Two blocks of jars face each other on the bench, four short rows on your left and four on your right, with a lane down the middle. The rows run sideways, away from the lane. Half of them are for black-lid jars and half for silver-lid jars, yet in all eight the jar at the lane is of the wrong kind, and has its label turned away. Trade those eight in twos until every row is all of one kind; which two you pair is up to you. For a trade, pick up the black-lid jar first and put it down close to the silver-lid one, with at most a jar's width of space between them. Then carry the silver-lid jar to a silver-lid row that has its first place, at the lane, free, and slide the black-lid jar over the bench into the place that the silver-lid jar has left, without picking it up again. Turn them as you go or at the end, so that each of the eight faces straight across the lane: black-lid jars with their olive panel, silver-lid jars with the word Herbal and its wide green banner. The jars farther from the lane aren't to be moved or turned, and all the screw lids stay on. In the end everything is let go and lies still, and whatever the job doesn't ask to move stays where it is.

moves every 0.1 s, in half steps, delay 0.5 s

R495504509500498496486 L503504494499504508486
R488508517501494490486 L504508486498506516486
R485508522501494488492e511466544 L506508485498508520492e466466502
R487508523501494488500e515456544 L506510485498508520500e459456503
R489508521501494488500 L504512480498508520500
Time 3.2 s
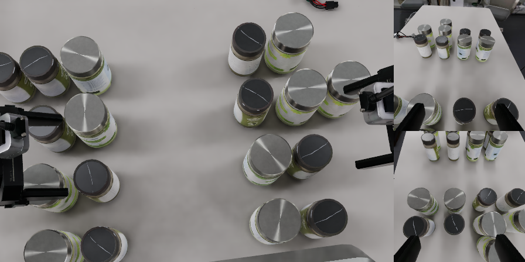C576 R556658291434575497491496599088e620625236 L460660281584553510515496401088e410633211

R485508520501494490500 L504510482498508520500
R487508523501494488500e498470544 L506508485499508520500e472462513
R485508522501494488500e500460544 L506508485499510520500e468452516
R489508523501494488500 L504510482499510520500
R487508521501494490500 L504510484499508520500
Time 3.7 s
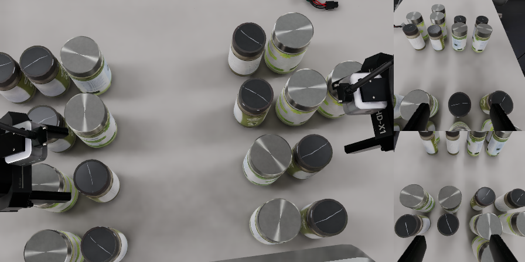C576 R553660295440580495486496599075e621620243 L461662278576565505510495401075e405627212

R485508522501494490500 L506508485499508520500e479460520
R483508522501494488500e489468541 L506508485501510520500e477452525
R485506522503494488500e491460543 L504510484501510520500
R491506523503494488500 L504510484502510518500
R487508523503494490500 L504508484502510518500e491466527
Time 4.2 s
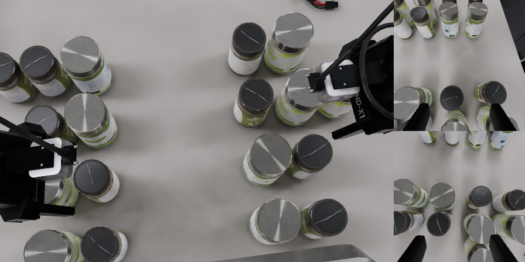C576 R550662300449586492480497598075e619615253 L462665274563578499504495400075e400620214

R483508522501494490500 L506508485501508520500e490460531
R485508522501494488500e479472538 L504508486503508521500
R485506522503494488500e481464538 L506508485504510519500
R489506523503494488500 L504508484503510521500e502480532
R485508522503494490500 L508508485504510519500e503476537
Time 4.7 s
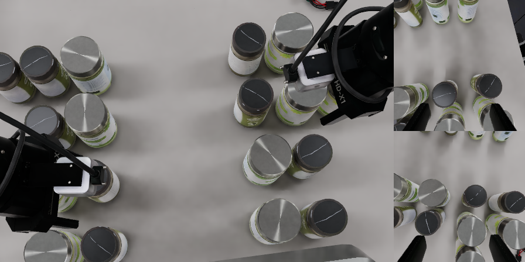C576 R546664306458590491474497597075e615610263 L463667270548587495497496400075e397613220

R483508522503494490500 L504508486504510519500
R485508522503494488500e472472531 L506508485503510521500
R485508522503494488500e474466531 L508506485504510519500e513492538
R489506525505494489500 L508506485506510517500e511484540
R485506522505494491500 L503508488506510519500
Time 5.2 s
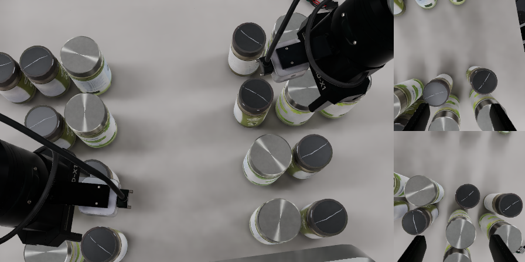C576 R542666311468594491469498595075e608606271 L464670266531595495491497400075e397607227

R485506520503494490500 L506508485506510519500
R485508522503494488500e465474526 L508508485506510519500
R485508522503494490500e465468526 L508508485506510519500e522486547
R492502515503496494500 L505504493503508510500e513474538
R493504511503496494500
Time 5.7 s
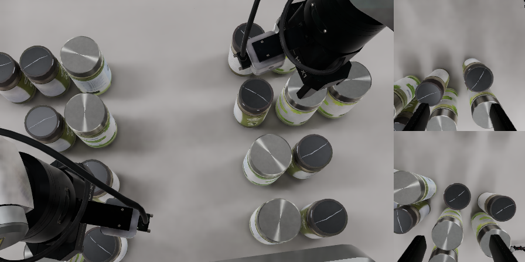C576 R539668316477597493464498593075e600603278 L465672262514599497484499401075e399605235

R490506515503496492500
R490504515503496494500e474480515 Le500474514
R490504513503496494500e478474513 Le500466518
R494502515503496492500
R493502511503496494500
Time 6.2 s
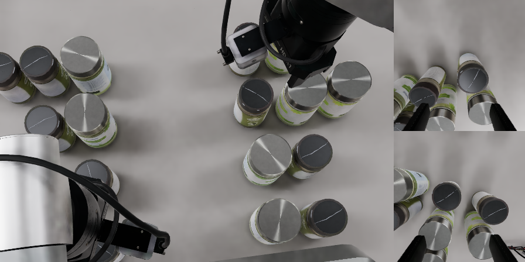C576 R536670321486599495459499591075e592599283 L466673260500600500477500403075e404604244

R495502509
R495504509502498496500 Le503460521
R495504509503498494500e479480509 Le503454523
R495502509e479476509 L496498501
R497500510502498496500
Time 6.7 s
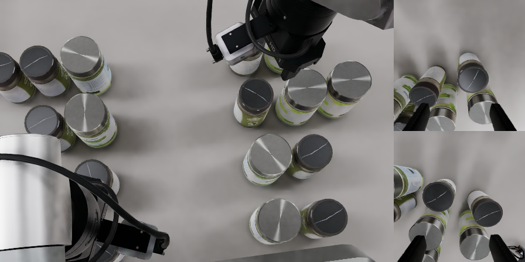C576 R533671324491600496457500590075e587596285 L466673260500600500477500403075e404601246

R495502507
R495502505500496496500 Le506466517
R497502506 Le506462517
R497502506
R499500506502500498500e491484505
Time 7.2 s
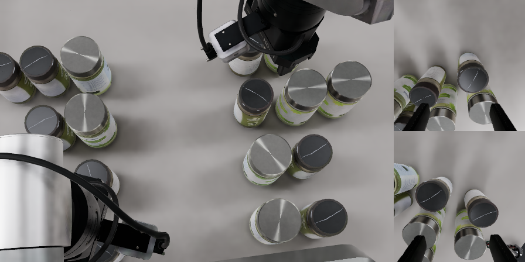C576 R532672326494600498455500589075e583594287 L466673260500600500477500403075e405596248

R497500506e489480505
R497500506502498498500 Le507474511
R497502506 Le506474513
R495502505500498498500
R497500506502498496500
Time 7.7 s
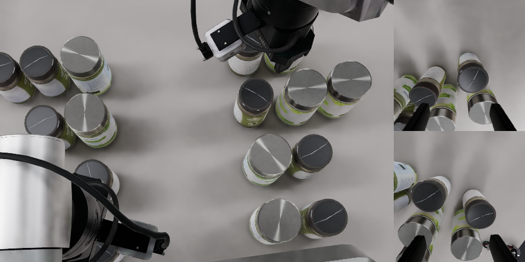C576 R531673327496600498454500589075e580594287 L466673260500600500477500403075e405592250

R497500506
R497500506
R497502506500498498500e486488502 Le507480509
Re488486502 Le507480511
hold
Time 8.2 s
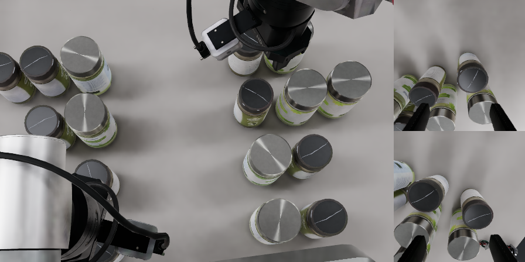C576 R530673329499600499452500588075e577591288 L466673259500600500477500403075e406589251

hold
hold
hold
hold
hold
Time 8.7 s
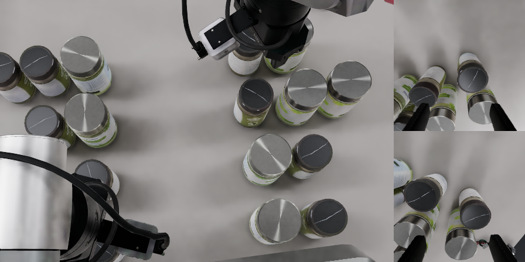C576 R530673329500600499452500588075e575590288 L466673259500600500477500403075e406587252

hold
hold
R495508505500494500500
R488516513500486500500
R486520514500484500500
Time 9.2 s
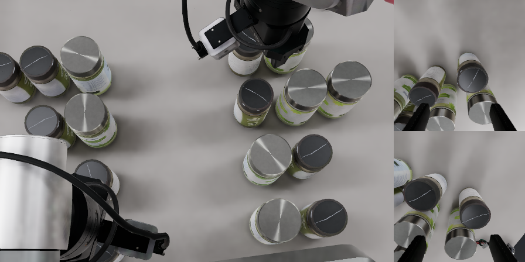C576 R530673330500600500452500588075e575590288 L466673259500600500477500403075e407587252

R488522513500484500500
R490522513500484500500
R491524511500482500500
R491524509500484500500
R491526507498488500500
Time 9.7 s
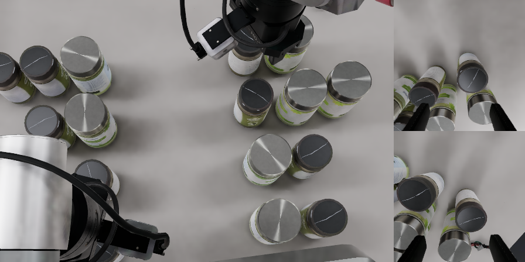C576 R528675332500600500446500584075e572591288 L466673259500600500477500403075e407587252

R496528503
R498530500
R502530498
R502530498
R502530498
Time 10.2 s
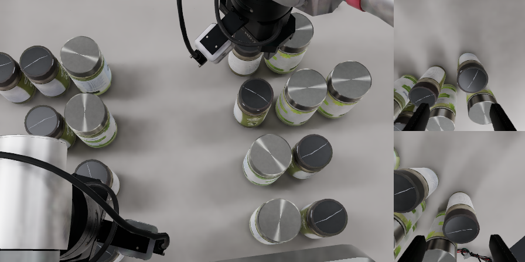C576 R526680335500600500433500574075e565596288 L466673259500600500477500403075e407587252

R500532496
R502532496500500500490
R502530498500500498490
R504518499500500498475
R500508498500500500480
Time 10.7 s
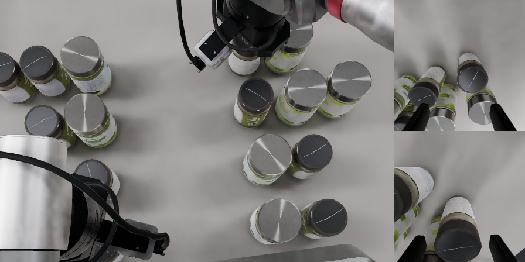C576 R525687336500600500432500573075e560601287 L466673259500600500477500403075e407587252

R504502500500500500488
R504502500500502500489
R502504498500502500489
R489486489
R474468479
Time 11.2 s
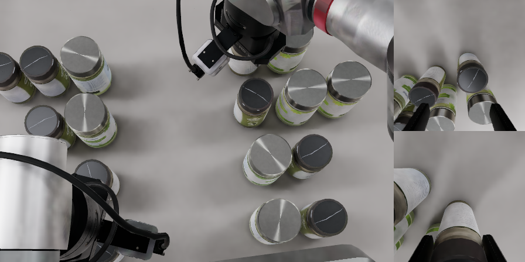C576 R525693335500600500432500573057e557605285 L466673259500600500477500403075e407587252

R459456473
R453456470
R450458465
R450456467
R454458468
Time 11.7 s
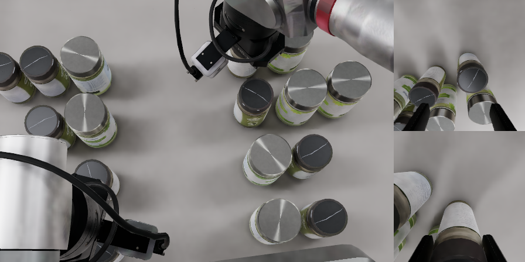C576 R523690333500600500433500574057e559603286 L466673259500600500477500403075e407587252

R455460470
R455460470
R452460468
R470474480
R489490493
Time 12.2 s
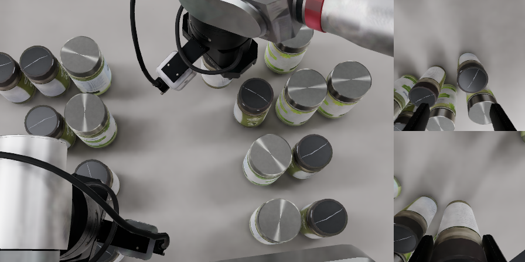C576 R510680324500600500433500574057e559596287 L466673259500600500477500403075e407587252

hold
hold
hold
hold
hold
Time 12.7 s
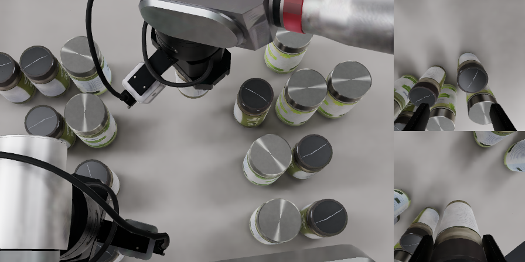C576 R503674318500600500432500574057e556592288 L466673259500600500477500403075e407587252

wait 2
R501504492500486500490
R504508480500474500490
R505512476500470500490
R507514477498470500490
R505514474498470500490
R507514475500470500490
R505512474500470500490
R507512475500470500490
R505512474500470500490
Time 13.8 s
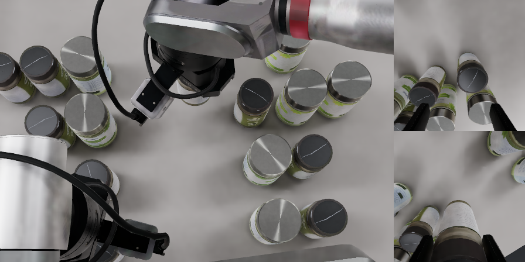C576 R503675315500600500420500561057e558591288 L466673259500600500477500403075e407587252

R507512475500470500490
R505512474500470500490
R507512475500470500490
R505512474500470500490
R505512476500470500490
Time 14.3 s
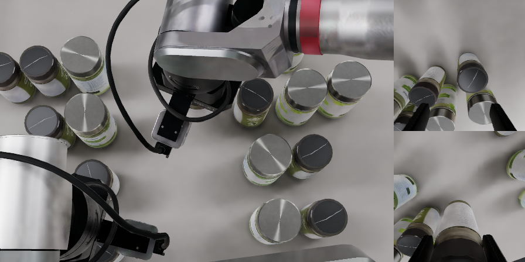C576 R504677308500600500407500536057e561592288 L466673259500600500477500403075e407587252

R505512474498470500490
R507512475498470500490
R507512475500470500490
R505514474500470500490
R505514474500470500490
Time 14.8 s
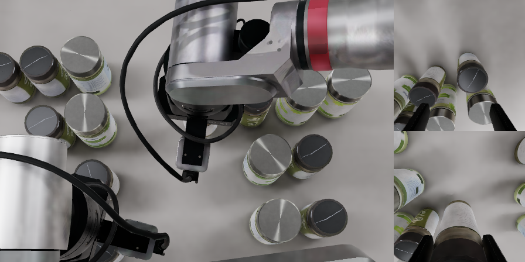C576 R506680302500600501400500510057e564592288 L466673259500600500477500403075e407587252

R505512474500470500490
R505512474500470500490
R505512474498470500490
R507514475498470500490
R507514475500470500490
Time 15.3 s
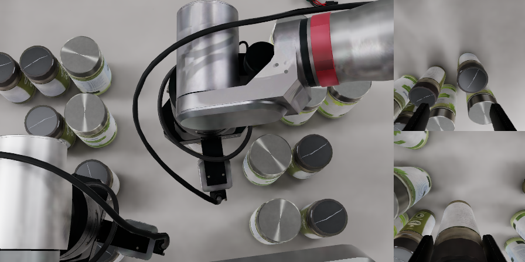C576 R507683296500600500402500482057e565593288 L466673259500600500477500403075e407587252

R505514474500470500490
R505514474500470500490
R505516474500470500490
R503516474498470500490
R503518474498470500490
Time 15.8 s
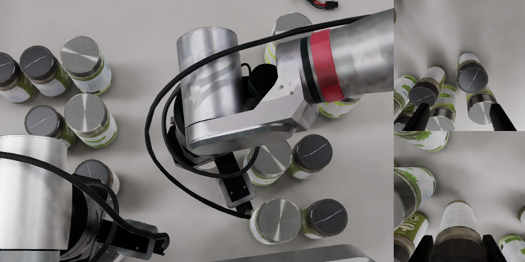C576 R509686289500600500412500453057e566593288 L466673259500600500477500403075e407587252

R503520476500470500490e504524497
R502522480500476500490e507528495
R500524484498482502490
R499516492498490500518
R500508498500498500518
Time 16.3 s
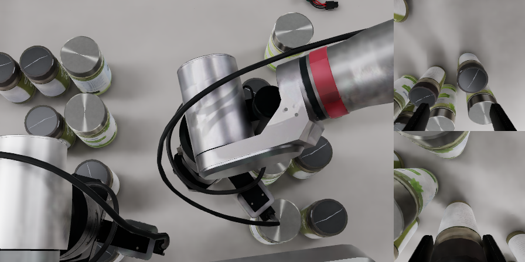C576 R510689284500600500426501433057e566595288 L466673259500600500477500403075e407587252

R500502498500500500513
hold
hold
hold
hold
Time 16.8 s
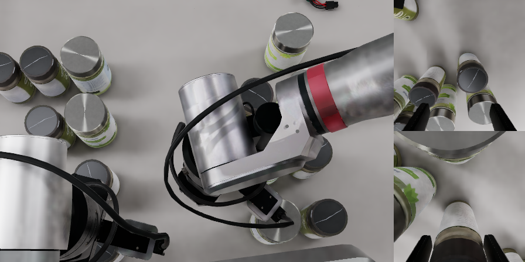C576 R510693281500600500437500422067e567598287 L466673259500600500477500403075e407587252

R500480498
R500458500
R496436503
R498428504
R515442508502498502509
R534460514502496502509
R550466516500496500505
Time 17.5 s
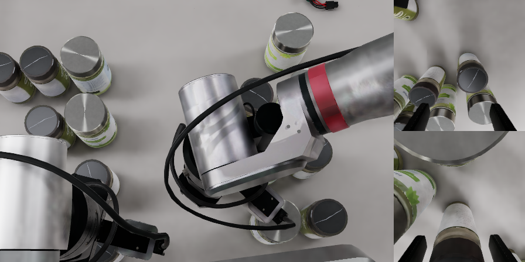C576 R511691280501600500437500422074e567597288 L466673259500600500477500403075e407587252

R554460517500496500500
R552462517
R544468516502496500500
R523482509
R505492505
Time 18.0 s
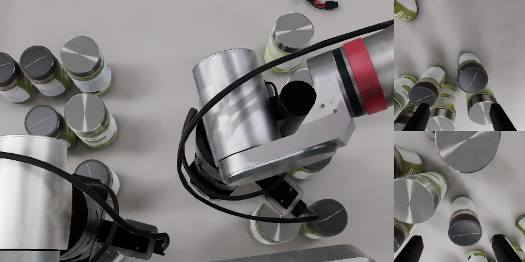C576 R516677282500600500439500421082e574588288 L466673259500600500477500403075e407587252

hold
hold
hold
hold
hold
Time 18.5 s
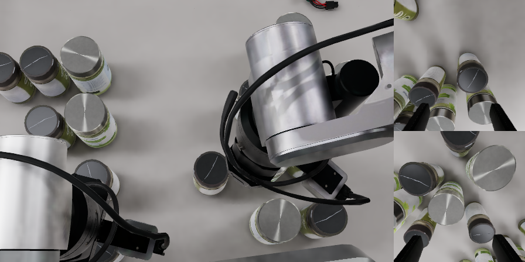C576 R526671284500600500441500420082e585582287 L466673259500600500477500403075e407587252

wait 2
R506508501500494500500
R512516503500488500500
R518522504498488500500
R518524504498488500500
R518524504500488500500
R516524504500488500500
R514524504500488500500
R514524504500488498500
R514526504500488498500
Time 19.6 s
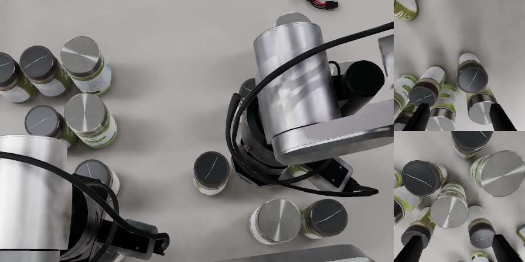C576 R528673285500600500448500415082e587583286 L466673259500600500477500403075e407587252

R510526503500488500500
R506528499500494500500
R504528499e502528496
R502528498e502530496
R500528498
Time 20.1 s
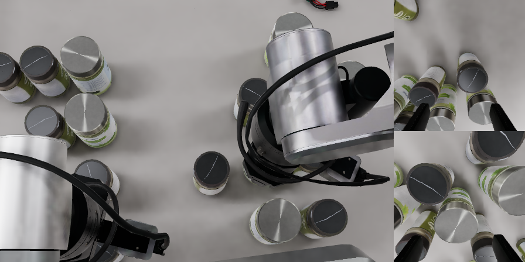C576 R531678286500600500458500409082e588585286 L466673259500600500477500403075e407587252

R498528498
R500528498
R502528500498500500491
R502530500498500500491
R500520498500500500475
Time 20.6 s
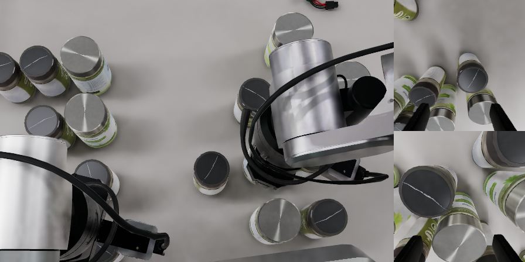C576 R532685287500600501462501408082e589590285 L466673259500600500477500403075e407587252

R500508496500500500479e502514496
R500502498500500500488
R500502498500500500489
R500502498500500500489
R500492498
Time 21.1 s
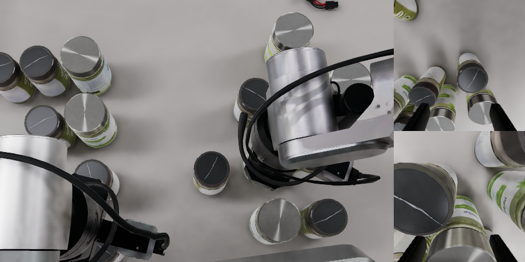C576 R532691287500600500462500407066e588594285 L466673259500600500477500403075e407587252

R500482498
R480466516
R460456533
R447452540
R449454538
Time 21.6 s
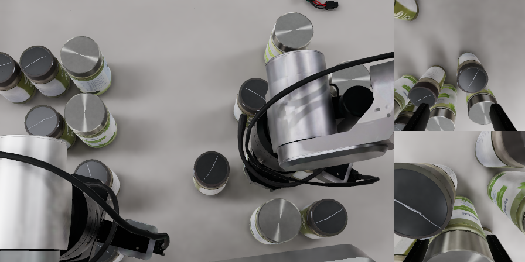C576 R532691287500600500462500407066e588595285 L466673259500600500477500403075e407587252

R467474524
R489490511
hold
hold
R491500507500512500490
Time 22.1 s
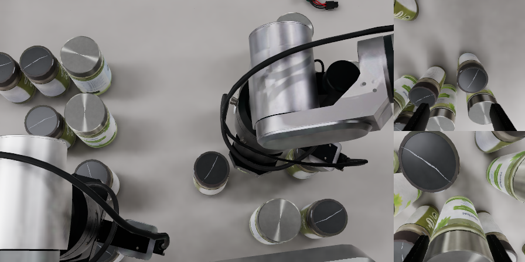C576 R524681292500600500462500407066e583591287 L466673259500600500477500403075e407587252

R480500514500524500490
R474498517500528500490
R476498517500528500490
R476498517500528500490
R474498517500528500490
R473498519500528500490 Le505486507
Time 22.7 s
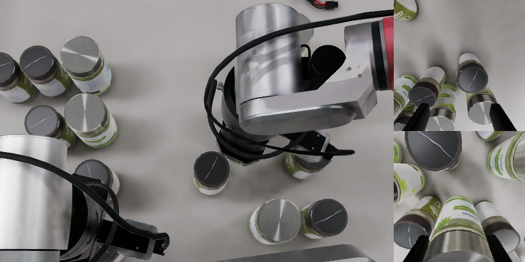C576 R521680294500600500457500410066e580591287 L466673259500600500477500403075e407587252

R475498519500528500490 Le505484507
R477498519502528500490
R475498519502528500490
R477498519500528500490
R477498521500528502490
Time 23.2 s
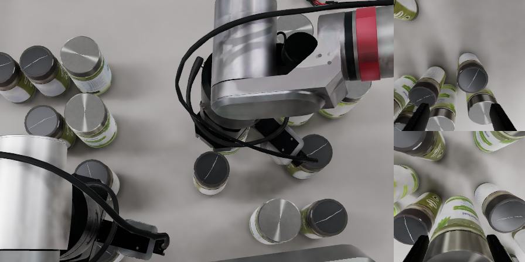C576 R515681299501600500435500424066e574592288 L466673259500600500477500403075e407587253

R477500521500528502490
R477500521500528500490
R479500522500530500490
R479498522500530500490
R481498522500528500490
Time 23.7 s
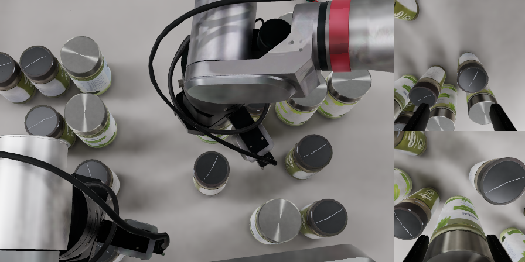C576 R510681303501600500417500444066e568594288 L466673259500600500477500403075e407585253

R483500524500528500490 Le505488505
R485500526502528500490 Le505488507
R485500526502528500490e472494497
R489500527500528500490e472494497
R492500529500528500490
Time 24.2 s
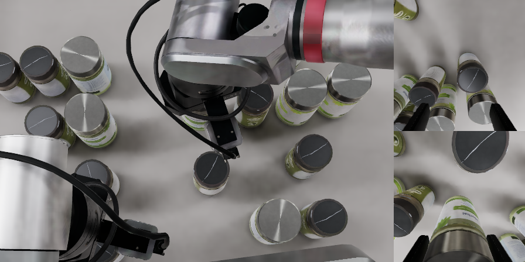C576 R505681309500600499405500470066e561596288 L466673259500600500477500403075e407585253

R497502528500530500490 L502504496500504500500
R497502526500530500490 L503510490500510500500
R501504526500528500490 L506512487500512500500
R505504525500528500490 L506514485500512500500
R511506524500530500490 L504514486500512500500
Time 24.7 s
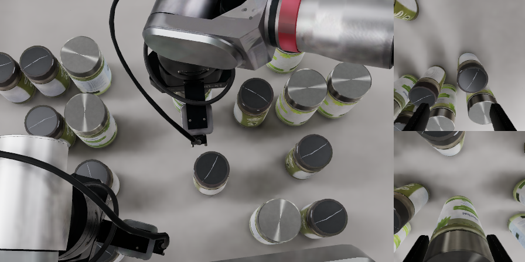C576 R502681316500600500400500492066e555596287 L466673259500600500477500403075e408584254

R513506522500530500490 L502514484500512500500
R516506520500528500490 L504514486500512500500
R516506518500528502490 L504514486498512500500
R518506516498530502490 L503516488500512500500
R522506519498530500490 L503518490500510500500
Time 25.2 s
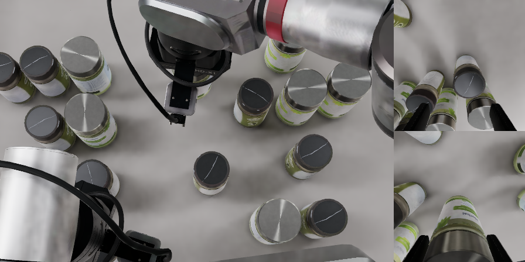C576 R503682323501600500402500519066e551598286 L467676257500600500469500405075e409586255

R524506517500528500490 L503518490500510500500
R523508513500528500490 L501518492500510500500
R525508513500530500490 L501518494
R525506511500530500490 L500518498
R525506511500528500490 L500520500
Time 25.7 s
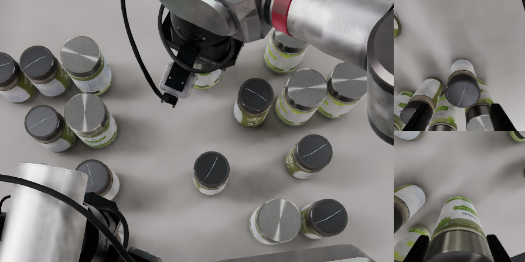C576 R508684329500600500411500546066e551599285 L468680254500600500458500409075e410589256

R527508511500528500490 L498520500e497522494
R527510511500530500490 L498520500e497524492
R527508511500530500490 L500518502
R527510509500518500490 L500518502
R527510507500508500490 L500520500
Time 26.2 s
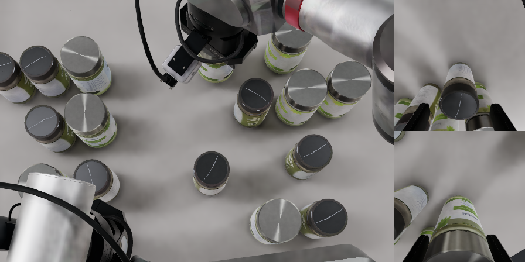C576 R514685332500600500426500567066e553600285 L468684253500600500454500411075e411592256

R527512507 L498520498500500500490
R525514507 L498520500500500500490
R522518505 L500520500500498500493
R516522502 L500520500
R508516501500500500518 L498512500500500500479e497516492
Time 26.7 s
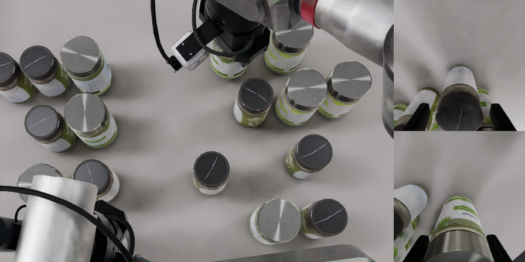C576 R520687334500600500440500580066e555602286 L468689253500600500454500411075e411597255

R502506498500500502518 L498504500500500500479e495510493
R500502500500500502513 L500500502500500500487
L498500502500500500489
L498500502500500500489
L500500502500500500489
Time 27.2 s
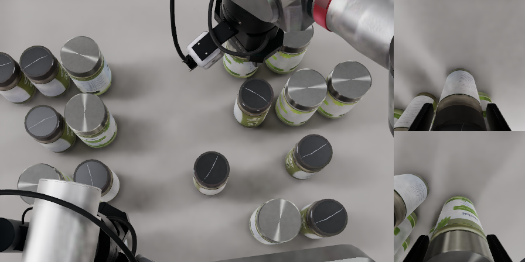C576 R525691336501600500440500580068e557604285 L468693253500600500454500411062e412599255

hold
R500488498
R500476498
R501468504
R501478504
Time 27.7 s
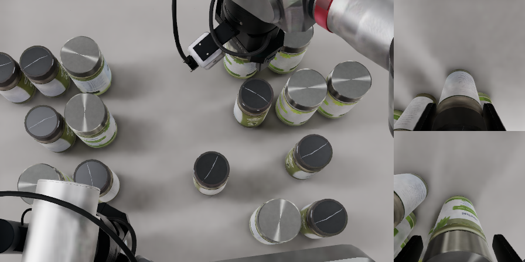C576 R525692336500600500440500580083e557604285 L468693253500600500454500411057e411601254

R500478504
R500472502
R500466502
R502468502
R500476502
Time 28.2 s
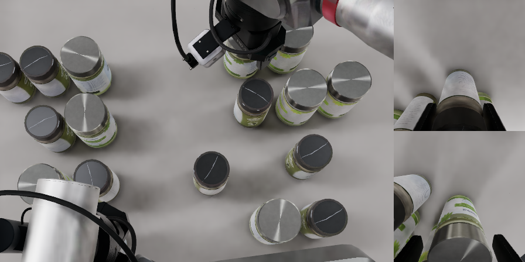C576 R525687335500600500440500580083e560601287 L468693253500600500454500411057e411600254

R518472498500484500500 L507482511
R539466493500468500500 L515466524
R557456493500464498500 L525456539
R560452489500462498500 L529456544
R564450490502462500500 L528456550
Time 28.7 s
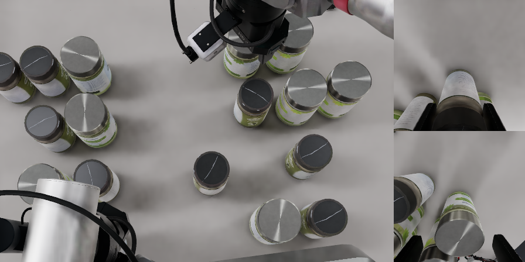C576 R525681335500600500440500580083e565596288 L468693253500600500454500411057e412599255

R564450488502462500500 L528456550
R564450488500462500500e564452486 L528456548
R562450488500462500500e559452481 L527456544
R558456491502464500500 L527458544
R550462490502464500500 L527462544
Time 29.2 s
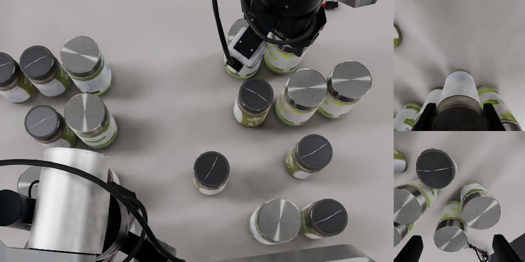C576 R536672332500600499419501559083e578589288 L473685260500600499454499411057e415595259

R527478493500432500500 L515476526
R508492499500400500500 L505492509e509480507
R500498500500392500500 Le507480507
R502500500500394500500
R502500500500394500500
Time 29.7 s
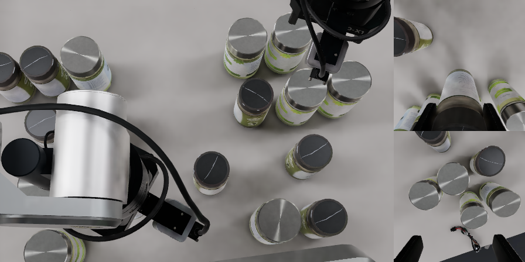C576 R552660328500600500403500524083e593580284 L480673272500600499454500411057e420589264

R504500502500394500500
R504500502500440500500
R502500502500488500500
hold
hold
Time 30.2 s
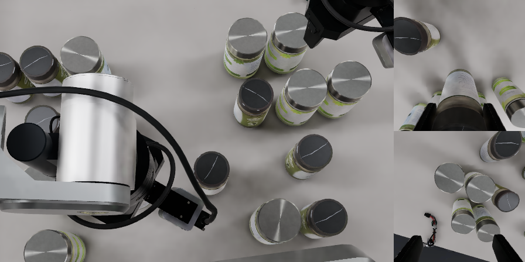C576 R553659328500600500421500439083e596579283 L481672273500600500454500411057e422586265

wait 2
R495504493500500500491 L503504510500510500490
R489508489500500500491 L505508521500520500490
R486510486502500500495 L507510525500522500490
R488512484 L507510525500522500490
R488512484 L505510527500522500490
R490512487e492490503 L503512527500522500490
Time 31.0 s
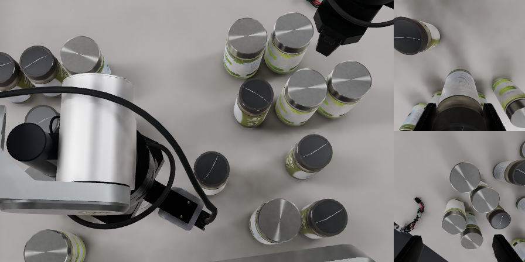C576 R553659328500600499447499415081e596580283 L481672274500600500453500412057e422586265

R488512486e492490503 L503512525500522500490
R486508486 L503510525500522502490
R484508486 L503510527500522502490
R486510486 L503510527500522500490
R486510484 L501510526500522500490
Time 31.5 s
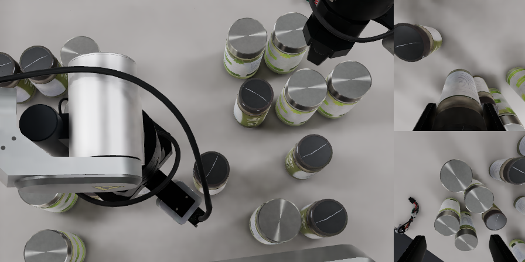C576 R550662324500600500446500416075e596580283 L483675281500600500434500425057e425587267

R486512484 L501510526500524500490
R486512484 L501510526500522500490
R488512484 L501510526500522500490
R488512484 L499510526500522500490
R486512484 L499510526500522500490
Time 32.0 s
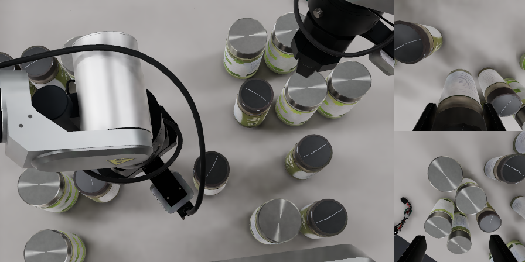C576 R546664321500600500446500416075e595579283 L483678287500600500419500441057e428588269

R486512484 L499510524500522500490
R486512484 L499512524498522500490
R488512484 L499512524498522500490
R486512484 L499512526500522500490
R486512486 L499512524500522500490
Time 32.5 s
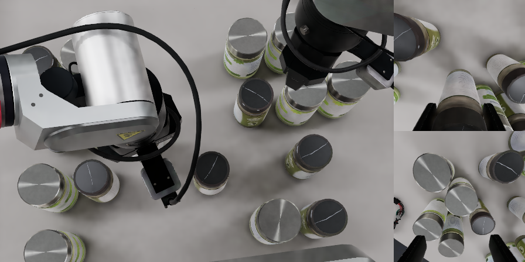C576 R543667317500600500446500416075e594580284 L484680293500600500409500458057e430589269

R486512484 L497512524500522500490
R488510484 L497512524500522500490
R488510484 L497512526500522500490
R486512484 L497512526500522500490
R486512484 L497512524500522500490
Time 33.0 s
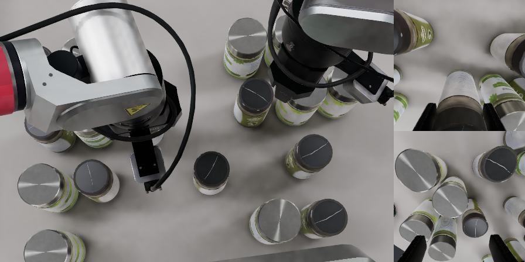C576 R539670313500600500446500416075e592582284 L484683301500600500402500481057e434591271

R486512484 L497512524500522500490
R488512484 L497512524498522500490
R486512484 L497514524498522500490
R486512484 L495514522500522500490e510524497
R486512484 L494516519500522498490e508524497
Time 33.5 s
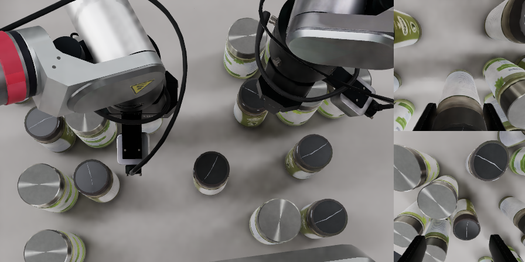C576 R535672310500600500446500416075e590583285 L483686307499600500400499503057e437594271

R488512484 L494518519500522498490
R486512484 L492522515500516500490
R486512484 L493524509500510500490
R486510484 L496516503500506500518
R488510484 L498506500498502500518
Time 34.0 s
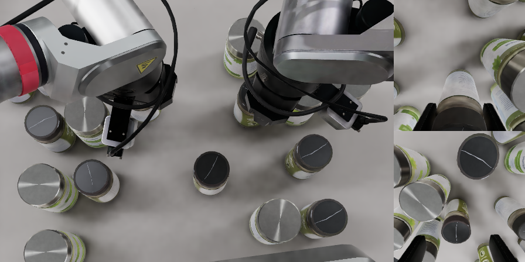C576 R532675306500600500446500416075e588585286 L481689313500600500403500525057e440598271

R490510487 L498490500500500500513
R491508489 L498478500
R493506491 L500470500
R493506491 L500474500
R495506491 L500474500
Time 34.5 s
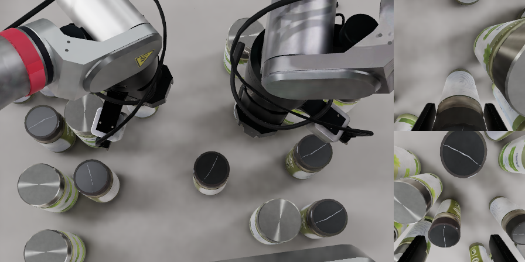C576 R529677303500600500446500416075e585586287 L480693315500600500406500534066e442600271

R495506493 L498472500
R495506493 L500468500
R495506493 L500468500
R495504493 L500470500
R497502496 L500482500
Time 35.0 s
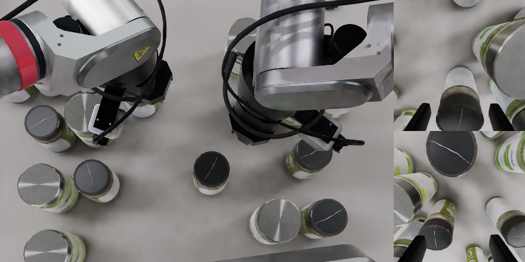C576 R527679300500600500446500416075e584587287 L480688315500600500406500534073e440597272

R486490484 L483482490498502500510
R473478470 L466474480498504500510
R459464461 L453464474500506500506
R455460456 L449460469
R459462459 L451464472500506500500
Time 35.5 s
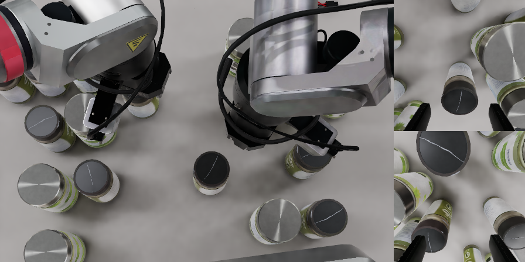C576 R526680299500600500447500416075e582588287 L480681315500600501406500534073e437593271

R464468463 L457468474500506500500
R480482481 L476482485
R493494493 L493494495
hold
hold
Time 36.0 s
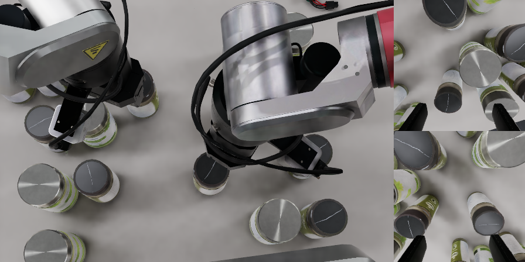C576 R518673290500600500446500416075e578585288 L471673309500600500407500538082e427587268

hold
R497506496
R491516491
R488522486
R490524487
R489524489
R489524489
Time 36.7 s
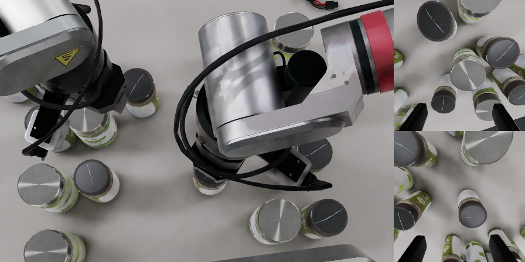C576 R514670287500600500447500415075e575584289 L466670307500600500408500539082e422584265

R491526489
R493526491
R495528493
R495528493
R497528496 Le504490502
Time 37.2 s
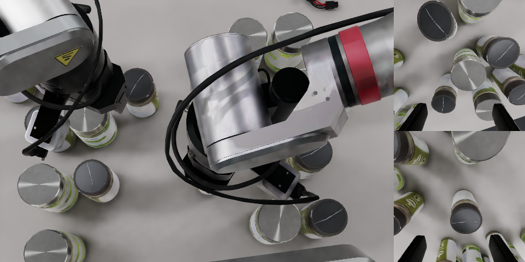C576 R511675284500600501447500415075e571587289 L466670307500600500408500539082e422584265

R498528498 Le504488502
R500530500
R502530498
R502528498 L496506498500504500500
R500528498 L492510497500508500500
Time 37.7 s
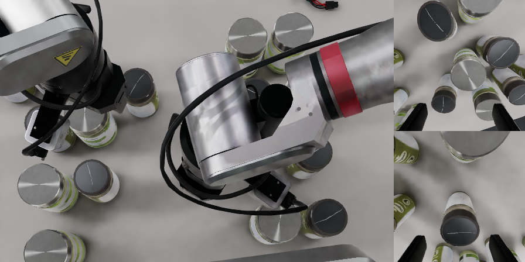C576 R510682282500600501447500415075e568592289 L467670307500600500408500539082e422584265

R500530500498500500491 L491514495500508500500
R500530500498500500491 L491516495500508500500
R500518500500500500482 L491516495500508500500
R500506498500498500487 L491516495500508500500
R500502498500498500493 L491514493500508502500
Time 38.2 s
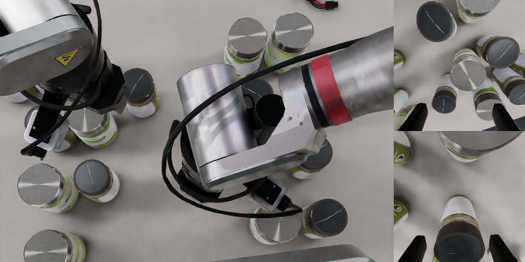C576 R510689282500600501447500416075e567596288 L466671307500600500409500541082e422583265

L491516493500508502500
L493516495500508500500
Re504510497 L491516495500508500500
R512502501500500500506e514510498 L491516495500508500500
R522502503 L493516495500508500500
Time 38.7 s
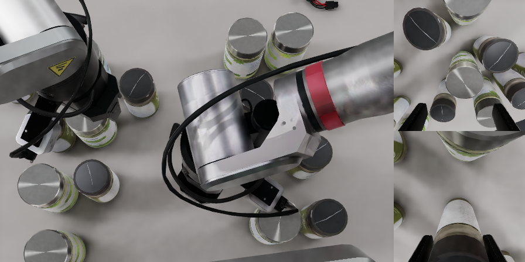C576 R509693282500600500447500415057e566599287 L464674305500600500413500549082e420585264

R530502506 L493516495500508500500
R530504506 L493516495500508500500
R530504506 L494518497500508500500
R530504506 L494518497500506500500
R531504506 L496518500
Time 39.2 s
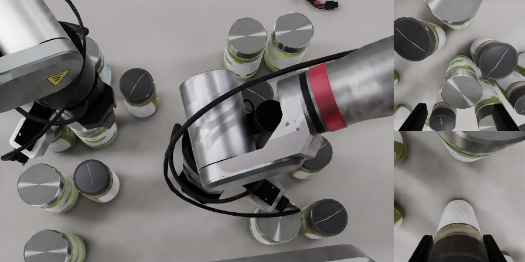C576 R510693282500600500447500415057e568600287 L462678304500600500416500555082e420586264

R532504504 L498518500
R532504504500498498500 L498518500
R530502504 L498518500
R530502506e531508494 L498518500
R530502506e531508492 L498520500
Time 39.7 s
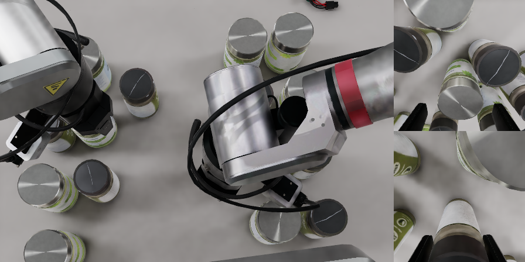C576 R517693283499600500447500415057e574599287 L461681303500600500420500560082e419588263

R530504504 L498520500
R530504506 L498518500
R530504504 L498518500500500502492
R532502504 L498518500500500502492
R532502504 L500518500500500500494
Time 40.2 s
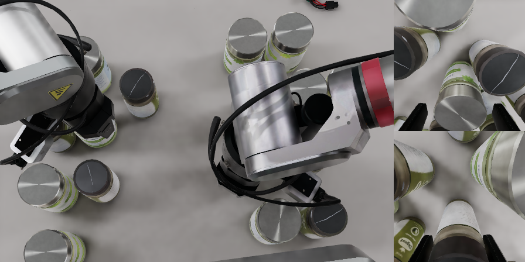C576 R523693285500600500448500415057e580598286 L461686303500600500420500560082e420590264

R530504506 L498518502
R518502502498498500517 L498512502500500500479
R510502499498498498517 L498506500500500500479
R504502500500500500512 L500502500500500500488
L500502500500500500489
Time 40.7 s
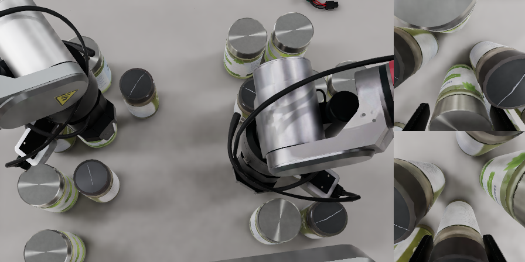C576 R530693286500600500448500415057e585597285 L461690303500600500420500560075e421593264

L500502500500500500489
L500502500500500500489
hold
R500488500
R500476500
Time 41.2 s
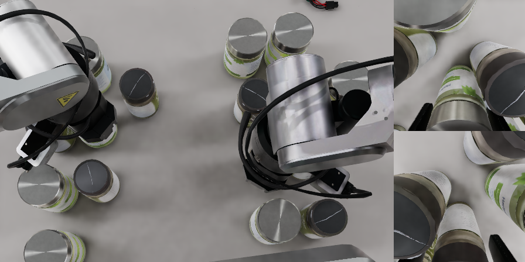C576 R533694286500600500449500414074e588596285 L461691303500600500420500560066e422594264

R498468504
R498470504
R498470502
R500470502e510492497
R498468504e510492497
R498470502
R498470502
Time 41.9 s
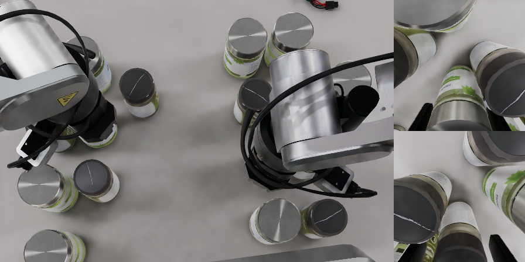C576 R533689286500600500449500414074e590594285 L461691303500600500420500560066e422594264

R500478502
R496478516 L511484493
R495472528 L522466487
R491466539 L534456482
R491466539 L541456479e500488502
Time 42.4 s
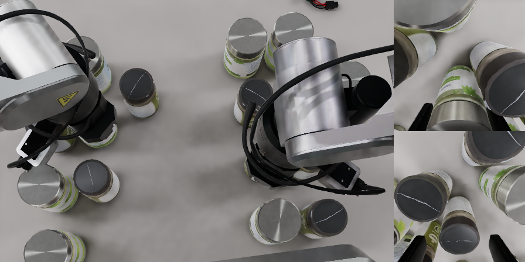C576 R533682286500600499448500414074e591591284 L461691303500600500420500560066e421593264

R491464543 L545458477e504490502
R490464545 L543460477
R491464543 L541460477
R489466539 L541460479
R489468537 L541460479
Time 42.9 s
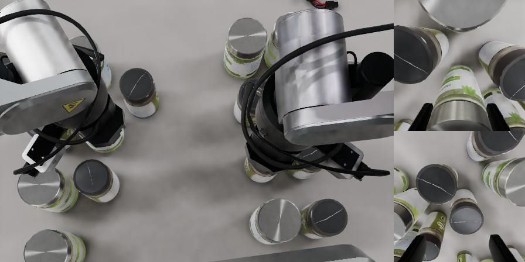C576 R532676291500600499449499414074e591587285 L466686300500600500420500560066e421590265

R490468535 L541460479
R493480521 L526476487
R495492507e494486501 L508490497
Re494490501
hold
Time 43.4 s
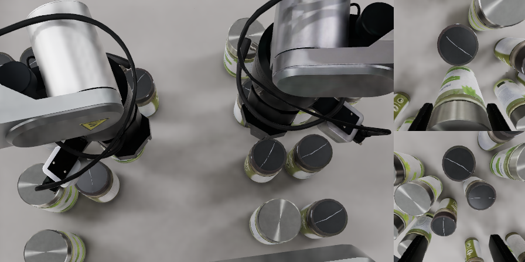C576 R530667302500600499448500414074e589583285 L477675293500600500420500560066e423587266

hold
hold
hold
hold
hold
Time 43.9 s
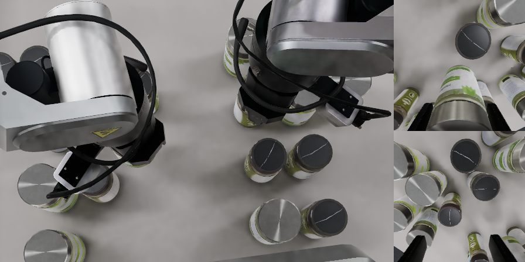C576 R529664304500600500448500414074e588581286 L480672291500600500420500560066e424585267

L507504491500488500490
L512508481500476500490
L515510476500474500490
L513510473500472500490
L513510473500472500490
L511510475498474500490
L509510475498474500490
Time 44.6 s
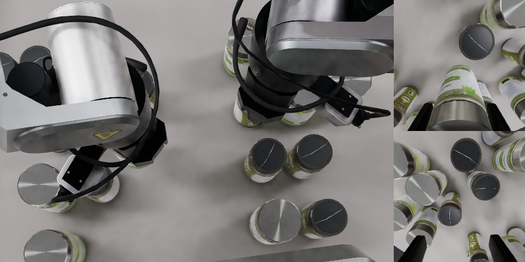C576 R529664305500600500448500414074e588581286 L481672290500600500416500555066e425585267

L507510473500472500490
L506510470500474500490
L503512472500474502490
L503512474500472502490e506502503
L503512472500474500490e504500502
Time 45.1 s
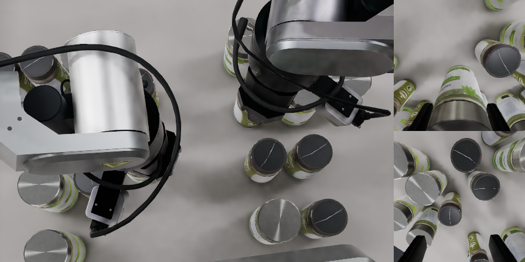C576 R529664305500600500448500414074e588581286 L484674284500600500405500531066e426587267

L501510474500474498490
L500510472500472500490
L498510471500472500490
L497512473500474500490
L495512473500474500490
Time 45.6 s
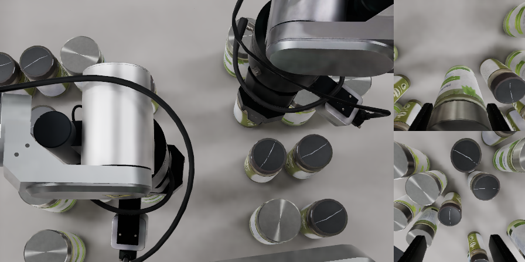C576 R529664305500600500448500414074e588581286 L485677277499600500400499504066e426589268

L493512473500472500490
L491512473498472500490
L489512474498472500490
L489512474500472500490e494502497
L489512474500472500490e494500497
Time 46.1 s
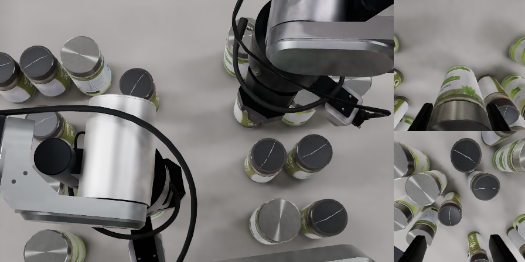C576 R529664305500600500448500414074e588581286 L485679271500600500402500478066e425591267

L489510478500474500490
L487510478500472500490
L485512476500472500490
L485512476500472500490
L483512478500472500490
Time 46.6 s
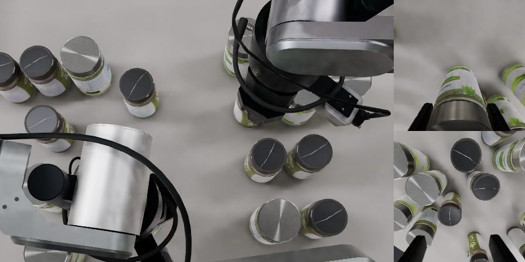C576 R529664305500600500448500414074e588581286 L483682264500600500412500453066e423594265

L482514480500472500490
L480514479498472500490e489504491
L480514479498472500490e487500490
L480512485500480500490
L480514485500486500490
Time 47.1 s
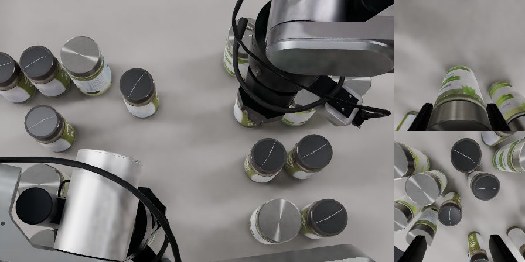C576 R529664305500600500448500414074e588581286 L479684259500600500427500431066e420597263

L477514489500492500490
L477516491
L480516496
L482518500
L488512502500500500518
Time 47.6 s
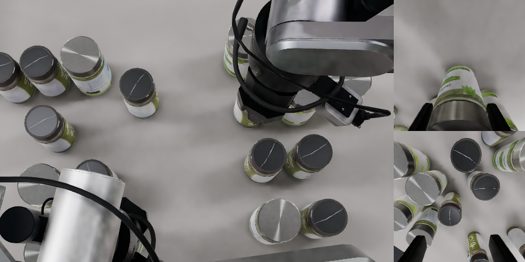C576 R529664305500600500448500414074e588581286 L474688254500600500445500417066e416598259

L494506499500500500518
L500502500500500500513
hold
hold
hold
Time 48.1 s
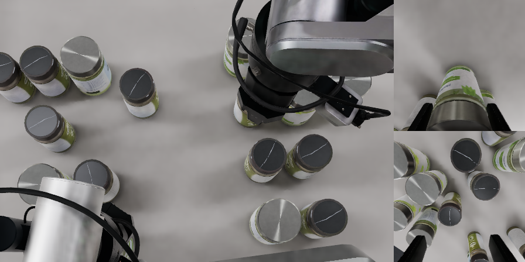C576 R529664305500600500448500414074e588581286 L469691253500600500446500416069e412599256

hold
L500482500
L500462500
L502444502
L502438502
L504460515502514500492
L507486527502526500492
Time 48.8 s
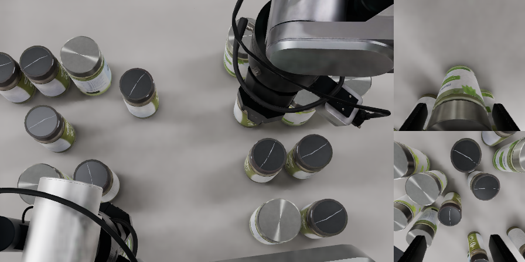C576 R529664305500600500448500414074e588581286 L469691253499600499447499415081e412597256

L506498531500528500495
L504500529500528500500
L504500529500530498500
L506500529500530498500
L506500529500528500500
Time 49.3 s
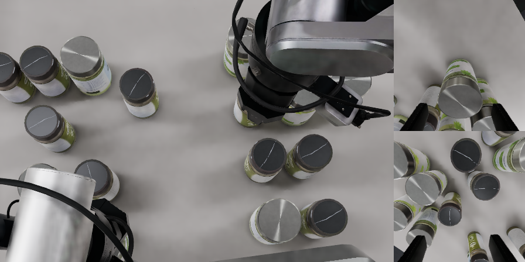C576 R529664305500600500448500414074e588581286 L469680254499600500441499419077e411591256

L506498529500528500500
L504498529502530500500
L504500529502530500500
L507500527500530500500
L506500529500528500500e505504505
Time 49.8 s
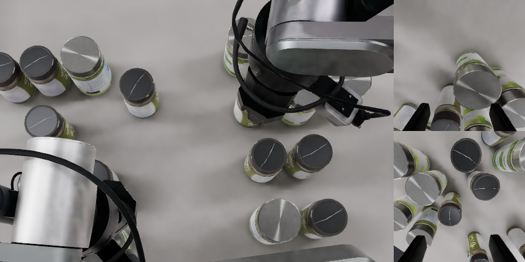C576 R529664305500600500448500414074e588581286 L470680262500600500421500439075e413588259

L506500529500528500500e506504503
L507500527500528500500
L506498529500530500500
L506498529500530500500
L504498529500528500500
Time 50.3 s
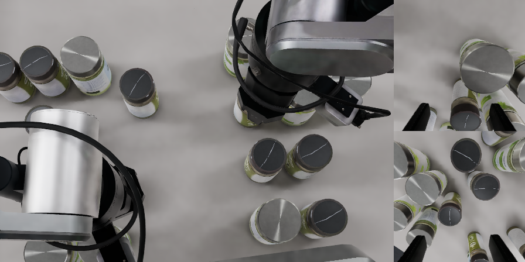C576 R529664305500600500448500414074e588581286 L472680269500600500407500463075e416586261

L507500527500528498500
L506500529502528498500
L505500527502528500500
L506498529500530500500
L506498529500530500500
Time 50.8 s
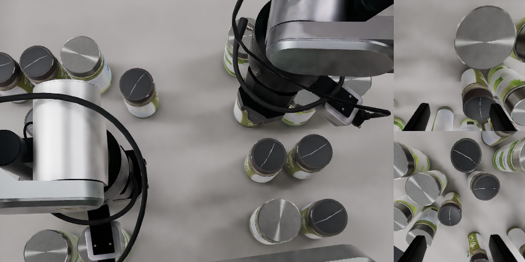C576 R529664305500600500448500414074e588581286 L473680276499600499400499490075e418586263

L506498529500528500500
L507500527500528500500e507510505
L509484543500530500500e511504505
L513466558500530500500
L516450579502528498500
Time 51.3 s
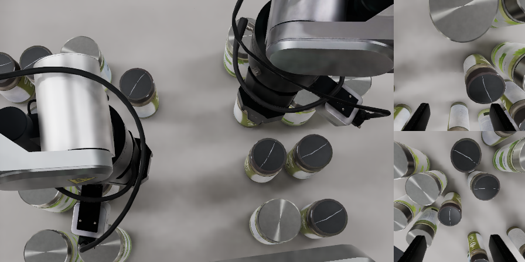C576 R529664305500600500448500414074e588581286 L474680283500600500402500521075e421585265

L519444587502528498500
L518448581502528500500
L517454571502528500500
L509474539500516500500
L504490515
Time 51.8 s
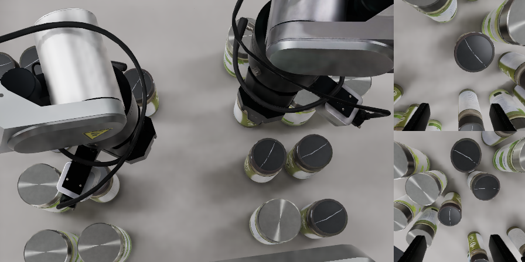C576 R529664305500600500448500414074e588581286 L476676293499600499411500545075e425585267

hold
hold
hold
L501508504500504500500
L503518510500510500500
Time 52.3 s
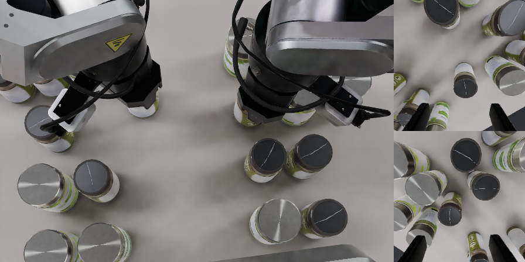C576 R529664305500600500448500414074e588581286 L479666309499600500422500562075e432582270

L504526515500512498500
L502526514500510500500
L500526512500510500500
Re494484501 L502526512500512500500
Re494484501 L500528512500510500500
L500528512502510500500
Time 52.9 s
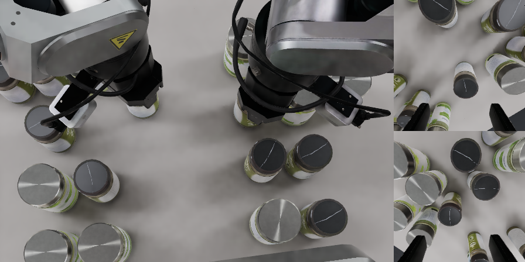C576 R529664305500600500448500414074e588580286 L480669311500600500426500567075e433584271

L501528510502512500500
L501528510500512500500
R500506502 L501528508500510500500
R499512506 L499528506500508500500
R499516508 L500530502
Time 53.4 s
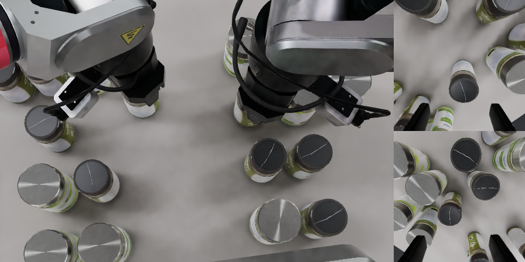C576 R529664305500600500448500414074e587579286 L481675314500600500432500573075e437588272

R499518508 L498530502
R499516508 L498530500
R499516508 L498530500
R499518506 L500530500
R499518506500502500500 L498530500
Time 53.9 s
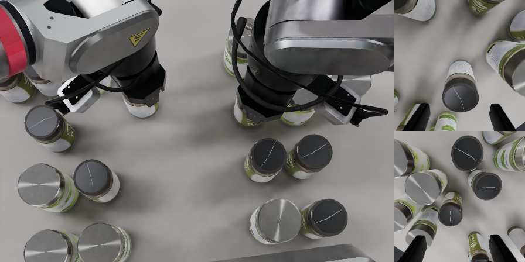C576 R529666306500600500449500414074e586580286 L481682316500600500439500579075e440593272

R501518506 L498530500500500502490
R499518508 L498530500500500502490
R499518506 L500518500500500500481
R499516506 L498506500500500500486
R501518506 L500500502500500500492
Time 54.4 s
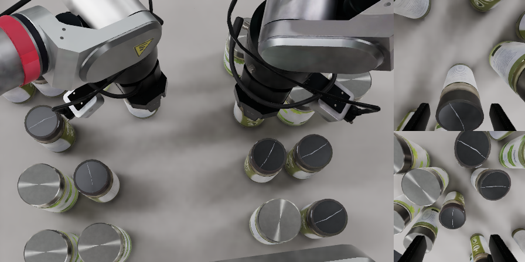C576 R528670308500600500448500414074e585582287 L481690316500600500439500579075e442597272

R499518506 L500500500500500500495
R499518506 L500500500500500500495
R499518506
R501518504500502498500 L491502495502500500506
R500518504 L481502490
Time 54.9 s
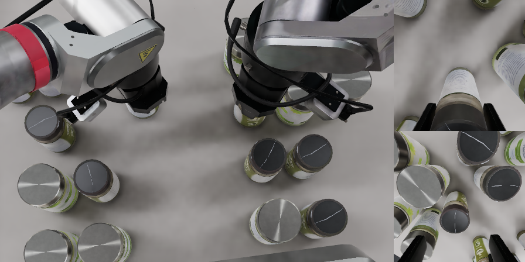C576 R528674309500600500448500415074e583585287 L481693316500600500439500579057e443600272

R500518504 L474502485
R502518502 L474502483
R502520502 L476502483
R500520502 L476502485
R500518500 L476502485
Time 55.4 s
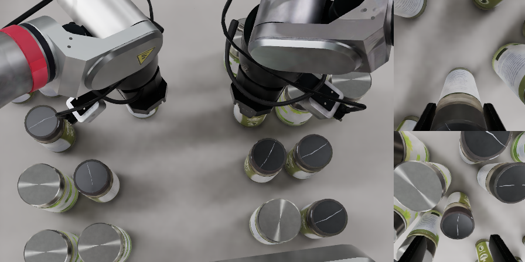C576 R528678311501600500447500415074e581588287 L479693315500600501439499579057e442599271

R502518500 L474502485
R502520500 L474502483498502500500
R502520498 L474504483
R500518498 L476504483
R502518500 L476504483
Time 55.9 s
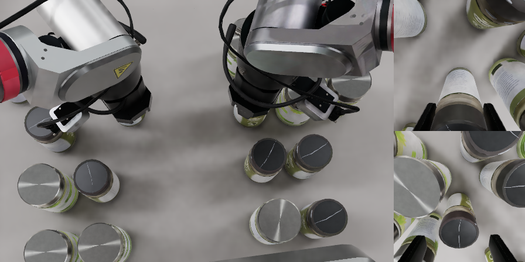C576 R527683311501600500447500415074e580590288 L474693311500600501439499579057e435598270

R502518500 L474504483
R502520500 L474504481
R500520500500500500491 L472504480
R500518500500500500491 L472504480
R502518500500500500494 L472504482
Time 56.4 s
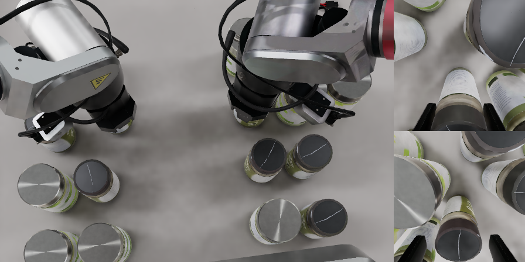C576 R527687311501600500447500415074e579593287 L469693308500600500439500580057e430596268

R502518500 L474504481e476506485
R502512498500500500480 L483504488500500502517e483508488
R500504498500500500480 L493504491498500502517
R500502500500500500489 L500500498500500500512
R502502500500500500489
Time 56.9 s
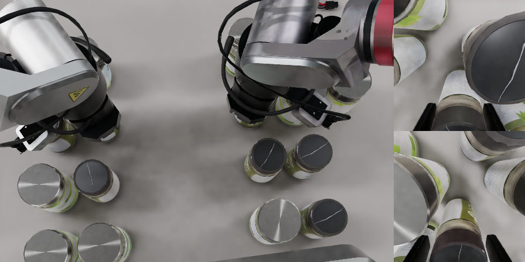C576 R527691311500600500447500415066e578595287 L463693305501600500439500580057e424595265

R502502500500500500489
hold
hold
L500488500
L500476500
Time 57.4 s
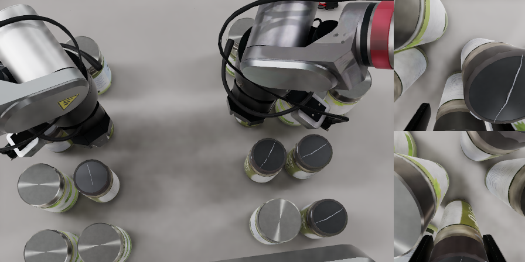C576 R528693311500600500447500415057e577596287 L460694303499600500439500580073e421596264

L500468502
L502470502
L500472500
L500470500
L500468500
L502468502
L500470502
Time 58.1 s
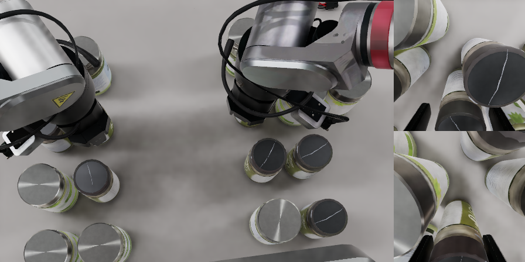C576 R527693311500600500447500415057e577596287 L460689303500600500439500580073e420593263

L500478500
R493484489 L503478488
R485466476 L505474474
R474456468 L506468470
R470456466 L504464468
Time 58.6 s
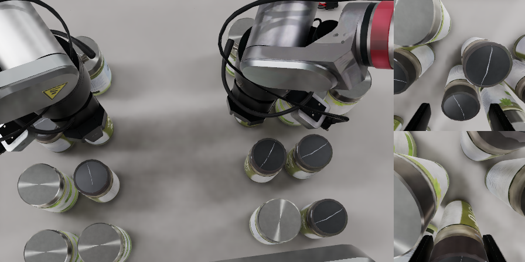C576 R527693311500600500447500415057e577596287 L460682303500600500439500580073e418589263

R467456462 L506464465
R469456462 L507464463
R469458462e494488501 L506466465
R470460464e494490501 L504466468e484488484
R471462462 L504466470500502500500
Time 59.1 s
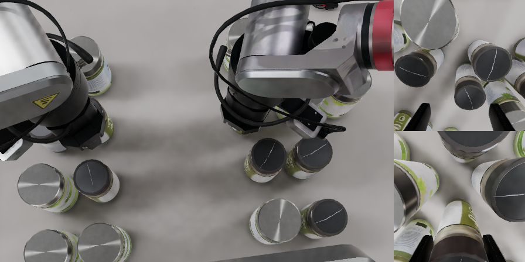C576 R523686304501600499447500415057e577593288 L461675296500600500439500579073e415584260

R471460462 L504468470
R481476477 L502482482
R493490493 L501494494
hold
hold
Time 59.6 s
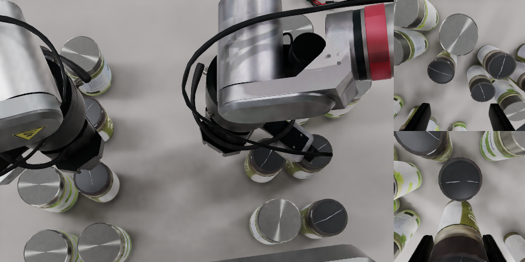C576 R517677296501600500447500415057e576589288 L463667288500600500440500580073e411580257

hold
R497504492500512500490 L500506498500504500500
R497510479500524500490 L501514494500506500500
R495512473500526500490 L501520490500508500500
R496512471500526500490 L502520486500508500500
R495512473500526500490 L503520488498508500500
R498512471498526500490 L503520488498508500500
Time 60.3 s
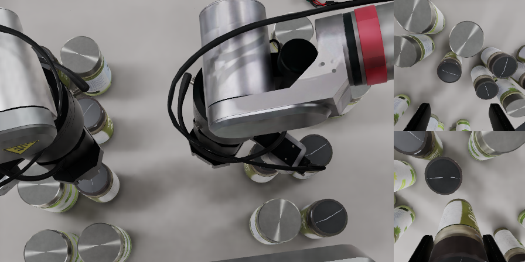C576 R513673291500600500444500417057e574587289 L463664285500600500441500580073e410578256

R498512471498526500490 L501520490500508500500
R498512471500526500490 L501520490500508500500
R500512472500526500490 L501522490500508500500
R500512472500526500490 L501522490500508500500
R500512472500528500490e490502501 L501520488498508500500
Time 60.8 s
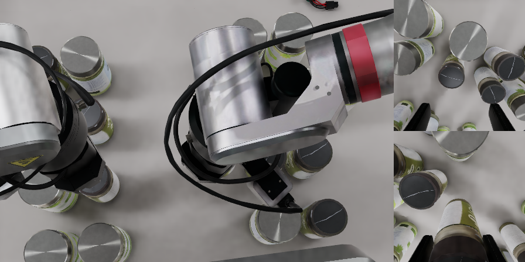C576 R512676286500600500426500433057e572589289 L464668283500600500446500584073e410580256

R500512470500526500490e488500500 L503520490498508500500
R499510474500524500490 L501522492500508500500
R499510474500526500490 L501522492500506500500
R500512472500526500490 L501522492498506502500
R500512470498526500490 L501522492498508502500
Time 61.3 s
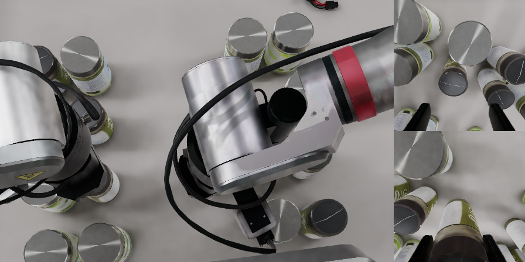C576 R512679278500600500410500457057e571592288 L464673281500600500452500588073e410583256

R502512470498526500490 L499522496500506500500
R502512472500526500490 L499522496500506500500
R502512472500526500490e486506498 L500522496
R502514470500526500490e486504500 L500522496
R499512474500526500490 L500522498
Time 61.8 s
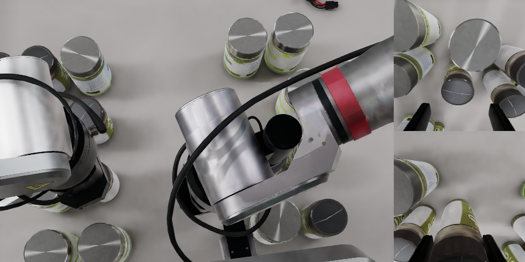C576 R512681272500600500402500478057e569594288 L464678279500600500457500591073e411585257

R500512472500526500490 L498522500
R502514472500526500490 L498522500
R502514470498526500490 L498522500
R503514472498526500490 L500522498
R502514472500526500490e488510497 L500524498
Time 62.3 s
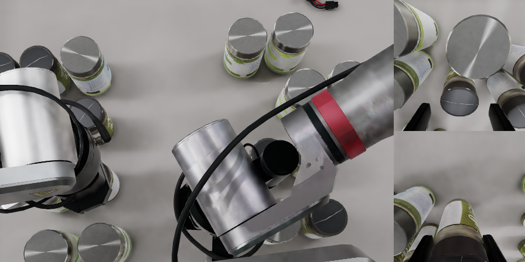C576 R512684265500600500400500504057e567597288 L464683278500600500461500592073e411588257

R501516474500526500490e486510496 L500524500500502500492
R501518476500526500490 L498522500500502500492
R502522482500522500490 L498522498500500500495
R502526486498514500490 L498524498
R501518494498508500518 L500514498498500500479
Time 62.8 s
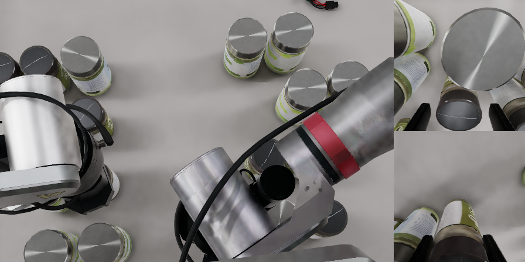C576 R513688259500600500404500530057e566602287 L464688279500600500461500592073e412591258

R500506496500502500518 L500506500500500500479
R500502498500500500513 L500502500500500500487
L500502500500500500489
L500502500500500500489
L500502500500500500489
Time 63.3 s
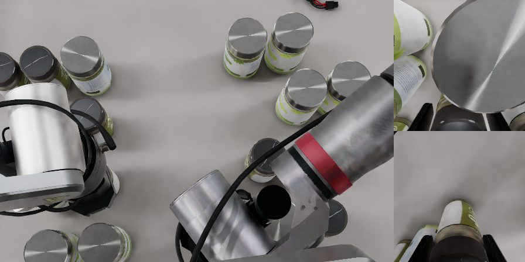C576 R513693255500600500412500547059e564606285 L464693278500600500461500592062e413594258

hold
R500488500
R500476500
R498468504e493468509
R500474502e491466509
R500474504
R500472502
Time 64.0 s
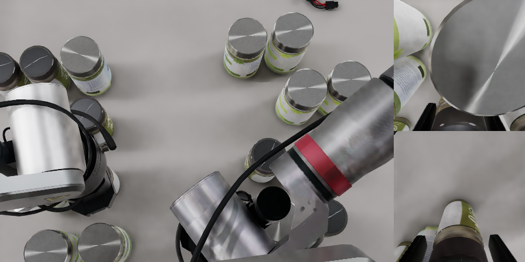C576 R513693254500600499412501547073e564606285 L464693279500600500461500592057e414594258

R500468504
R500468504
R500468504e491460507
R517468508502506500509e511454507 L507488507
R536468517502512500509 L516474516
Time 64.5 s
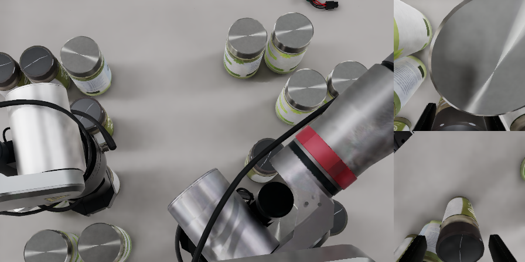C576 R513686254501600499412501547073e563600287 L464693279500600500461500592057e414594258

R552460523500516500506 L539454539
R555448525502516500500 L556442555
R550446522502516500500 L563436562
R546448520502516500500 L557438560e543490530
R525468513502510500500e531458494 L534464535e524498515
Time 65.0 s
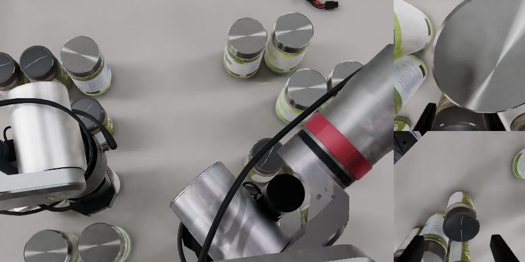C576 R515679255500600499413501550079e565592288 L465692279500600500461500592057e415594259

R507490505e506476499 L513488512
R500498502
hold
hold
hold
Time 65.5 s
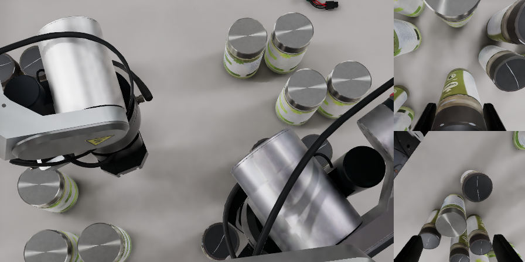C576 R528667259501600500421501561083e580583288 L478679291500600500462500592057e423590265

L500500500500452500490
L500500500500406500490
L502500500500394500490
L502500500500394500490
L505500511500428500490
L507500523500460500490
L509502527500466498490
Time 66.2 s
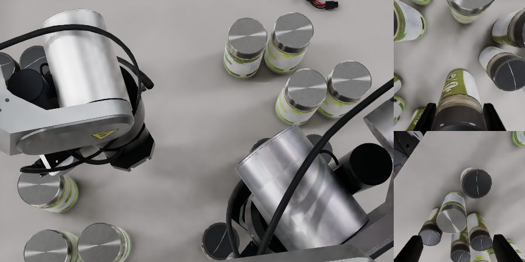C576 R528666260501600500421500562083e581580288 L478678292500600500439500579057e424591266

L507504527500466498490
L505506527500468500490
L507506525500468500490
L505506525500468500490
L505508527500468500490e517498508
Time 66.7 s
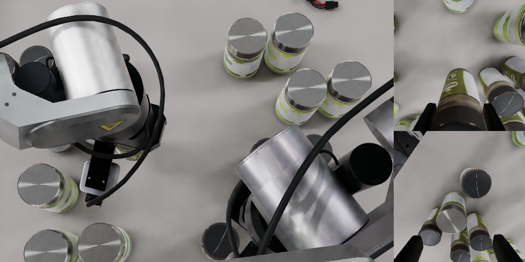C576 R528666260501600500421500562083e580580288 L479678295499600500402499522057e425593266

L503508527500466500490e519496508
L503508527502466500490
L503510527502468500490
L503510527500468498490
L501510524500468498490
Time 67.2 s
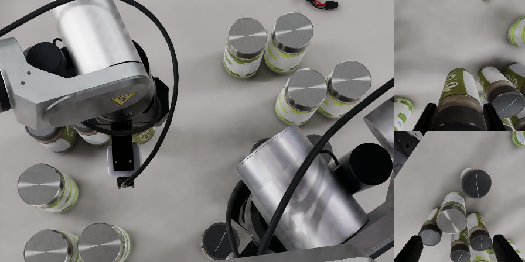C576 R528666260501600500421500562083e580580288 L480680301500600500400499492057e429595268

L503510525500468500490
L503512525500466500490
L503512525500466498490
L501512524500468498490
L503512525500468500490
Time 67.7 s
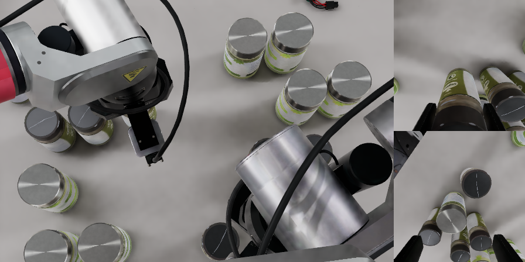C576 R528666260501600500421500562083e580580288 L480682308499600500408499462057e434596270

L501512524500466500490
L501512524500466498490
L501514524500468498490
L501516522500468500490
L501518520500466500490
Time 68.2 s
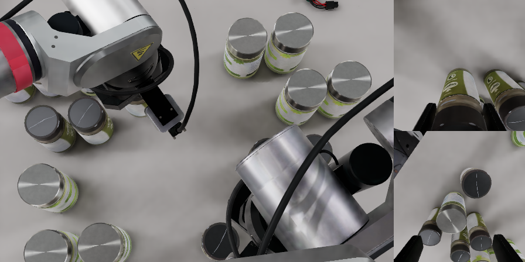C576 R528666260501600500421500562083e580580288 L480686315499600500425500433057e440599271

L501518520500466498490
L502520516500474498490
L501524510500482500490
L501516504500490500518
L502506500500498500518
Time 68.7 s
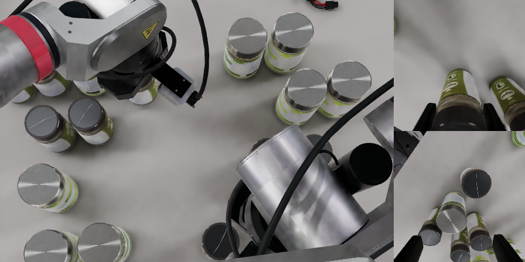C576 R528666260501600500421500562083e580580288 L480689321499600500449499414057e446602272

L502500500500500498513
hold
hold
hold
hold
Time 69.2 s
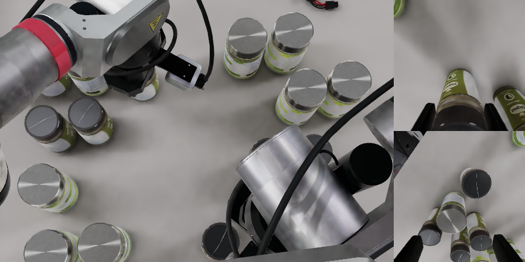C576 R528666260501600500421500562083e580580288 L480693324499600500462500408072e451605271

L500478500
L500456500
L500436504
L500430502
L481442506500500500510
L463460509500500500510
L444466511500500502506
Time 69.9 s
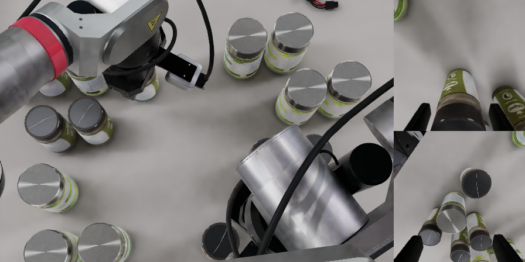C576 R528666260501600500421500562083e580580288 L480691323500600500462500408073e449604272

L440460511e462464495
L444462511e464462496
L450466510
L473482505
L490494501
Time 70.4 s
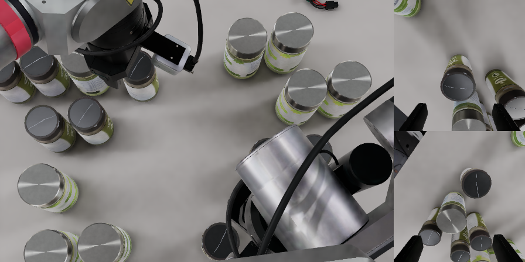C576 R528666260501600500421500562083e580580288 L475677324500600500461500408082e442596272

hold
hold
R506510501500504500500 L496506501
R512520503500510500500 L490514503
R516524504498512500500 L486520502
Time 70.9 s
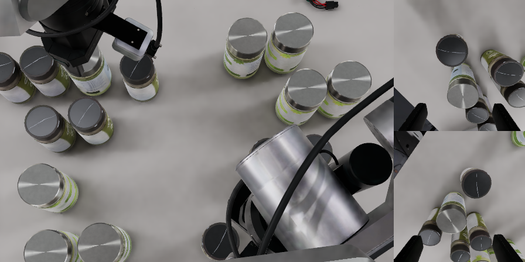C576 R528666260501600500421500562083e581580288 L464670326500600500462500408082e435590271

R514524504500512500500 L484520502
R514524504500512500500 L484522502
R516524502498510500500 L486522502
R514526504500512500500 L486522500500498500500
R514526504500512500500 L486522502
R512526503500512500500 L486522502
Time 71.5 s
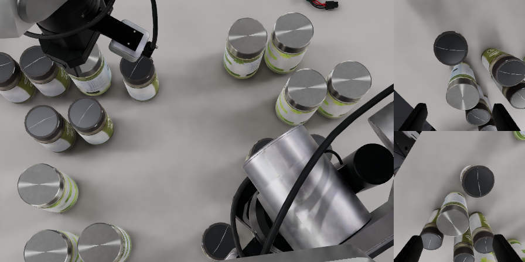C576 R530670261500600500426500567083e583583287 L462673327500600500461500408082e435592271

R512526503500512498500 L488522500e506502501
R512526501498512498500 L490524501e506504501
R510526501498510500500e517532492 L492522503
R506528501500508500500e515536492 L496522501
R504528499 L496524500
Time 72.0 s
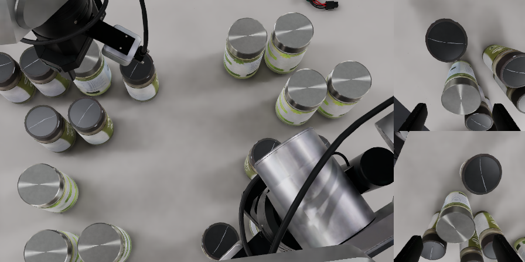C576 R533676262499600500433499574083e586587286 L459678327501600500462500408082e436595271

R502528498 L498524500
R502528498 L498526500
R502528498 L498524500502500502492
R502528498e507532491 L496524500502500502492
R502528498500500500491e509534489 L498524500500500500495
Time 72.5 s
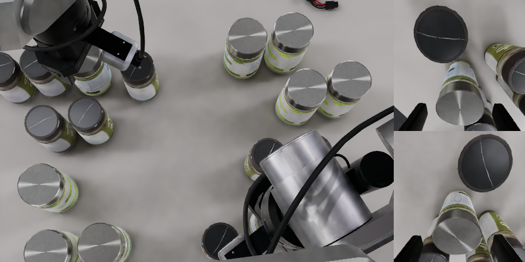C576 R534682262500600500438500579083e588593285 L458683328501600500462500407082e437597271

R500528498500500500491 L498526500
R500516498500500500475 L498516500500498500479
R502506498498500500479 L500506500500498500479
R502502498498500500488 L500500502500500500487
R502502498500500500489 L500500500500500500489
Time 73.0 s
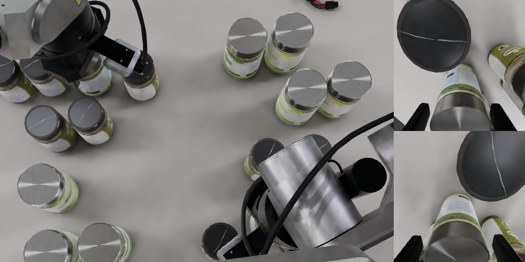C576 R535689262500600500439500579081e588598284 L458689328500600500462500408076e439600271

R502502498500500500489 L500500500500500500489
R502502498500500500489 L500500500500500500489
R491484507 L498470500
R478466513 L498440500
R463456526 L498426504
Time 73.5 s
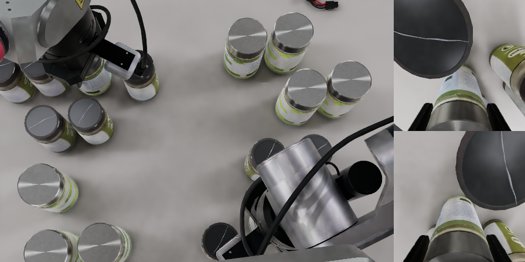C576 R534692262500600500438500579066e588601284 L458692328500600500462500407066e441601271

R458458527 L500430504
R456460531 L502432502
R456460531 L502430502
R458460529 L502432502
R460460527 L502434502
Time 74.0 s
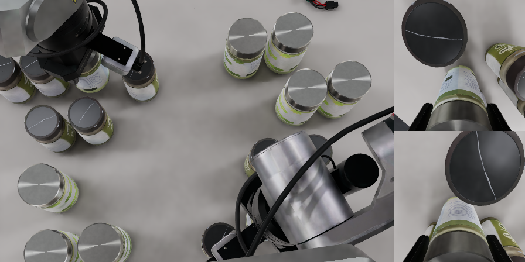C576 R532688264500600499439501579066e586599285 L457685327500600500462500407066e437597271

R460462527e463460509 L502434502
R460462527e463458509 L502434502
R476476517 L502460502
R491492507 L500486502
L500498500
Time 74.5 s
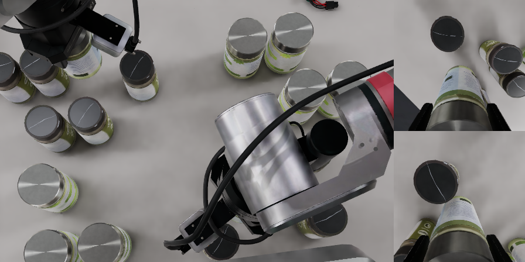C576 R520677271500600499439500579066e579592288 L457666327500600500462500407066e432587270

hold
hold
hold
R499502506500490498490 L501498488500514500490
R498504514500480500490 L503498476500530500490
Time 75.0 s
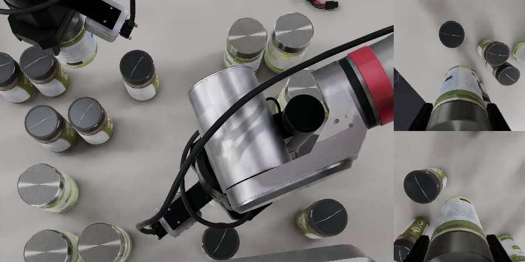C576 R515672275500600500439500579066e574587289 L458658328500600500462500407066e430582270

R498506518500478500490 L503500472500536500490
R498508518500480500490 L503500474500534500490
R498508516500480500490 L503500474500534500490
R496506516500478500490e494490501 L503500472502534500490e483478490
R498506516500478500490e494490501 L503502472502536500490e483476490
R498506518500478500490 L502500472500536502490
R500506518500478500490 L503500472500534500490
R498506518500478500490 L503500474500534500490
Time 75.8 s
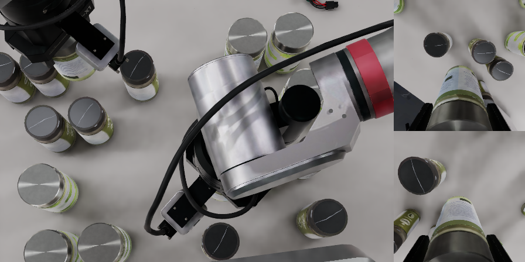C576 R515673278500600500426500567066e573587289 L458658322500600499439500421066e426581268

R500506516500478500490 L501500474500534500490
R498506516500478500490 L503502472500536500490
R500508516500478500490 L503502472500536500490
R500508516500478500490 L503500472500534500490
R500508516500478500490 L503500472500534500490
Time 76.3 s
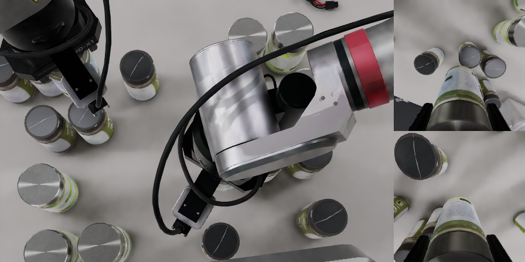C576 R514675283500600500413500550066e572586289 L460658314500600500417500444066e422577265

R500508516500478500490 L503502472500536500490
R502508516498478500490 L503502472502536500490e491486491
R502508516498480500490 L503502472502534500490e491484491
R502508516500480500490 L503500472500534500490
R502508514500478500490 L503502472500536500490
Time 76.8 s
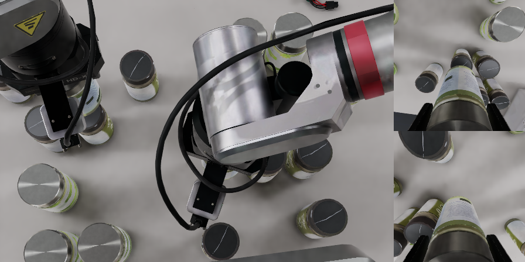C576 R514676287500600500405500530066e572586289 L460658307500600499403500474066e418576262

R502508514500478500490 L503502474500536500490
R502508514500478500490 L503504472500534500490
R502508514500478500490 L503506472500534500490
R502508514498478500490e506514499 L502506470500534500490
R502508514498478500490e506516499 L502506472500534500490
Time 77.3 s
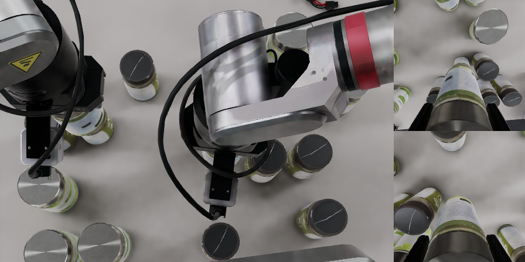C576 R514678292500600500400500510066e572587289 L462658300500600500400500506066e415573260

R502508514500480500490 L502506472500536500490
R504508517500480500490 L503508472500536500490
R504508517500478500490 L504510470500534500490
R504508515500478500490 L503512472500534500490
R504508515500478502490 L502514472500534500490
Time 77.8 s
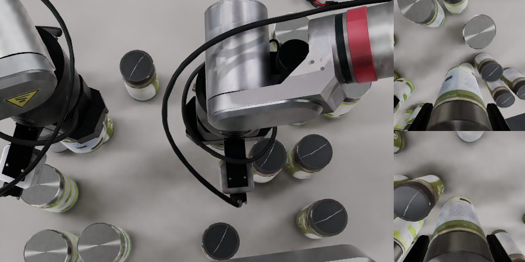C576 R515680296501600500401501488066e572588289 L463659293500600500407500538066e413573258

R506510515500478500490 L501516474500534500490
R508510515500478500490 L503518476498536500490
R506508515498478500490 L503520478498536500490
R506508515498480500490 L502524480500534500490
R506508515500480500490 L502526482500534500490
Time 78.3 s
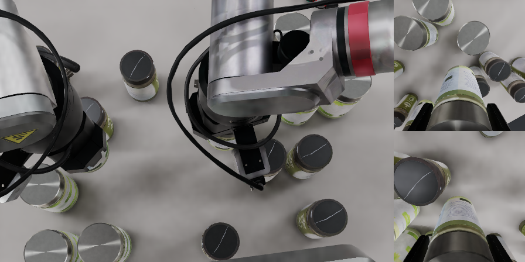C576 R516681300500600500405501468066e572590289 L463661286500600500424500565066e411573256

R506510513500478500490 L502528484500536500490
R508510513500478500490 L501528488500536500490
R508510513500478500490 L501528488498534500490
R508510513500478500490 L501530492498534500490e501526504
R510510513500478500490 L500530496500534500490e502528502
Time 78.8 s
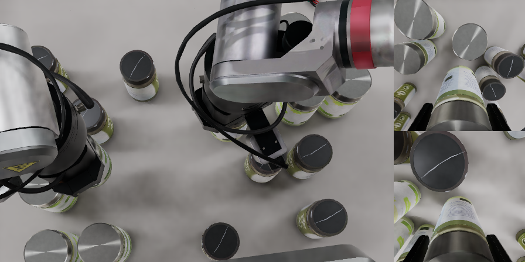C576 R517683304501600500414500449066e573591288 L464666282500600500449500586066e410575256

R511510511498478500490 L500530496500528500490
R511510511498480500490 L502528496500520500490
R513510510500480500490e510516497 L500530496500510500490
R513510508500480500490e512516498 L500530498
R515512508500482500490 L498530498
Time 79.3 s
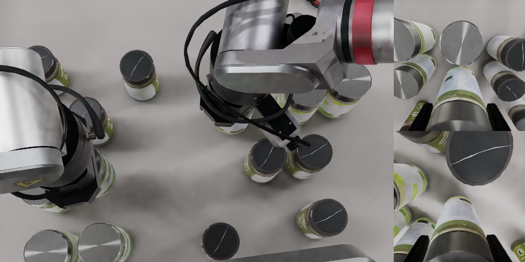C576 R519685308500600500429501430066e573592288 L464674279500600500483500599066e411579257

R515510510500484500490 L500530496
R515510508500492500490 L500530496
R518510504 L500530498
R518512500 L498530500
R518512500 L498532498
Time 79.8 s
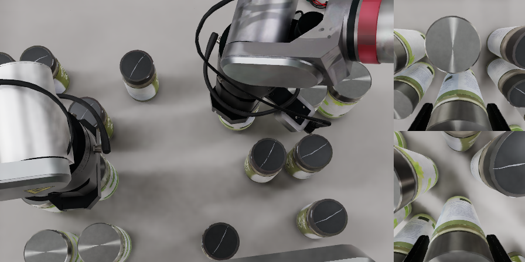C576 R522688310501600500442500418066e575595288 L464680279500600500492500600066e412584258

R514512498 L500532498
R514512498 L500530498
R508508497500500500518 L500518498500500500518
R504504499500500500518 L498506498500500500518e497514496
R502502500500500500513 L500502498500500500514e497510496
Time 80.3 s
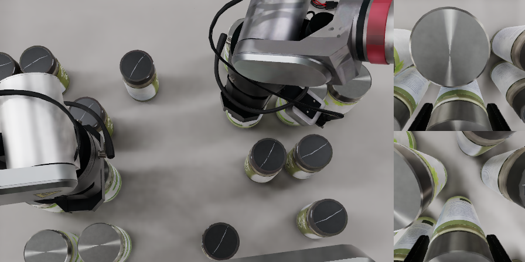C576 R525690312501600500446500416066e577596287 L464687279500600500492500600066e413588259

hold
hold
hold
hold
R500480500 L500482498
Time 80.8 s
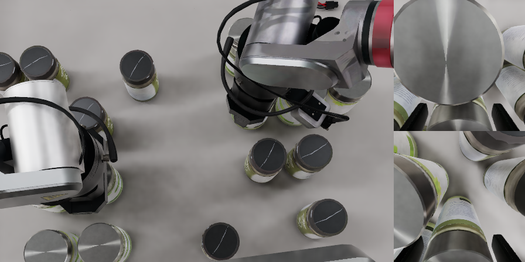C576 R527692311501600500446500416082e578596287 L464691279500600500492500600081e414591259

R500462500 L500462498
R498444502 L501444504
R498436502 L501436504
R493458491502500500492 L503460510500496500492
R491486479502500500492 L506486517500490500492
R494500469500498500495 L506500519500488500495
R493498473 L508498519500490500500
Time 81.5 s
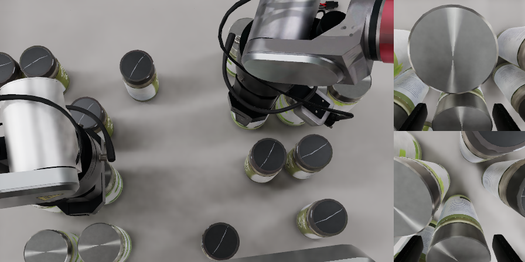C576 R528687311501600500447500415082e579594287 L464687278500600500492500600082e413589258

R491498473 L508498519500488500500
R493498475e504508499 L508498519502490500500
R493500475e506510499 L506498519500490500500
R494500471 L506498519500490500500
R492500469 L506498519500488500500
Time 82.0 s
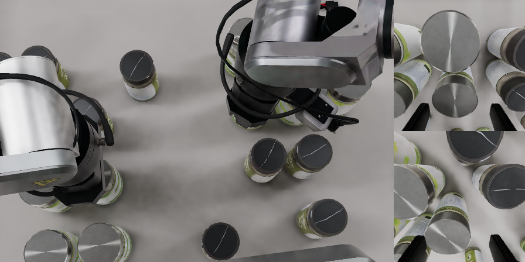C576 R526681307501600500447500415075e581589287 L465680281500600500486500599075e413586259

R493500473 L506500517500488500500
R493500473 L508498519502490500500e506512503
R492500471 L508498519500490500500
R492500469 L506500519500488500500
R492500471 L506500519500488500500
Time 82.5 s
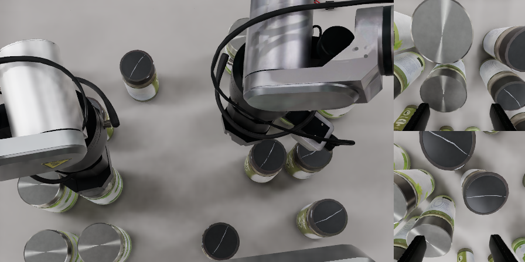C576 R525680300500600500447501415075e582590287 L467680285500600500476500597075e415586260

R492500471 L508500517500488500500
R491498473 L506498517500490500500
R493498473 L506498517500490498500
R491500473 L506498519500488498500
R492500471 L508500519500488500500
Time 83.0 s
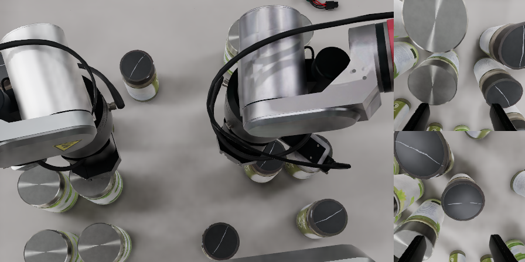C576 R523680293501600500446501416075e581591287 L468680290499600500467500594075e417588262

R493500473 L508500517500490500500
R489482458 L514480536500490500500
R483466441 L519464557500488500500
R477452427 L529450576502490498500
R476446418 L530446580502490500500
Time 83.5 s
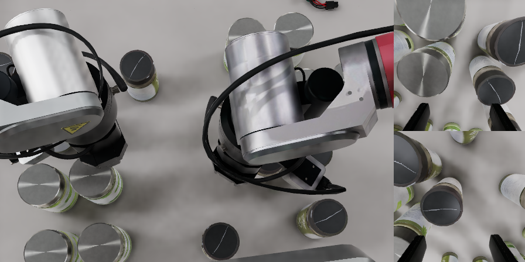C576 R521680286501600500446501416075e580591287 L470680294500600500457500591075e420589263

R477450423 L531448576502488500500
R480456433e455460504 L528454568500488498500
R489474462e469466502 L515474538500494498500
R497492490 L504490513
hold
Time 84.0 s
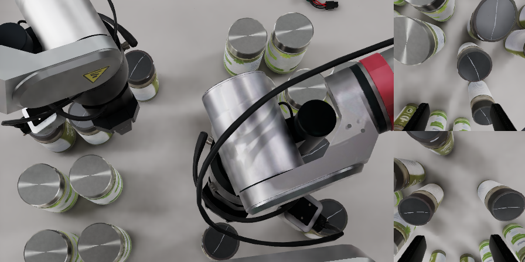C576 R518673272501600500446501416075e576589288 L474673306499600500449500586075e426588268

hold
hold
R499510494500502500500 L503510504500494500500
R498518488 L505520511500490500500
R496524483498504500500 L504526513500490500500
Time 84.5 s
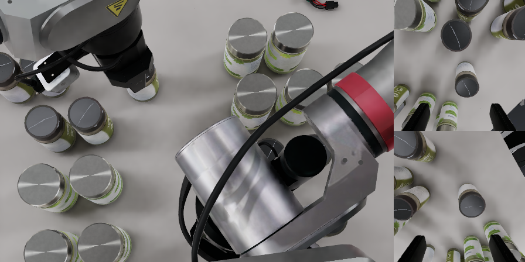C576 R514666262501600500447501415075e569584289 L478666317500600500444500583075e435586271

R496526483e480498499 L502526514500488500500
R498526486500504500500e478496499 L504526513500488500500
R497524492502504500500 L504526513500488500500e523506507
R497524490500504500500 L502526512500488500500e524506505
R498526488498504500500 L502524512500488502500
R498526488500504500500 L505526511500488500500
R497528490500506500500 L503528508500488500500
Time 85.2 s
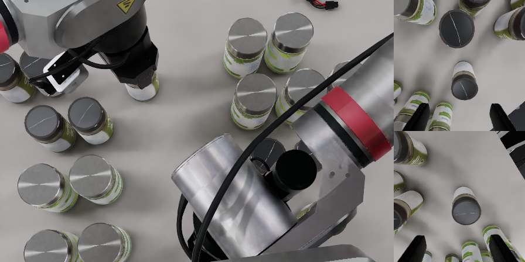C576 R514671258500600500444500417075e566586289 L479671320500600500437500578075e438589272

R499528492 L501528506500490500500
R499528494498504500500 L501530504500490500500
R499528496 L500530502500494500500
R500530498 L500530502
R500530498 L500530500
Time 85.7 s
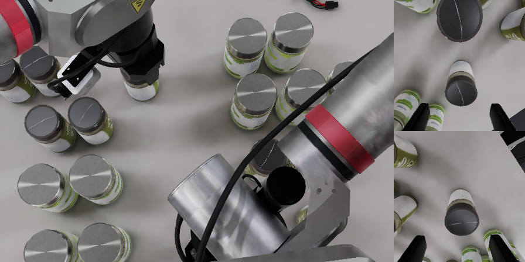C576 R513678256500600500441500419075e563590289 L480677323500600500429500571075e443592273

R500528498 L498530500
R500528498 L498530500
R502530500e507536493 L498530500
R502530498500500500490e509540491 L498530500500500500489
R500528498500500500490 L498530500500500500489
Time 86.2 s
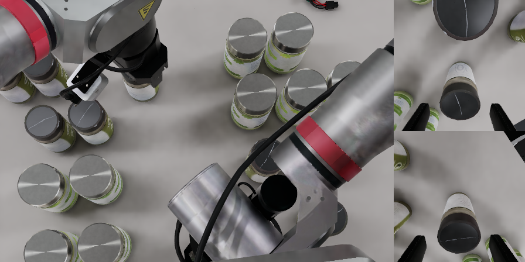C576 R513686255500600500439500421075e562596288 L481685324500600500426500567075e447598273

R498516500500500500482 L500518500500500500481
R500506500500500500487 L500506500500500502487
R500502500500500500493 L498500502500500500492
hold
hold
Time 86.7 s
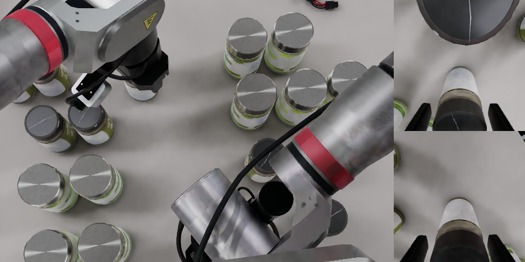C576 R513692255500600500439500421068e562602287 L480692324500600500426500567069e450601272

hold
R510502501500500500506 L490502503500500500506
R520502504 L479502503
R529502508e534510498 L471502504
R529504508e539512497 L471502502
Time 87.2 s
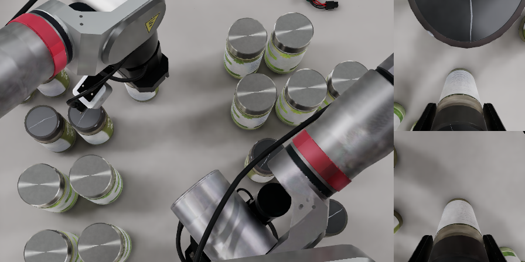C576 R513693255500600500439500420057e563603286 L480693324500600500426500567057e451603272

R527504507 L473502503
R529502510 L471502502
R531502510 L471502502
R529502508 L471502502
R530502506e537510493 L471502502
R530502506e539512491 L471502504
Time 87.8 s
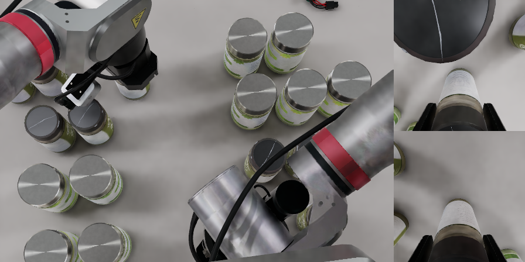C576 R517693256499600500440499420057e568604286 L476693325500600500426500567057e448603272

R528502505 L471502504
R527502507 L471504502
R527502507 L469504502
R529502508 L469502502
R529502508e536506488 L469502502
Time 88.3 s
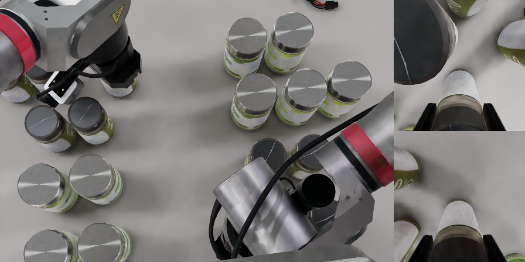C576 R523693258500600500440500420057e576603286 L469693325500600500426500568057e445603271

R529504508e538508487 L471502502
R500500500 L500500500
R500500500500500500500 L500500500
hold
L496500500
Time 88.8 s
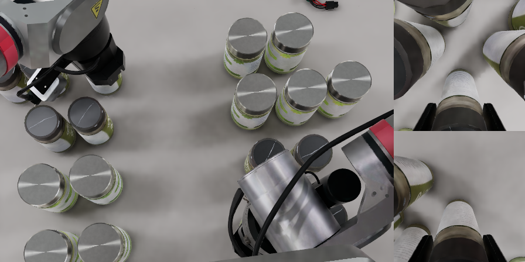C576 R529693260499600500440500420057e582603285 L463693327500600500426500568057e443603271

hold
hold
hold
hold
R508502503 L492502501
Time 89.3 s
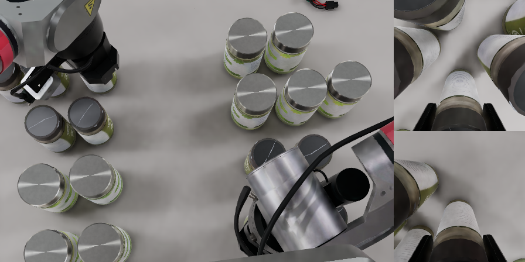C576 R531694261500600500440500420057e586604283 L461694327500600500426500567057e443603271

R515502506 L486502502
R521504507 L482504502
R523504507 L482504500
R518504504500502498517 L486504500500498500517
R510504501500502498517e511510493 L492504499500498500517
R502502500500502500511e507510495 L498500500500500500512
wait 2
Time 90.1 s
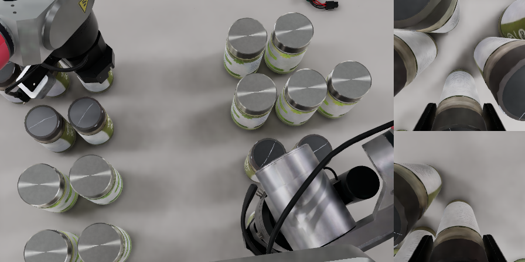C576 R533694262499600500440499420057e588603283 L459694327500600500426500568057e442603271

hold
hold
R500476502 L502478500
R500454502 L502454500
R498434502 L498432504
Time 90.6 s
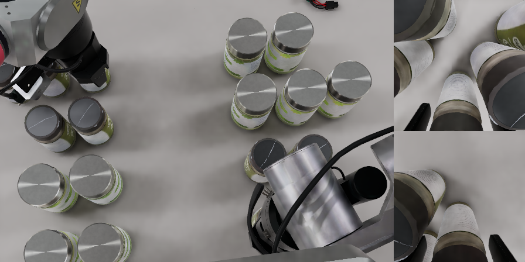C576 R535694262499600500440499420074e591603282 L457694327500600499426500567073e441603270

R498426502 L498424502
R509430525502500500514 L478430499502500500515
R523440545502500500514 L458440497502500500514
R527444554502500500508 L444446493500500500509
R527444554 L448444494
R516466534 L470466498
R504490513 L492488501
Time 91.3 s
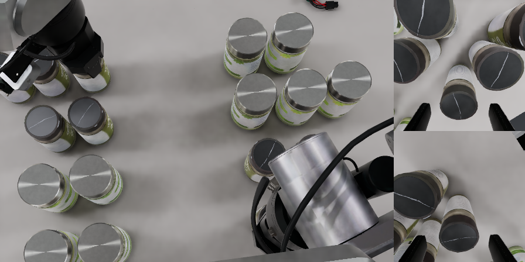C576 R535681262500600500439500420076e593595283 L457681327500600499426500567076e434595270

R498500500
hold
hold
hold
hold
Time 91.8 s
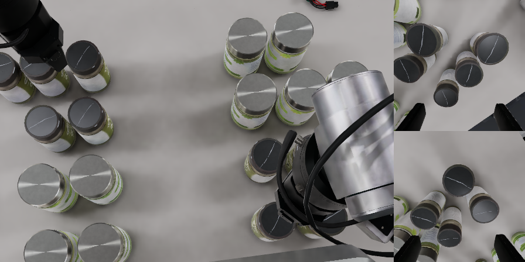C576 R541669273500600501439500420087e601583280 L446669326500600500426500567087e425587267

hold
hold
hold
hold
hold
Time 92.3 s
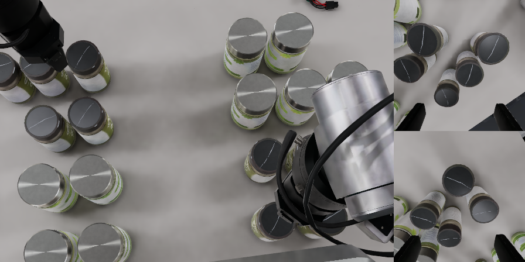C576 R541669273500600501439500420087e601583280 L446669326500600500426500567087e425587267

hold
hold
hold
hold
hold
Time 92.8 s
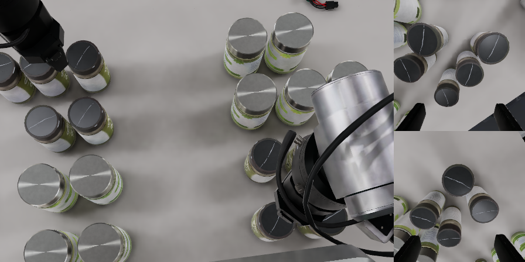C576 R541669273500600501440500420087e601583280 L446669326500600500426500567087e425587267

done
